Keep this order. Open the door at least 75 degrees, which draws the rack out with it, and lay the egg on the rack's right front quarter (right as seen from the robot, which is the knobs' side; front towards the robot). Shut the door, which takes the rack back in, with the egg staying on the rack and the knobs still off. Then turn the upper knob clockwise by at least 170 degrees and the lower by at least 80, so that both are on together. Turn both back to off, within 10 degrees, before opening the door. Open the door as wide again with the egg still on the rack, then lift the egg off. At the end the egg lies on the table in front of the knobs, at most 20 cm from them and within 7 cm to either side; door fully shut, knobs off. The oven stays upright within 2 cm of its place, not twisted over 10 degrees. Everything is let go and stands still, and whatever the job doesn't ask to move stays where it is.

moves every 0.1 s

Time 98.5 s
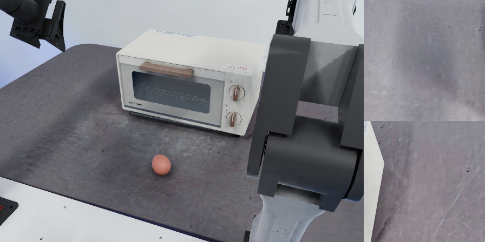C535 R562578392525566571594500467073 L415579444518571568596503472074

R495501500503500500500 L500495505508502505500
R490502500505501499500 L500491510515505510500
R473512494506497499500 L509490506524511517500
R457525486504493500500 L514494501528514523500
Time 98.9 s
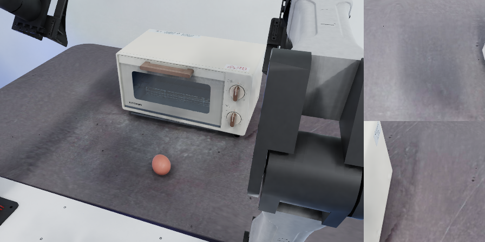C535 R557578391523560576596500470073 L418575445519561577593514466074

R445537479502491501500 L520501494530518527500
R441540477502490502500 L522501493532519528500
R440540478502491502500 L523500492533519529500
R440539478503491502500 L525498491534520529500
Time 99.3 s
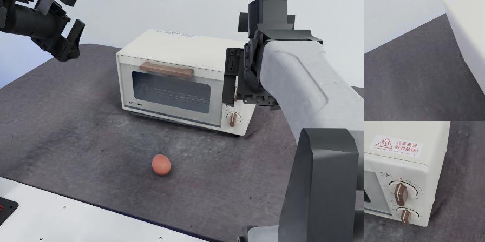C535 R535588384508558581599502488073 L429576438529541586575547453074

R440538480504492502500 L527497490535520528500
R440538480504492503500 L527498489536520528500
R438540481504492503500 L532501486536524528500
R437542482503492503500 L538503484536527528500
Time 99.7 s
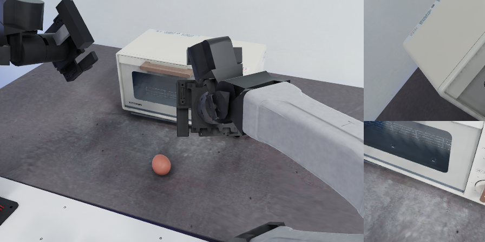C535 R511599377490555583599504509073 L441577431546522586546577456074

R441546483503492503500 L538505482536527528500
R446549484502492503500 L538505480536527528500
R466552488501495501500 L535509480533525526500
R481551491500497499500 L533513481530524525500
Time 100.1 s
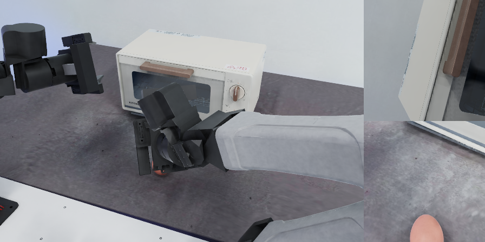C535 R494614371477555580597504525073 L452578425563508577517596476074

R496541495499500498500 L524518486522518521500
R503532496498500497500 L516520490515513517500
R504519496498500498500 L507517495506506511500
R505512495497500497500 L501515498500502506500
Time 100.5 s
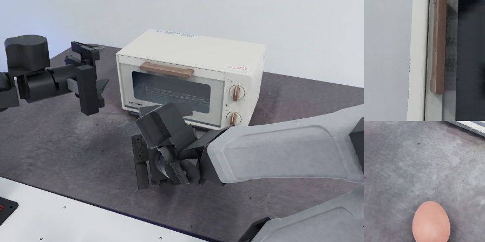C535 R493620370477555580597503526073 L456580422570505571504599489074

R506511495497500497500 L500516499498501505500
R506512495497500496500 L500516499498501505500
R506512495497500496500 L500516498498501505500
R506512494497500496500 L500516498498501505500
R506512495497500497500 L500516499498501505500
R506512495497500497500 L500516499498501505500
R506512495497500497500 L500516499498501505500
R505512494497500497500 L500516498498501505500
R504510495497500497500 L501515499498501505500
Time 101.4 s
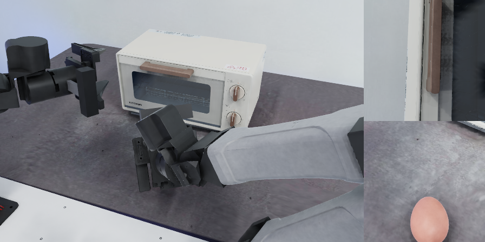C535 R494622370478556580597502525073 L455581422570506571502599489074

R503506497498500498500 L501511499499501504500
R502503498 L501507499
R502502498 L500504499
R502502498 L500502500
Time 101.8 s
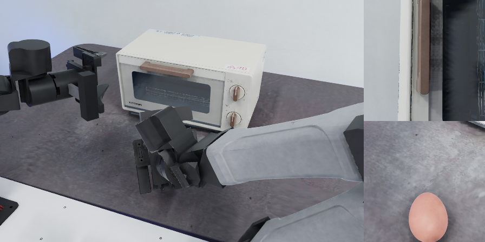C535 R494622369478557579597502525073 L456583422570508571500599488074

R501501499
hold
hold
hold
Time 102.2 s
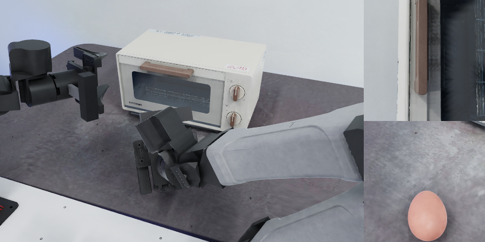C535 R494623369479558579597501525073 L456584422570509571499599488074

hold
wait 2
R494497506502497501500
R489495513504493502500
R484493526508493504500
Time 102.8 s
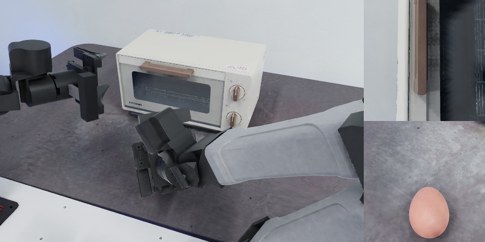C535 R494624370478559578596500528073 L456584422570509571499599488074

R480488539513494507500
R477484549516496508500
R475480554519497509500
R481487548516497508500
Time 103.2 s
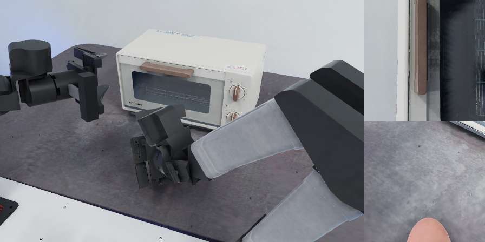C535 R491627380476554581596499529073 L456584422570509571499599488074

R486491542514498507500
R490493532512500507500
R492496524510502506500
R493497516508502506500
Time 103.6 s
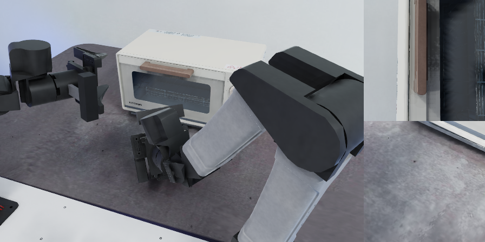C535 R490630387476550583596499528073 L456584422570509571499599488074

R494499512506503505500
R497500508504503504500
R498499507504502503500
R499497506504503503500
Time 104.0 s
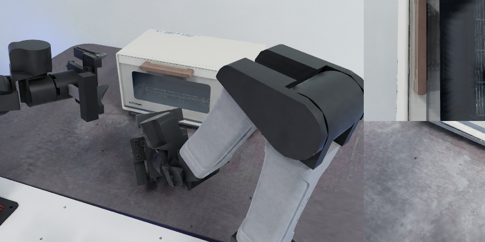C535 R490632387476550583596499528073 L456584422570509571499599488074

R499496506504502503500
R500496506504503503500
R500496506504503503500
R499496506503502503500
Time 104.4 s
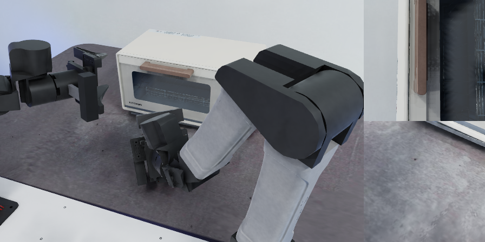C535 R490632387476549584596500528073 L456584422570509571499599488074

R500496506503502503500
R500496505503502503500
R500496505503502502500
R500496504502502502500
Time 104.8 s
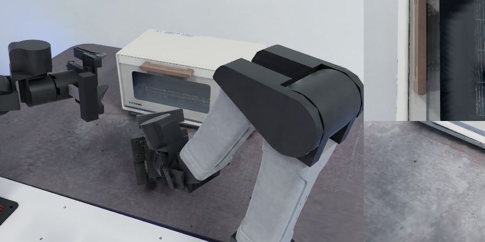C535 R489632388476548585596500527073 L456584422570509571499599488074

R500496504
R500497503
R500498502
R500498502
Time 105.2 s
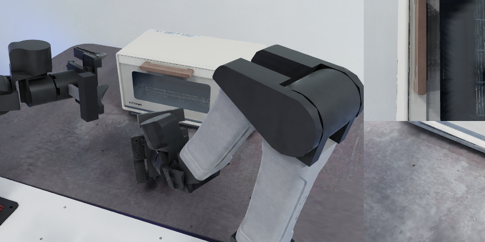C535 R489632388476546585596501526073 L456584422570509571499599488074

R500499501
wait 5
R500499501501500500460
R500499501500500500460
R500499501500500500472
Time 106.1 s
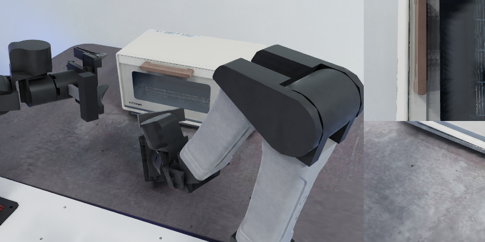C535 R490631388477546585597501526040 L456584422570509571499599488074

R499499501500500500492
R499499500500499500493
R499499500500499500493
R499499500500499500493
R503495498498500497490
R506492496496500494490
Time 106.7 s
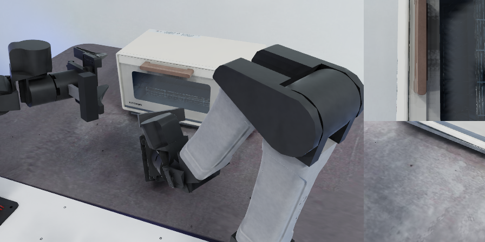C535 R490631388477547585597501526039 L456584422570509571499599488074

R513476495496501492490 L500498500
R520463494498502491490 L500497500501499499500
R534464488499502490490 L500489503503497497500
R546474482499502489490 L500481506505495495500
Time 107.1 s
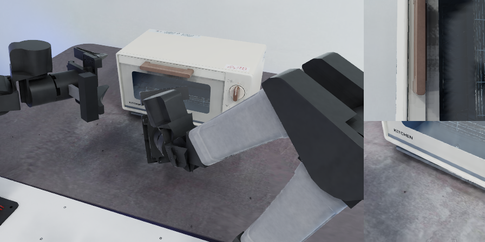C535 R494617389480544588597499523039 L456584422570510571499599488074

R558484480500503487490 L507475508507496492500
R563487480501504486490 L513469511510495489500
R564488481502503486490 L524470514512496488500
R562486483502503487490 L531473516514496487500
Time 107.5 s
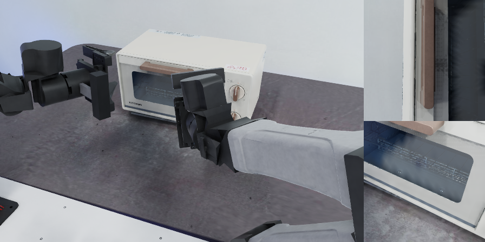C535 R513603387492534594599492511039 L462584425569505572501600492074

R556483487503503489490 L537482517513497488500
R550482489504503491490 L540487518513497489500
R534491491502501493490 L537487515512498490500
R521496493501499494490 L534485512511499491500
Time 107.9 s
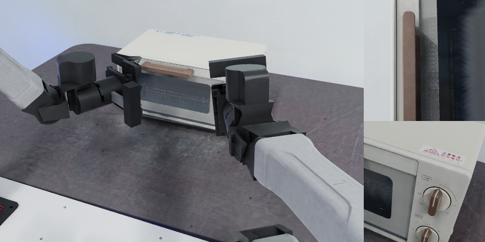C535 R531594385505525597599487498039 L476589430570501571501600498074

R505504497499497496490 L524481507509500491500
R500509499497497498490 L517481505507500492500
R497510499497497498490 L507487501505500494500
R497509499497497498490 L502494499504500497500
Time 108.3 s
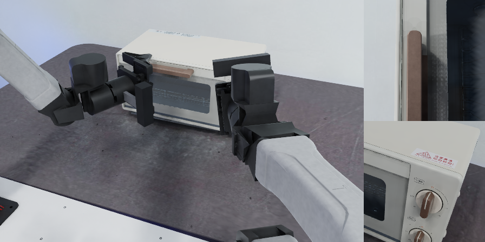C535 R533594385506524597599486498039 L481588432570496571504600501074

R497507498498497499490 L500495498503500498500
R497507498498497499490 L499495498503499498500
R497507498498497499490 L499495498502499497500
R497507498498497498490 L499495498502499497500
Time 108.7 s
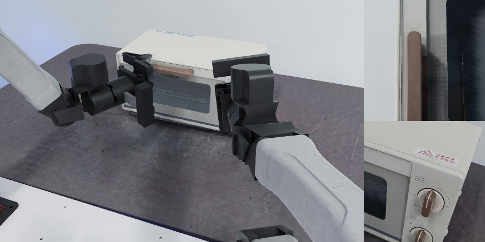C535 R532594385505525597599485499039 L481588432571496571504600502074

R498507498498498498490 L499495498502499497500
R499507498 L499495498502499497500
R499507498 L499496499
R499506498 L498498500
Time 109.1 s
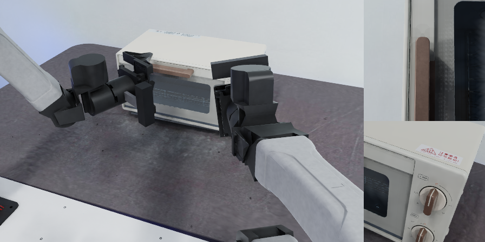C535 R532595385504526596599484500039 L482587431571493570506600503074

R499504499 L497500501
R499502499 L497502501
L498503500
L498503500
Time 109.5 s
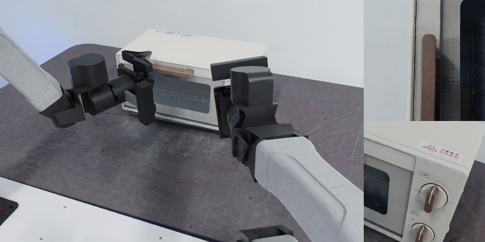C535 R532595385504526596599484500039 L481586431570492571507600504074

L499504500
L499503500
L499503499
L500502500
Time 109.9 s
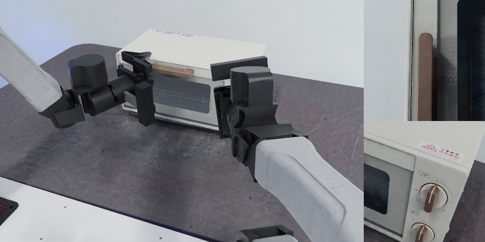C535 R532595385504526596599484500039 L481587431570492571507600504074

hold
hold
hold
L500500500500501501460
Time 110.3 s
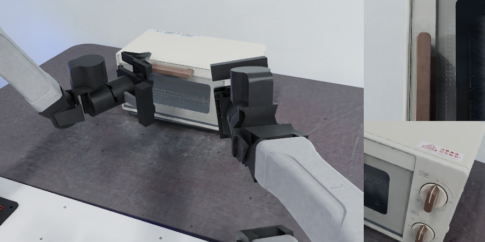C535 R532596385504526596599484500039 L481587431570492571507600504067

L500500500500501501460
L500500500500500501460
L500501500500500501462
L497502498500500501483
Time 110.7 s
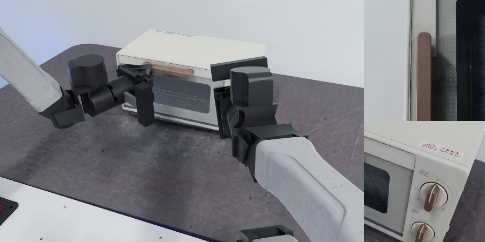C535 R532596385504527596599484500039 L481587431570492571506600505009

L494504497499499501491
L491502495499499499491
L489500492499498498491
L484502485499497497491
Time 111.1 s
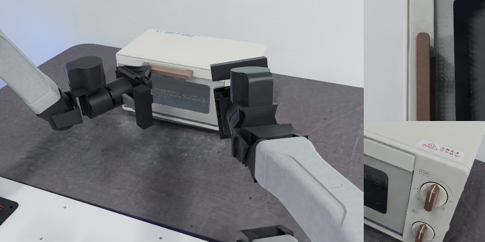C535 R532596385504527596599484500039 L480587430571492570506600506009

L480505479498496496492
L477510472496495496491
L475514469494494495491
L476516469493495497490
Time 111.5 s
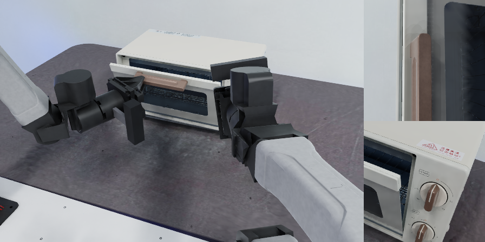C535 R532596385504527596599484500039 L476591420571492570505600506012

L477517470492495498490
L481515477494496501488
L485512483495497504487
L492503492496497501540
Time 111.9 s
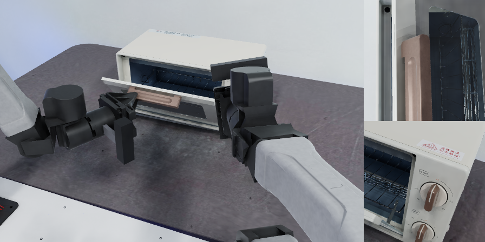C535 R532596385504527596599484500039 L473597411572499570500600501016

L498496497496498498540
L498495499496498495540
L499496500495498494535
L499501499493498495516
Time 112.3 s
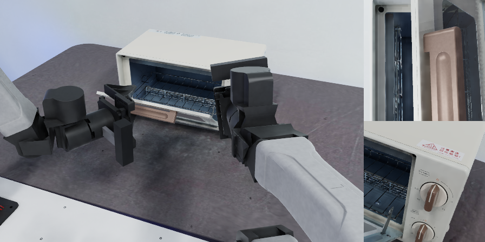C535 R532596385504527596599484500039 L473598411571501570500600499071

L498505498492498496508
L500509495489499496500
L502511493487501495500
L505515492486502495500
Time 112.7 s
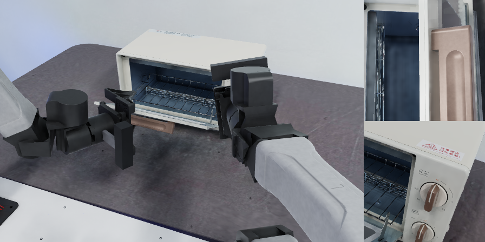C535 R532596385504527596599484500039 L472603410570508571499599490074

L508516490485504494500
L509524492483503495483
L509534494482503498483
L509539494480503501493
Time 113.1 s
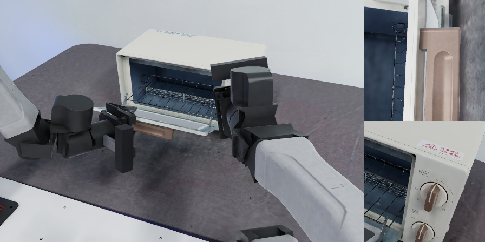C535 R532596385504527596599484500039 L472611409570518569498597477054

L509539495479503503508
L509528498482502502500
L511514502487501499500
L506507503494500500500
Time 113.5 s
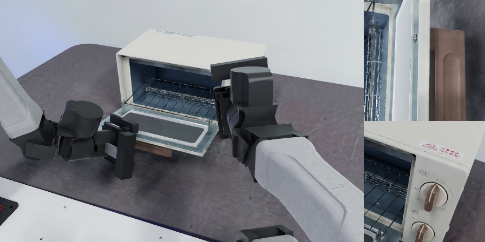C535 R532596385504527596599484500039 L472621408570532564491593463056

L502505502500499503500
L502502502
L502499503
L503496504
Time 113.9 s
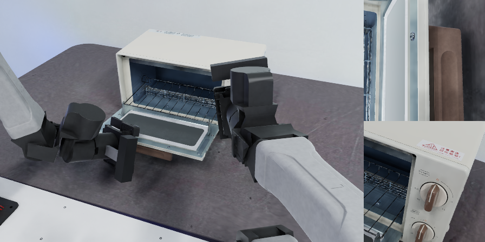C535 R532596385504527596599484500039 L472624408569535564488592462057

L503494504
L503494504
L503494504
L503494503
L504494503
L503494503
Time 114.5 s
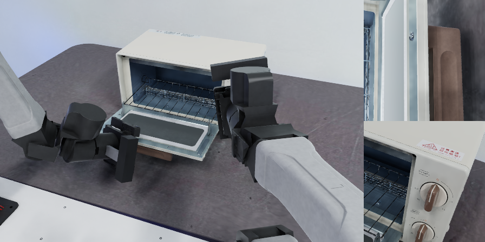C535 R532596385504527596599484500039 L472624408568536564487592462057

L503494503
L503494502
L503493502
L503494502
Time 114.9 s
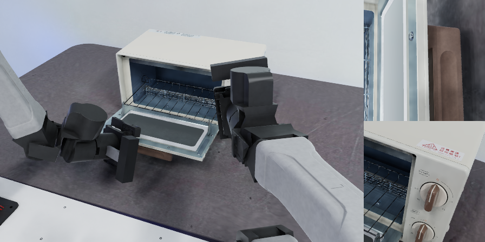C535 R532596385504527596599484500039 L472624408568536564487592463057

L503494502
R500489510506509506490 L503494502
R501478519511519511490 L503494502
R486481532511525516490 L503494501
R475483542511530518490 L503494501
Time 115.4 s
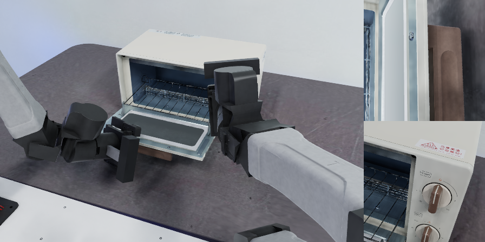C535 R527598388512528595599489490039 L472624408568535565487592463058

R462489548507529516490 L503495501
R457492549506529515490 L503496500
R460485558510526517490 L502497500
R462480566513523518490 L502497500
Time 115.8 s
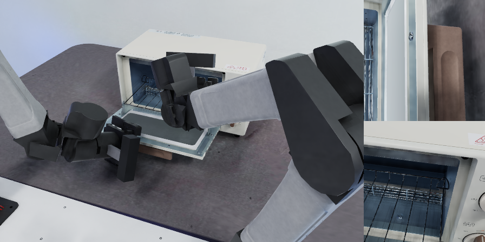C535 R511603402528534590596496472039 L472623408567535565487592464058

R474486563511513513490 L502498499
R482493559508503507490 L502498499
R496498549507500504490 L502498499
R505500546506499503490
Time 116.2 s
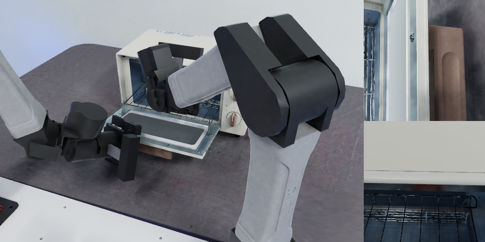C535 R507606416532534588594501466039 L472623409568534565488593464058

R507506535505499502490
R505511525504499501490
R501508518504500501490
R499506513503500501490
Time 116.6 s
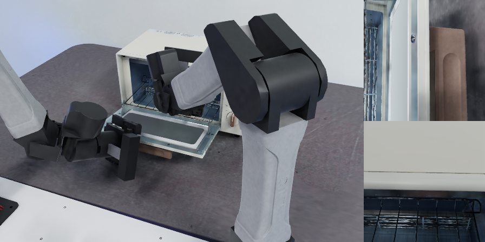C535 R509610421532534588594501465039 L473622409568533565489593464058

R501504509
R503503506501501500490
R503502506
R503502505
R503502505
R503502505
R503503505
R503503505
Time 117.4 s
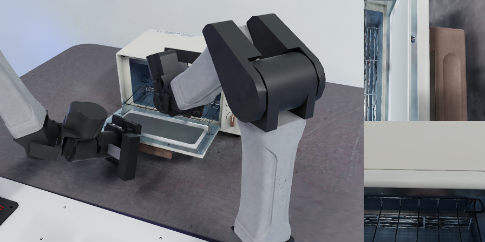C535 R509611421532534588594501465039 L473622409568533565489593464058

R503502505
R502501505
R500498504
R499496504
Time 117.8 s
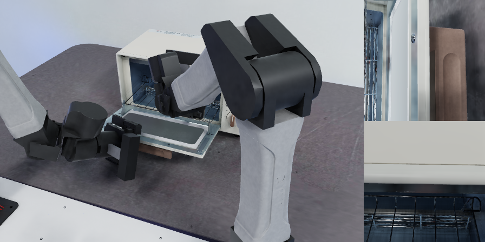C535 R510612422533534588593501464039 L473622409568533565489593464058

R499496503
R499497502
R499498501
hold
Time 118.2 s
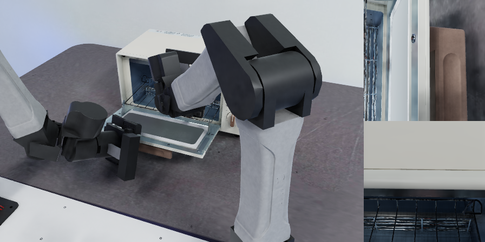C535 R510612422533534588593501464039 L473622409568533565489593464058

hold
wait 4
R500499500499500500517
R501499498498500500517
R501496497498500499515
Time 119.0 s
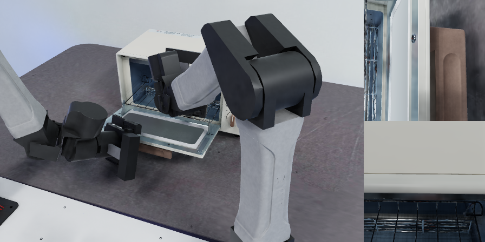C535 R510611423533533588593502464056 L473622409568533565489593464058

R501494495498501499500
R502490491497503499500
R502485487498504500500
R505487479497505499500
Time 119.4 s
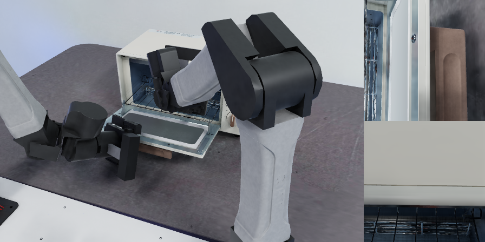C535 R510610423534534587593500463056 L473622409568533565489593464058

R507489472497505499500
R502488463496501496519
R497489454495497493519
R500490449497489493511
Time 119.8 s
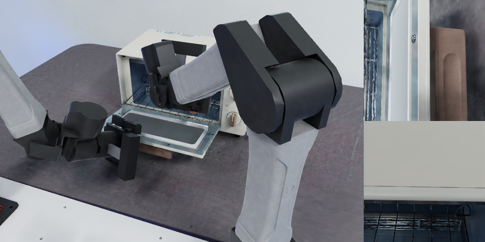C535 R508604415533533588594500465075 L473622409568533565489593464058

R504490449499483494500
R523500442495477490500
R531507439492471487500
R538509439493470487500
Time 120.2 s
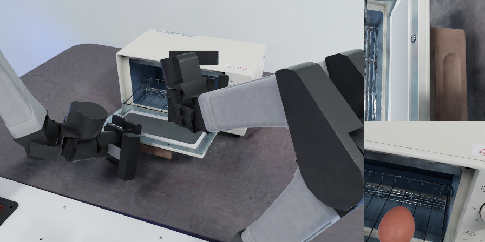C535 R516601399518533593598492484075 L473622409568533565489593464058

R539510440494471487500
R534510449495477489500
R528513457495482491500
R517510476496489495500
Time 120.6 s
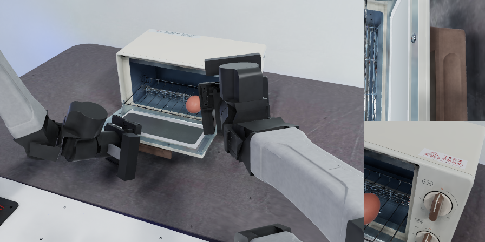C535 R531594387507525597599485497075 L473622409568533565489593464058

R509507489498495498500
R500511494496497499500
R497513495496498500500
R498514495496498499500
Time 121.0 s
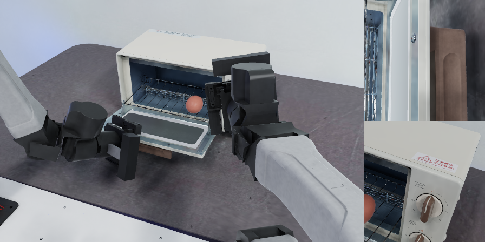C535 R532593386505523597599485498075 L473622409568533565489593464058

R498513494496498499500
R498513494496498499500
R498514495496498500500
R498514495495499500500
R499513495496499500500
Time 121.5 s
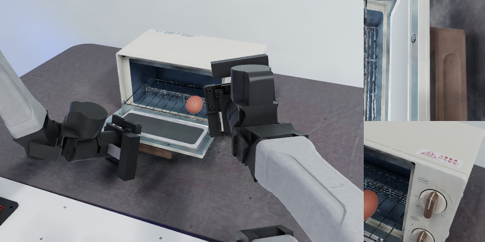C535 R532594385504525597599484500075 L473622409568533565489593464058

R500509496497500500500
R500507497
R500502498
hold
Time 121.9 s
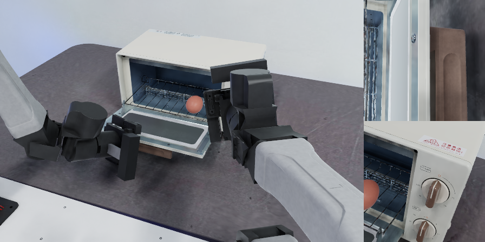C535 R532597385504528596599484500075 L473622409568533565489593464058

R500498500
R500497500
R500498500
hold
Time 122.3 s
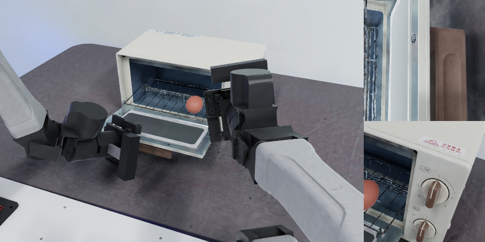C535 R532597384504527596599484500075 L473622409568533565489593464058

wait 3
L498489502505499498500
L498477504510498497500
L499467506512498495500
L499456510515497494500
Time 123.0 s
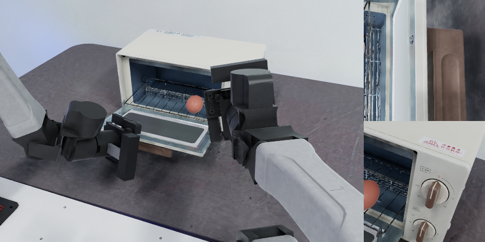C535 R532597384504527596599484500075 L473620409569531566489594467058

L500445513518497492517
L500438515520497491517
L505438514519499491508
L509439513519502491500
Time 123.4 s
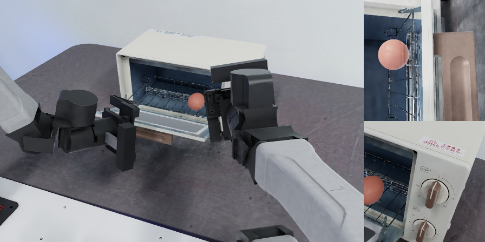C535 R532597384504527596599484500075 L474608410571519567493598479075

L511447519516501494500
L513455523514501497500
L514455527513501495500
L514456528513501494500
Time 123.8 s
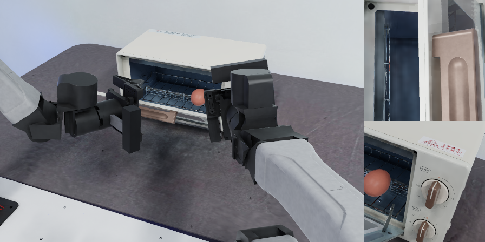C535 R532597384504527596599484500075 L477597417571509569498599490075

L512469526510502498500
L512482525508501502500
L512491525505501504500
L513496525504501504500
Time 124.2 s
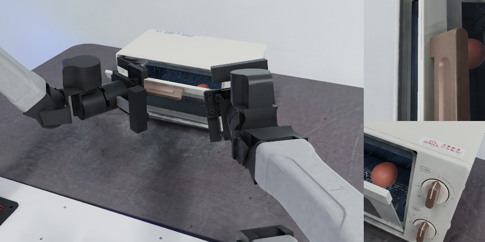C535 R532597384504527596599484500075 L480588425571501570503600496075

L512500525502501504500
L511505524500501504500
R503494504502502498500 L510509520499501504500
R505488507505503497500 L509510517498500504500
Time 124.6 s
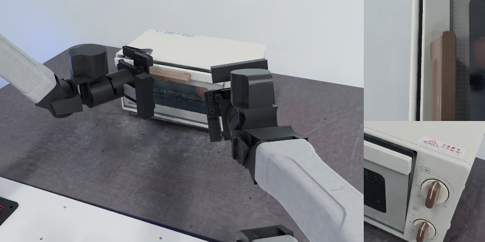C535 R532597384504527596599484500075 L482584432571498570506600497075

R510479511507506491500 L503513511498500504500
R514470514510508485500 L498520506497500505500
R514466520510510471500 L495527499496502507500
R515463525509512459500 L495530494495504509500
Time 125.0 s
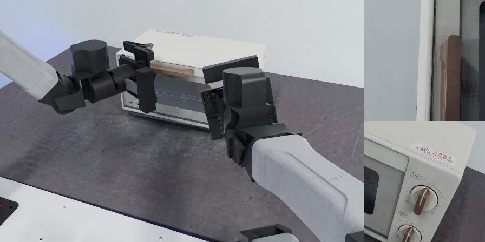C535 R533595387512524596595469496075 L482583433571497570507600498075

R510465529507511448500 L487534477495513512500
R510467529506512441500 L479534463495520515500
R507464529507512439500 L474530454494531515500
R505460529509511439500 L476525452493538514500
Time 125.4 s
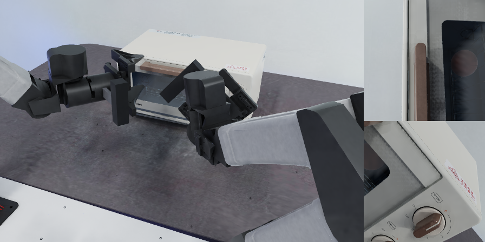C535 R530594397527516595562422496075 L475585424583503555500600494075

R505461531509510442500 L481516463494538512500
R504462532509508445500 L485512470494537511500
R503473531507504457500 L489516480494528510500
R501480531505500468500 L491519487495519510500
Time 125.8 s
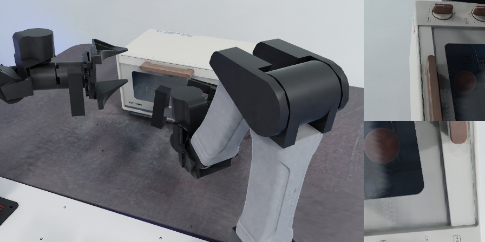C535 R528595407533504594513401500075 L468581420595505532497600494075

R504482527506500483500 L497522492493511508500
R505486524506500492500 L499522498492504506500
R503493515504499496500 L500518500493501505500
R502499508500499496500 L499516502494499504500
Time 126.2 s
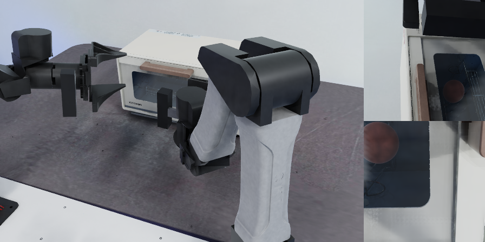C535 R530595412535500594504400499075 L467583419596508527494599492075

R501499505500499497500 L499515502494499504500
R500498504 L499515502495499504500
R501498504 L499515502495500504500
R501498504 L499515502495500504500
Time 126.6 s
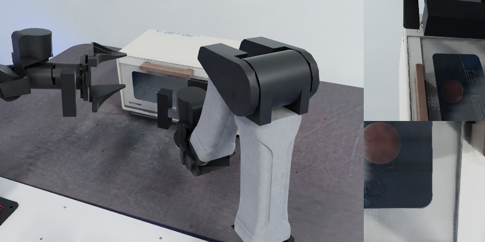C535 R530595412534500594503400499075 L467583419596508527494599491074

R501498504 L500514502495500504500
R501498504 L500512501496500503500
R500498503 L501508500498500502500
R499497503 L500504500
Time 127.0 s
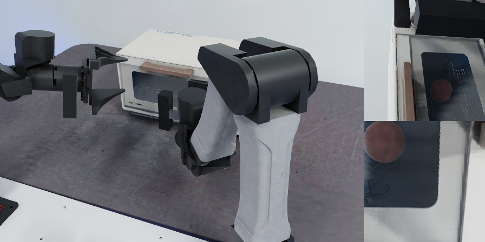C535 R530595412534501594501400501075 L467586419596512527491599487074

R499496502
R499496502
R500497502
R500498501
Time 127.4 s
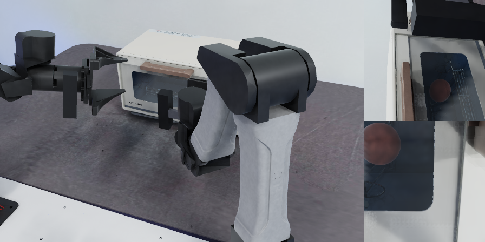C535 R530595413534499594501400499075 L467586420596512527491599487074

hold
hold
hold
R500500500500500500460
R500500500500500500460
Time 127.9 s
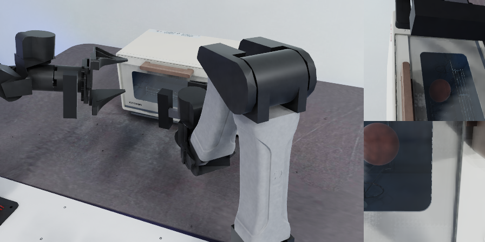C535 R530594413534499594501400499051 L467586420596513527491599487074

R500503500499500502460
R500505500499500505480
R500509500499500510487
R499510500501500515488
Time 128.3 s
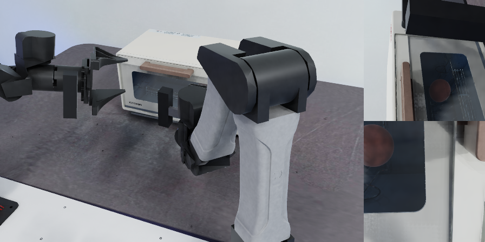C535 R530594413534498594505400496033 L467586420596513527491599487074

R498513500506499530488
R497517501510499544490
R496522498514499560490
R494527495517499571490
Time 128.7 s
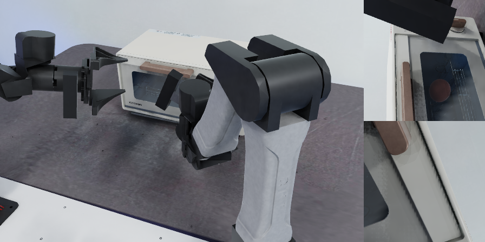C535 R532594412535497594544412480033 L467586420596513527491599487074

R493525496520498577490
R491523496521497579490
R490521496523496581490
R488518497524496581490
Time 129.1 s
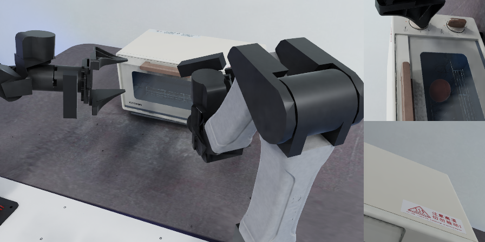C535 R533595411537495593589474463033 L467586420596512527491599487074

R488507498527494581490
R488497499531492581490
R489497499531492582490
R490498499532492583490
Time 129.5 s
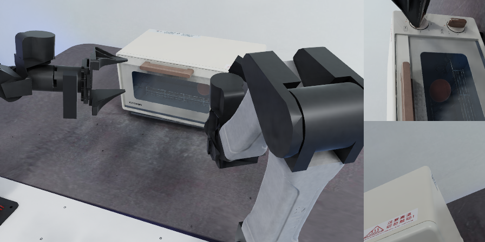C535 R534597411540495591579552468033 L467586419596512527491599487074

R492495498533492583490
R494493497533493582490
R496495496531494576490
R498497495528495569490
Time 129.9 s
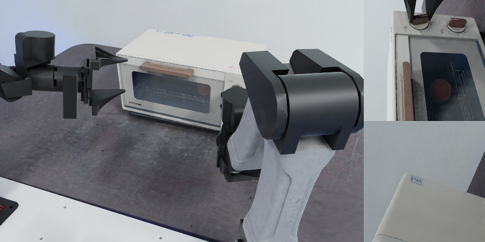C535 R533599412542497591521597493033 L467586419596512527491599487074

R498499496521496553490
R498501498514497539490
R497503499507497521490
R497504500502498509490
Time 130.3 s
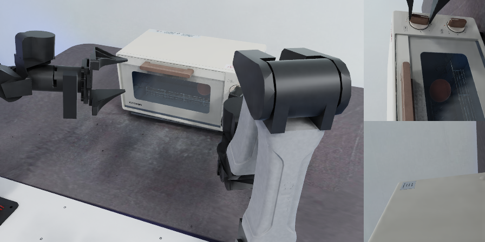C535 R532600412542498591487599508033 L467586419596512527491599487074

R498508496497499501540
R498512493494501496540
R492521487489497490535
R485530482484494483513
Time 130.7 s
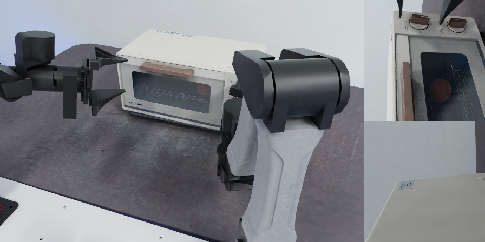C535 R532601411541499591490599505074 L467586419596512527491599487074

R487534481477492467500
R489534484473490453500
R494535487468489438500
R496542487463488429500
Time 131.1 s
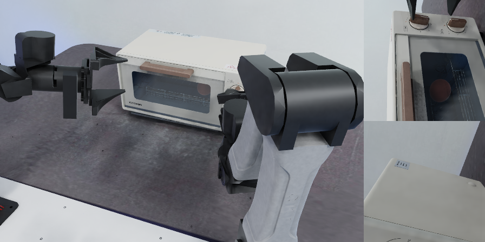C535 R531605408535501594532594487074 L467586419596512527491599487074

R504549487458491424500
R512550488456494422500
R509543490460493426477
R508535491463493430477
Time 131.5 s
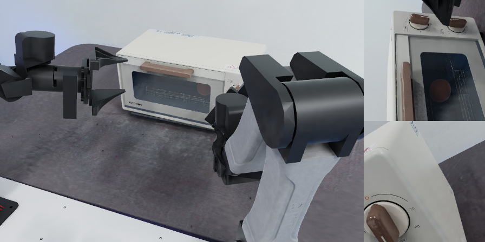C535 R532612407532510594584543467053 L467586419596512527491599487074

R505527497472493446487
R503521504480493461508
R505514508488496478500
R504508511494498490500
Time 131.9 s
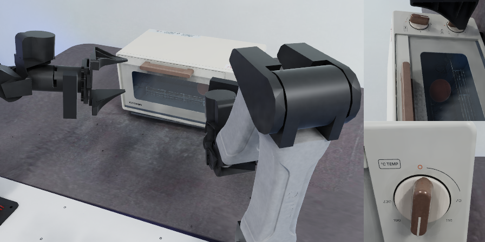C535 R533615410530514594595505469050 L467586419596512527491599487074

R503504508497499495500
R503502505498500498500
R502502502
R501502501
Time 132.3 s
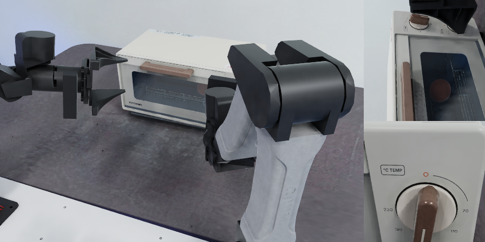C535 R533615412530514594595503469050 L467586419596512527491599487074

R500503500
R501504499
R501505499
R500505499
R500504499
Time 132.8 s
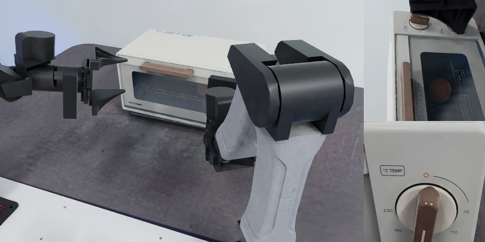C535 R534615412530514594595502469050 L467586419596512527491599487074

R500503499
R500502499
R500503498
R500503498
R500503498
R500502499
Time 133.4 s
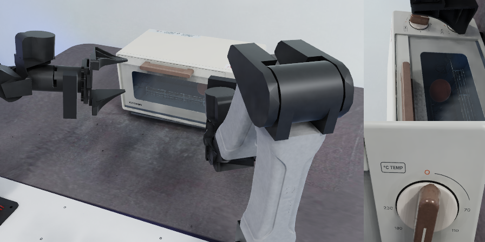C535 R534615412530515594595502469050 L467586419596512527491599487074

hold
hold
hold
hold
hold
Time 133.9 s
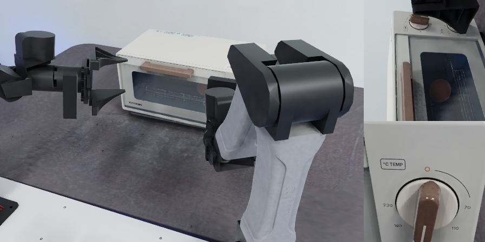C535 R534616412530515594595501469050 L467586419596512527491599487074

R500499500500500500460
R500499500500500500460
R497499500502500503463
R495498500503499507484
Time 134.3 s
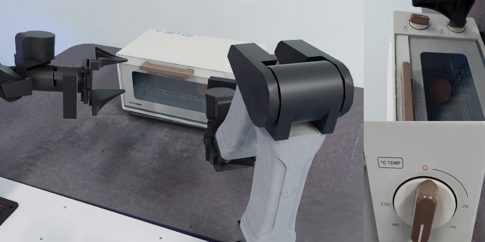C535 R534616411531516594595501469010 L467586419596512527491599487074

R491494500507499514491
R488491500511499521491
R486491501516501539491
R485491502520503555491
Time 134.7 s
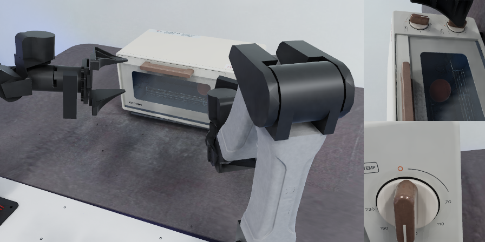C535 R534617411531515594592520466010 L467586419596512527491599487074

R486486501526505570491
R487481501529507579491
R490479500531508584491
R494477498532510585491
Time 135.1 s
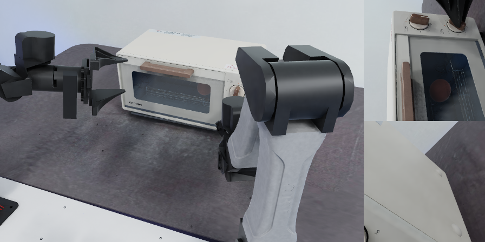C535 R532618412531516594553579469009 L467586419596512527491599487074

R498480496530511580491
R502484495527512574491
R502489494521510557491
R503495493514508541491
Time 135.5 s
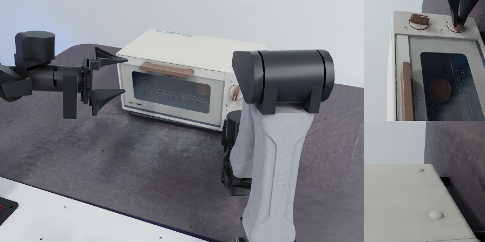C535 R531618412532517593493599485010 L467586419596512527491599487074

R502500493506504521523
R501504492500501507523
R502505494499501502521
R502504496
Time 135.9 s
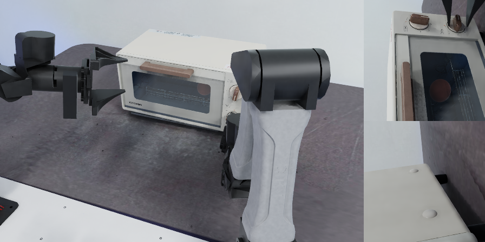C535 R530619412532518593484598487033 L467586419596512527491599487074

R502504497
R502504497
R502504497
R502504497
R502504497
R502504497
R502503497
R502502497
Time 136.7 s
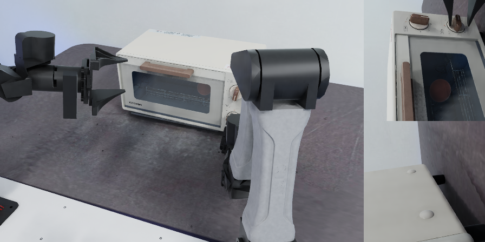C535 R530619412532518593483598486033 L467586419596512527491599487074

R502501497
R501500498
hold
hold
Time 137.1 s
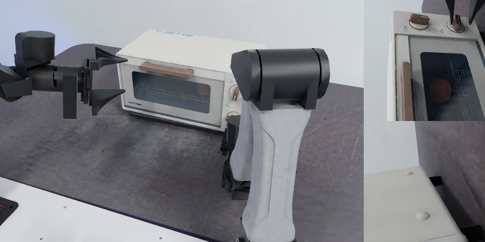C535 R531620411532519593483597486033 L467586419596512527491599487074

hold
hold
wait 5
R500501502499500498467
R500504504497499495467
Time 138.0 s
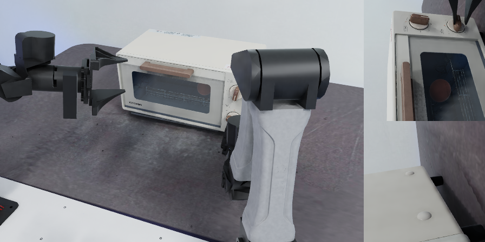C535 R531619411532518593482598487015 L467586419596512527491599487074

R500506504495499492481
R500513503491498489491
R501516503485496474491
R503520502479495460491
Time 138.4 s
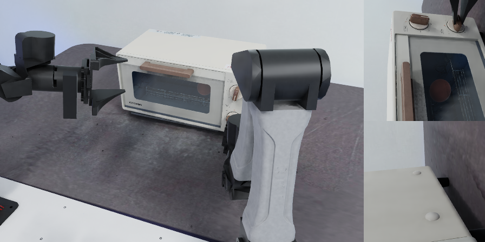C535 R531619411533516593493599485010 L467586419596512527491599487074

R506520500472492441491
R509521498467490428491
R511517498465489419491
R514512497465489416491
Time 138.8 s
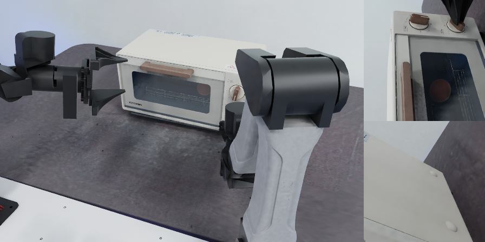C535 R533618411532514594552580470009 L467586419596512527491599487074

R514510498465489416491
R513507498465489417491
R511506499469491427492
R508505500473491436492
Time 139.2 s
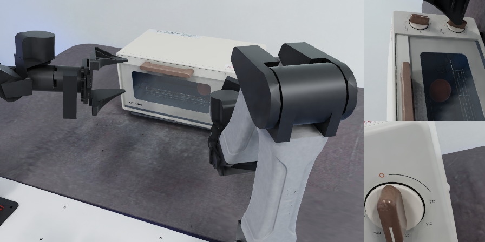C535 R534616411531514594592518467009 L467586419596512527491599487074

R505503501482494456492
R503500502489495472492
R501499501495498488540
R499498500498499496540
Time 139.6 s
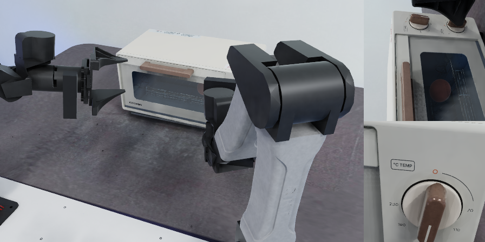C535 R534615411530514594595495470024 L467586419596512527491599487074

R496497499500499502540
R493496498502499507539
R488488492509500522522
R484480486516501537512
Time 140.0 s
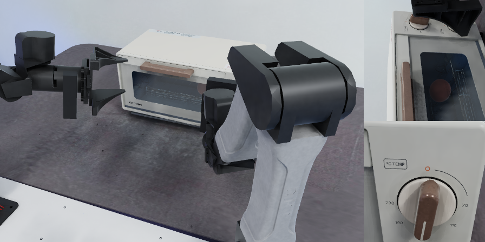C535 R533615409530514594595505469075 L467586419596512527491599487074

R486466487525502555500
R488456494532503567500
R498455499535507573500
R503457500536510575500
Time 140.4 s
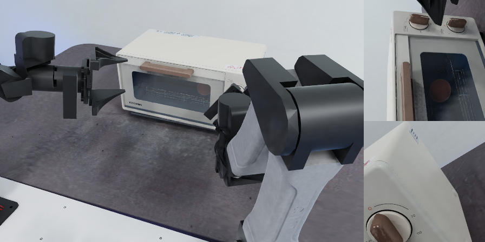C535 R533609406532506594571565471075 L467586419596512527491599487074

R502457499536509574500
R501455498537509574500
R502456502535508565500
R505459505531507556500
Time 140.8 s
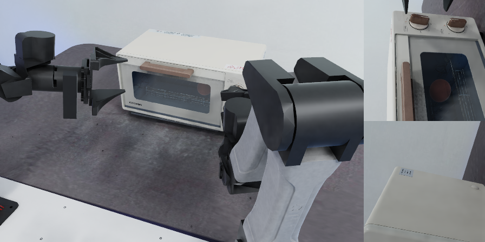C535 R532601407539500592512599495075 L467586419596512527491599487074

R503473509520503537500
R497482512512499521500
R498486516508498510500
R500487520506498505500
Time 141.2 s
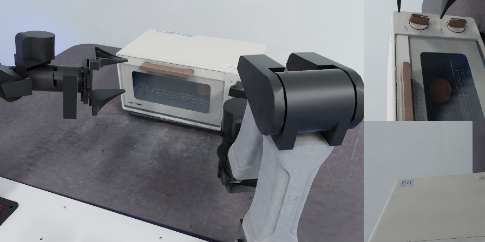C535 R531600410541501591490599504075 L467586419596512527491599487074

R500495515504498502500
R501501509502499501500
R498501505
R498497503
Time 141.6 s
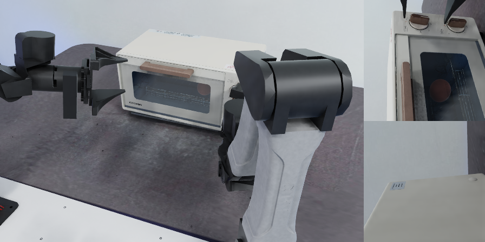C535 R532603412541502591489599503075 L467586419596512527491599487074

R498492503503499501500
R498492502503499500500
R498494502
R498494502
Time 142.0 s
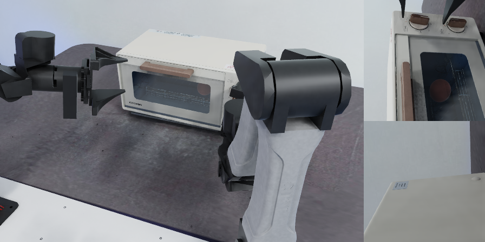C535 R532602412541500591489599505075 L467586419596512527491599487074

R498495502
R498497502
R499497502
R499497502
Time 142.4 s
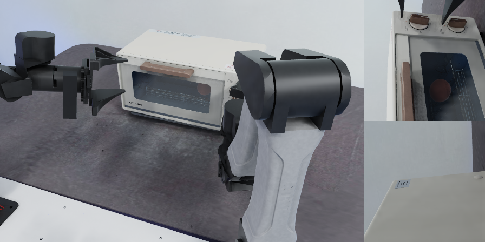C535 R532601412540500592488599505075 L467586419596512527491599487074

R499498502
R500498502
R500499501
R500500501
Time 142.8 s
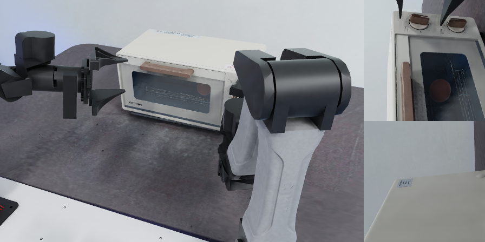C535 R532601412540499592488599506075 L467586419596512527491599487074

hold
hold
R500500500500500500460
R500500500500500500460
R500504500496500497460
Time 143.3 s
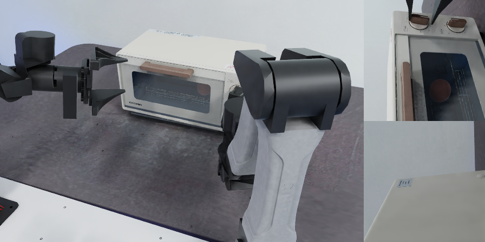C535 R532600412540499592488599506037 L467586419596512527491599487074

R500509500493500494480
R500514500489500488487
R500517501486500482488
R501521499478501467488
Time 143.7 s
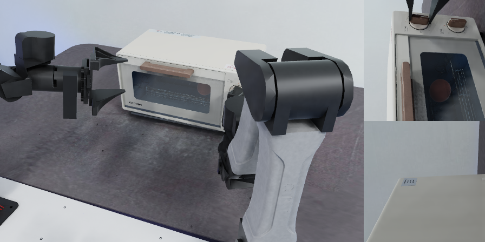C535 R532600412540498592497600504033 L467586419596512527491599487074

R503525497472502453490
R506524496465502437490
R509524494460503427490
R512519493459504421490
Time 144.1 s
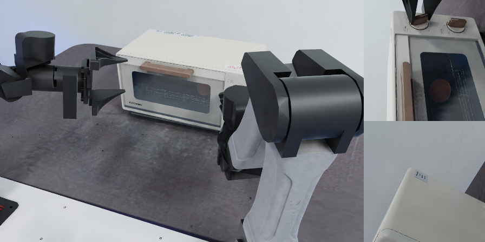C535 R533599412539496592550585483033 L467586419596512527491599487074

R514515492459506419490
R515514492459506418490
R515514492459507418490
R514504493464508419490
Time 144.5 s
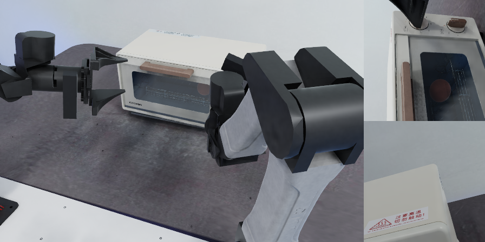C535 R534597412536495593592519466033 L467586419596512527491599487074

R514493494469509421490
R512490494470509421490
R510487495471509422490
R509487494472509422490
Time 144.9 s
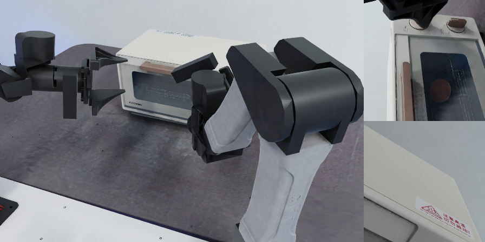C535 R533594412533497594575441471033 L467586419596512527491599487074

R506486494473508423490
R506491493473507426490
R505495491473506429490
R504497494479504442490
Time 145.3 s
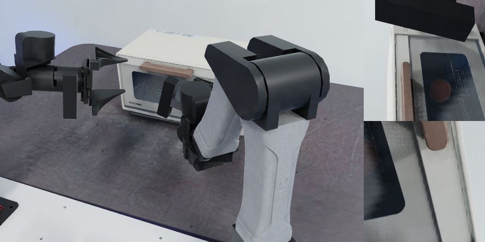C535 R531594413533499594515401494033 L467586419596512527491599487074

R503499496483503455490
R502499497490502472490
R500499499493501484490
R501506494492501489540
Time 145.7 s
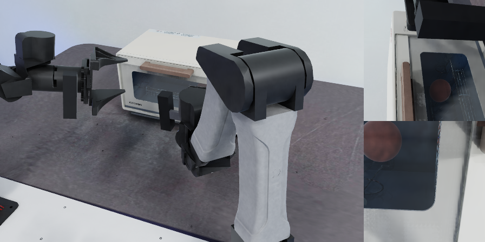C535 R530594413534498594495400500036 L467586419596512527491599487074

R502513489490502493540
R502520482489503500534 L501498503500498499500
R502528475488504506513 L502495507500495497500
R496534463487501521500 L501492511501491495500
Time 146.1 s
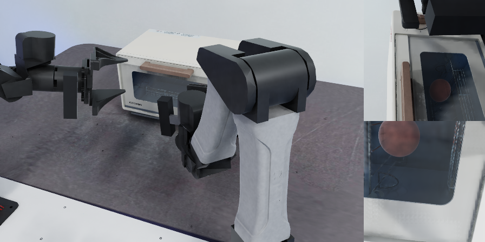C535 R530597411534505594496400506073 L467587420595512528491599487074

R490537454488499535500 L500489515501487493500
R491528452491500551500 L503478522505480489500
R495523455492503561500 L506470526507475485500
R494525456490502565500 L510477527510469486500
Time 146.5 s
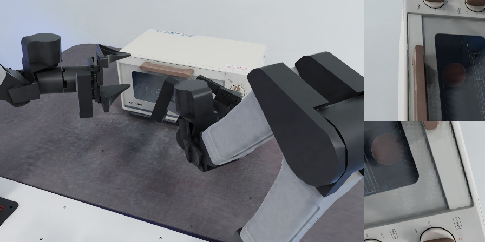C535 R529595400525516596544410504073 L470585424591506541498600491074

R489529456488500567500 L510480528512465487500
R489531455487499566500 L514483526511466487500
R487531453486498565500 L516481525511468487500
R491526458489498555500 L516478520510474487500
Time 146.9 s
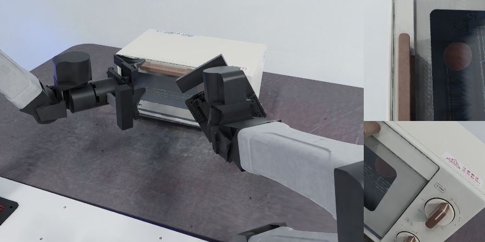C535 R531595390510525596589455503073 L478590429578501562501600497074

R493522464491499546500 L515479515509480489500
R497514479495500529500 L509484509506488493500
R501508490498502515500 L506490505504495497500
R500511494496501507500 L503491502503497498500
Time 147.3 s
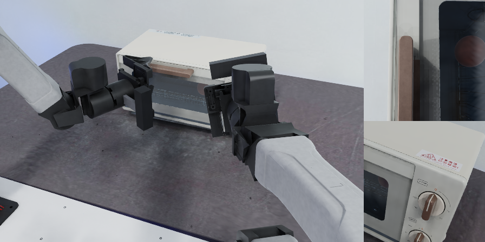C535 R533593386504524597598481501073 L481590431572496569504600502074

R500511494496501503500 L503491501502498498500
R500511494496501502500 L503491501502498498500
R500511494496501502500 L503491501502498498500
R500511494496501502500 L503491501502498498500
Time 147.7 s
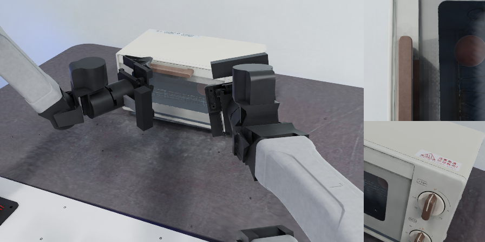C535 R533594386504524597598483500073 L481590431572496570504600502074

R500511494496501502500 L503491501502498498500
R500511494496500501500 L504492501502499498500
R500510495496500501500 L503494500
R500508496 L501497500
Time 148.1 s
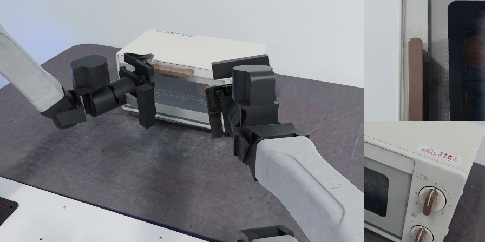C535 R532595385504526596599484500073 L482588431571494570505600504074

R500507497
R501505498
R501503499
R501502500
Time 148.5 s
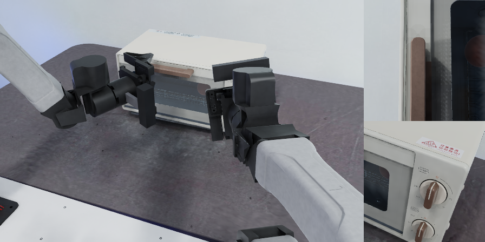C535 R533596384504528596599484501073 L482588431571493570505600504074

hold
hold
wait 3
L500500500499500500460
L500500500499500500460
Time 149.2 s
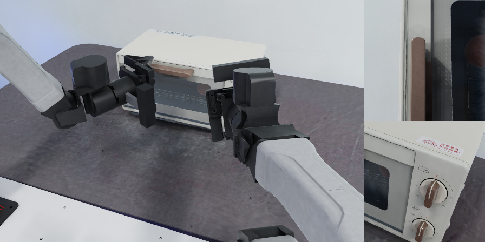C535 R533596384504528596599485501073 L482588431571493570505600504050

L500500500499500500460
L500501500499500500461
L497502498499499500483
L494506497499499501491
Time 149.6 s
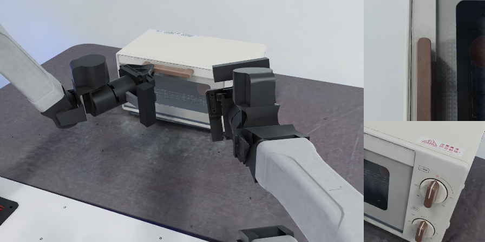C535 R533596384504528596599485501073 L482587431570492571506600505009

L491505494499498500491
L488503492499498499491
L483505484499497498491
L479508477498497498491
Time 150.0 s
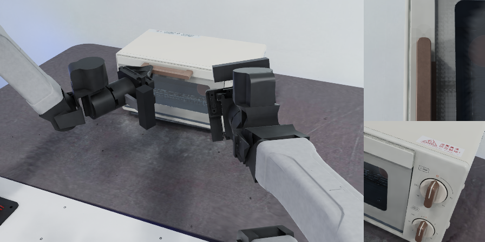C535 R533596384504528596599485501073 L481587429570491571506600506010

L475513468496497497491
L473518464495496497491
L474520465494497498490
L476520467493497499488
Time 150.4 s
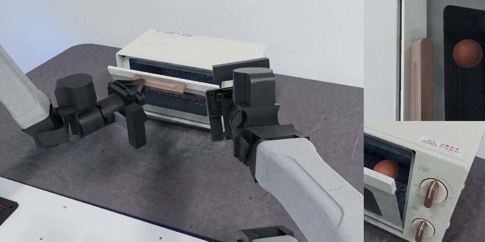C535 R533596384504528596599485501073 L477592418570493571505600505014

L480519474493499503487
L483518479495499506486
L490510488495500503540
L495503493496500501540
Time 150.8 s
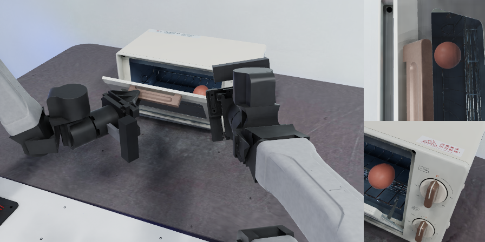C535 R533596384504528596599485501073 L475596412571497571502600501030

L496502495495500499540
L495504498495499499534
L494511498493499500514
L493514497491498500508
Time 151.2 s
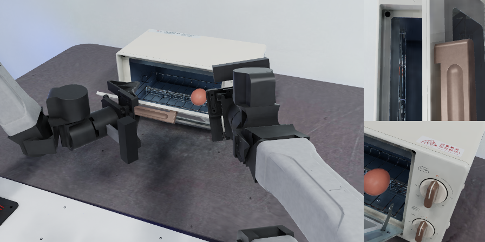C535 R533596384504528596599485501073 L475597411571500570503600498075

L495518496489499500500
L496521493487501500500
L499523492486502499500
L502525491485504498500
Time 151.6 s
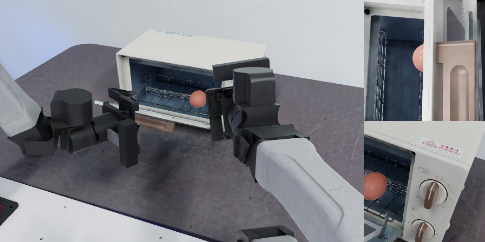C535 R533596385504527596599485501073 L475603410571508570502599487074

L502534493483503500483
L502543494482503502483
L502548495480504506493
L501548495479504508508
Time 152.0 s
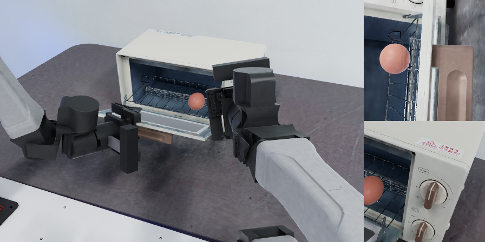C535 R533596385504527596599485501073 L475613408571520567499596473058

L501538497482503507500
L503524501486501504500
L498518502493500505500
L493516502499499507500
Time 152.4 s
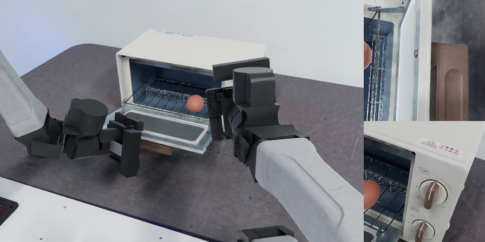C535 R533596385504527596599485501073 L475620408570531564492593463057

L493511502500499506500
L494508502500499504500
L494504502500499503500
L495503502
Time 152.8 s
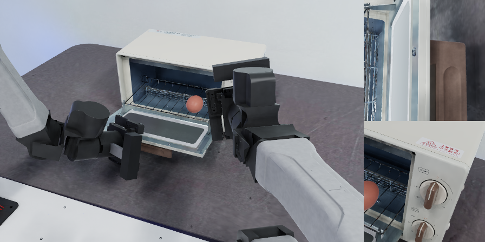C535 R533596385504527596599485501073 L475622408570533563490592463057

L495503502
L495503502
L495503502
L496502502
L496501502
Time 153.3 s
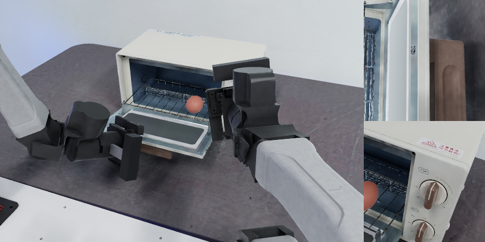C535 R533596385504527596599485501073 L474623408569534563489592462057

L496501502
L497500502
L497500502
L497500502
L497500502
L498499501
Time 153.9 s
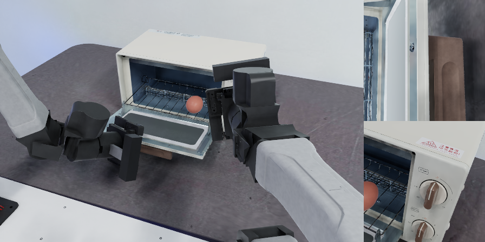C535 R533596385504527596599485501073 L474623408569535564488592462057

L498499501
hold
hold
L500498500
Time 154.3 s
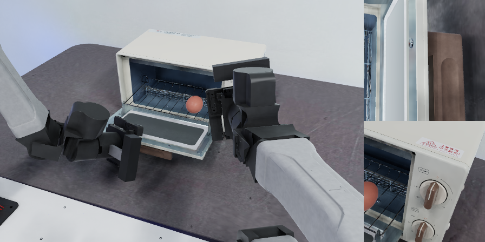C535 R533596385504527596599485501073 L473624408568535564487592463057

L501498500
L501497500
R500489510505508503500 L501497500
R501477520511516506500 L501498500
R486479533511521511500 L501498500
R473482541510523515500 L501498500
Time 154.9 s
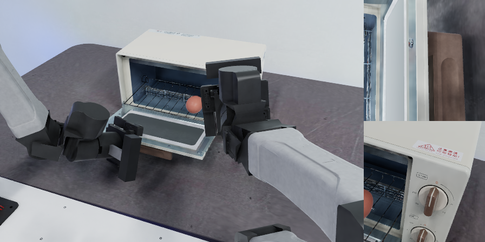C535 R529598389511528595599486492073 L473624408568535564487592463057

R459483549508523517500 L501498500
R453483553508523518500 L501498500
R457481557509520517500 L501498500
R462484558509518516500 L501498500
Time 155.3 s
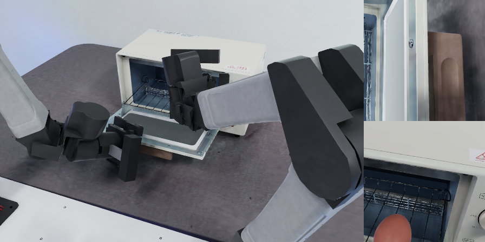C535 R513601405523532592597495478073 L473624408568535564487592463057

R474489553507509511500 L501498500
R480494547504500506500 L501498500
R491496540504497503500 L501498500
R498497539504497502500
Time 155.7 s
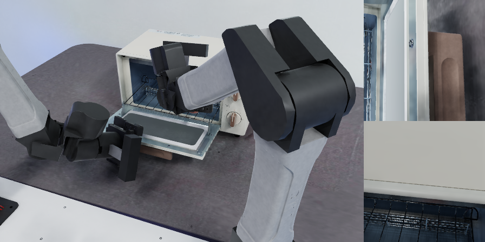C535 R509604418525533591596499474073 L473624408568535564488592463057

R501500533504498501500
R501503527503498501500
R498506517503499503500
R496508511503501505500
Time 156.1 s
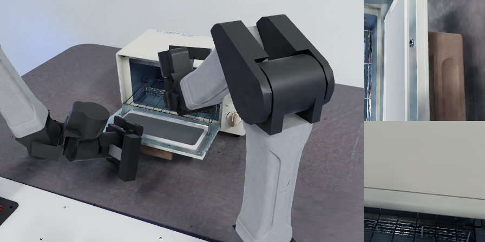C535 R512609423526533591596498473073 L473624408568535564488592463057

R494505508503501505487
R495505505502501504487
R496504502500501503493
R498504499499500502507
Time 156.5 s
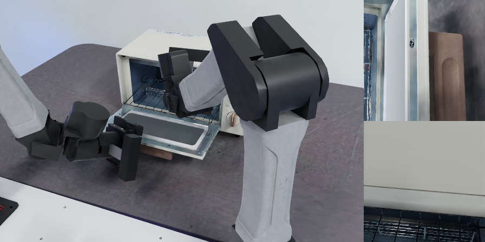C535 R512610424526533591596500473059 L473624408568535564488592462057

R498503499
R498503499
R498503499
R498503499
R498503499
R498503499
R498503499
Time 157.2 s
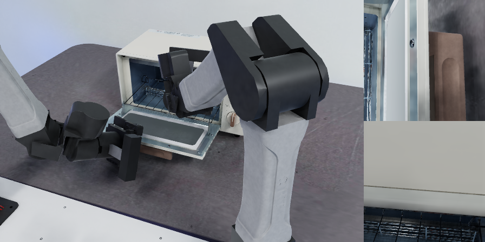C535 R511610424525533591596501473059 L473624408568535564488592462057

R499503499
R499503499
R500503499
R500503499
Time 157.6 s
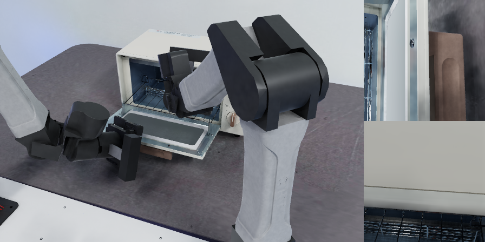C535 R511610424525533591596502473059 L473623408568535564488592462057

R500503499
R500502499
R500502499
hold
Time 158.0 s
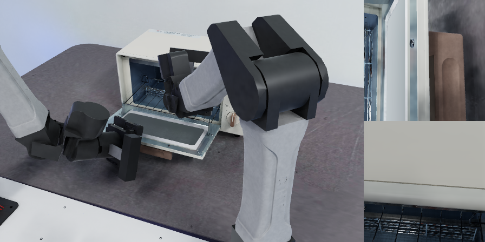C535 R511611424525534591596501473059 L473623408568535564488592462057

hold
hold
R500499500500500500472
R500499500500500500472
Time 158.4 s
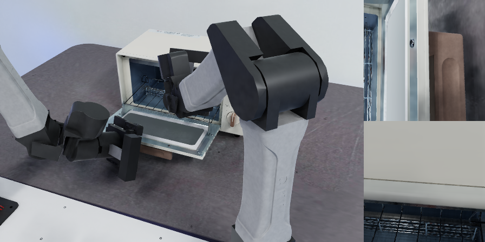C535 R511611424525534591596501473044 L473623408568535564488592463057

R500499500500500500483
R500498500500501500493
R500498500500501500493
R500498500500501500493
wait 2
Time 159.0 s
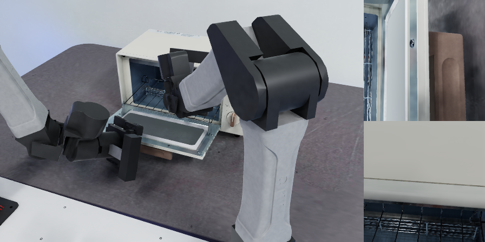C535 R511611424525534591596501473039 L473623408568535564488592463057

R501498501
R501498501
R501498501
R501498501
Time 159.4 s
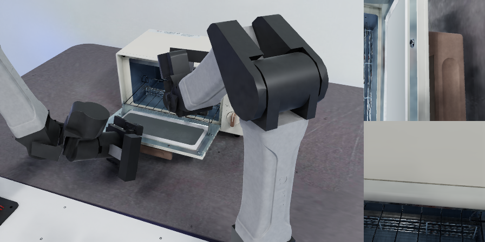C535 R511611424525535590596501473039 L473623408568535564488592463057

R501498501
R501498501
hold
hold
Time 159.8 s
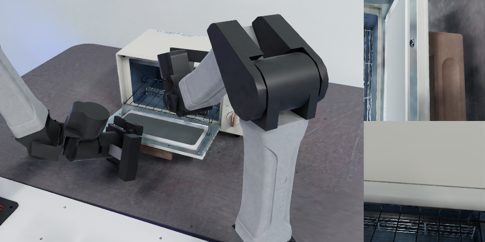C535 R511611424526535590596501472039 L473623408568535564488592463057

hold
hold
R503499491498502499490
R505499482496504498490
R504492471496505498490
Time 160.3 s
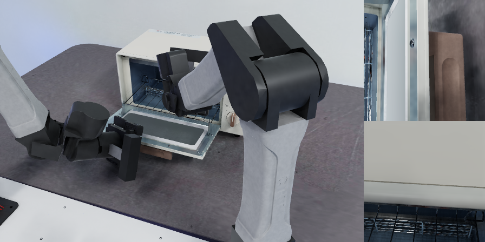C535 R512611423528535589595500470039 L473623408568535564488592463057

R502484462495504498490
R498484453496498500490
R497487447496493502490
R509503443493489501490
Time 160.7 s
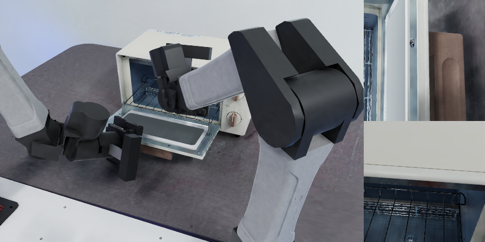C535 R511604410527537589596499471039 L473623408568535564488592463057

R519516444491486499490
R526522451493484501490 L500493502503500499500
R531521459496484502490 L500487503506499498500
R533518468499486503490 L499482503508499497500
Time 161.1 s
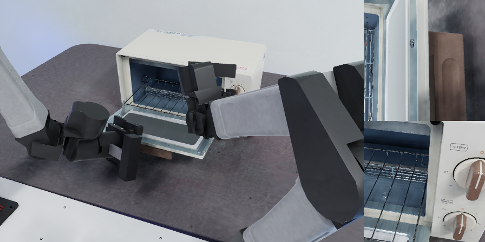C535 R522610395520543588598498478039 L473623408568534565488592464057

R530516474503487503490 L498478504510498496500
R521525484504490502490 L499469507512498495500
R513532492505492501490 L500462509513498494500
R502532499505494502490 L502454510515500493516
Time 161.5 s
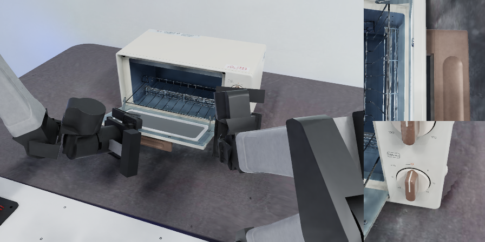C535 R533621387519546587598498480039 L474615410568525569493596472062

R497527503506496503490 L503450509516501493516
R495516506507497503490 L507451509515504494508
R494508508507497503490 L512452509514506494500
R494503507507497503490 L514461514512506498500
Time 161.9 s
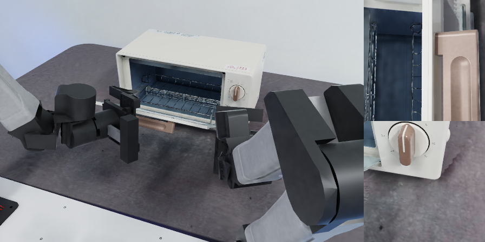C535 R534630387518549585598497480039 L475601413569511571499599486074

R495503505506497503490 L515472517510506502500
R495504502505497503490 L516476520509506502500
R496504500504497502490 L517478520508507500500
R496504499503497502490 L517489519505507503500
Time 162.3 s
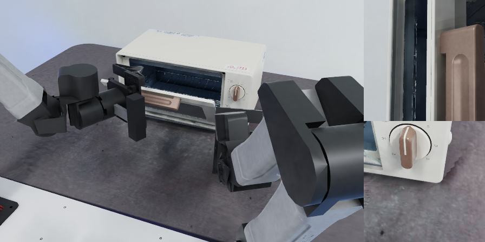C535 R533631388518546587598498480039 L477590420568501573503600495074

R496504497501497502490 L517502519502508507500
R496504497501497502536 L519507518501508508500
R496503497501497502536 L519508520500507508500
R496506493499498502528 L519513519499506507500
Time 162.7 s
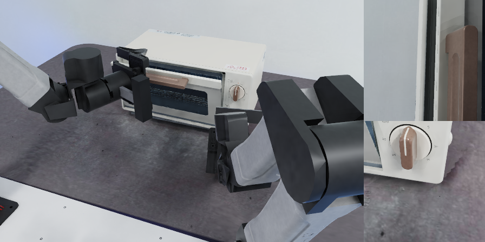C535 R533631388518546587598499480071 L479582429568495574507600500074

R496508490497499503507 L519523517496507509500
R498509481493501503500 L517531513495507509500
R500510473489502502500 L516531510494507509500
R501503459485503501500 L511535504493507509500
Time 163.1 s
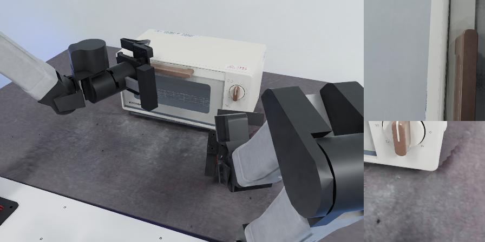C535 R534632384519551584598499478075 L481580433567493574509600501074

R500499447482502501500 L508535503493506509500
R497489443482502501500 L504538500492504510500
R497483442483502501500 L499541497491503511500
R496482450486501502500 L490542490490502511500
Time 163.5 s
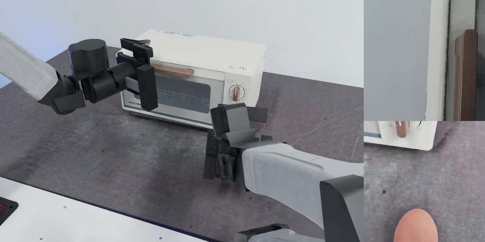C535 R532623372518558579598499478075 L481580433567493574509600501074

R497483458489501502500 L480542484489502512500
R495490471492499503500 L469542474489502513500
R492495482495497503500 L463539469489502513500
R493501493498496503500 L465537466489503513500
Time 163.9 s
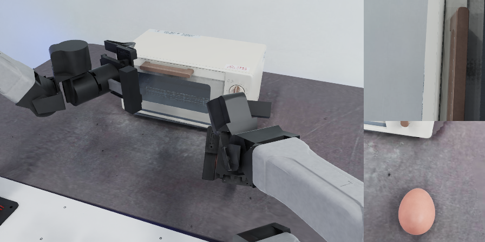C535 R530619365517563576598499479075 L471579428566495575509600498074

R494504500500495502500 L467538465489504513500
R494503503501496502500 L475540472490504513500
R493503503501496502500 L481542477491504514500
R493502503502496502500 L496541487492505513500
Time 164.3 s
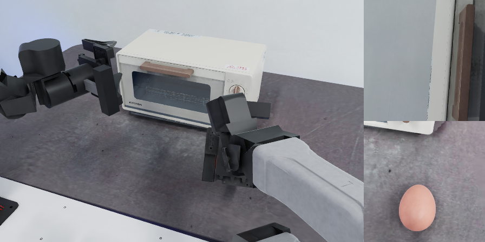C535 R530619365517564575598498479075 L463576420567495574511599497074

R493501503503496503500 L506538492493507512500
R494501503503496503500 L508538495493506512500
R494501503502496502500 L508538495493506512500
R494502503502496502500 L508538494493506512500
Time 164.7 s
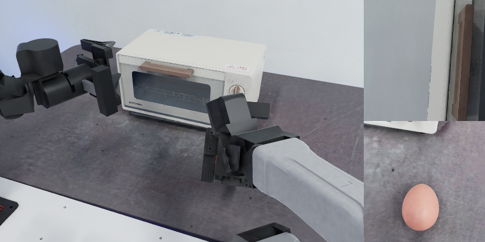C535 R530619365515564575598499481075 L463575420567495574511599497074

R496502503502497502500 L508538494493506512500
R497501502 L508538494493506512500
L508538495493506512500
R500498501 L507536495493506511500
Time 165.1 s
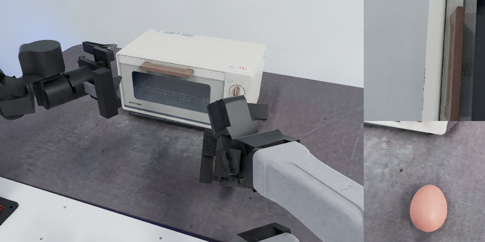C535 R528620366512563577599501484075 L464578420568498573508600495074

L505531495495505510500
L502522496496503507500
L500514497498501504500
L499506499
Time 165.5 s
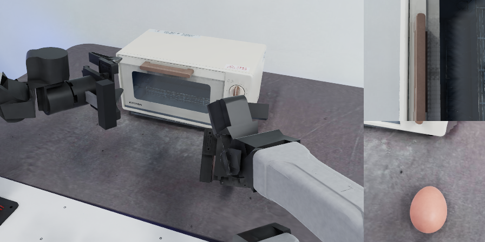C535 R528620366512563577599501484075 L465585419570507571500600491074

hold
L499498501
L500497501
L500497501
L500497501
L500497501
L500497501
L500497501
L499496501
L500496500
L500496500
L500496500
L500496500
L500496500
L500496500
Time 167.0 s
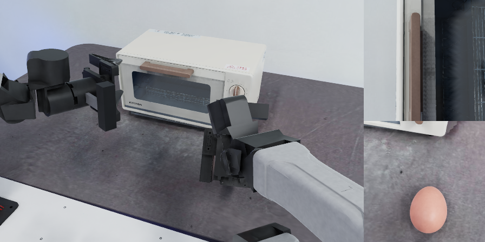C535 R528620366512563577599501484075 L465586419570507571499600491074

L500497500
L500497500
L500498500
hold
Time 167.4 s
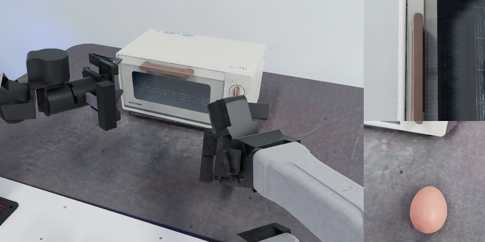C535 R528620366512563577599501484075 L465585419570507571500600491074

hold
hold
hold
hold
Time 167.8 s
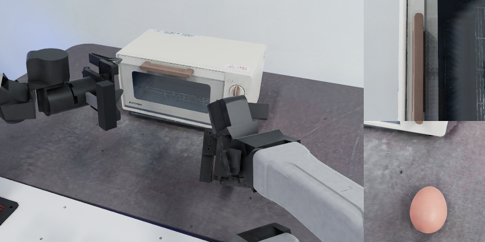C535 R528620366512563577599501484075 L465585419570506571500600491074

done
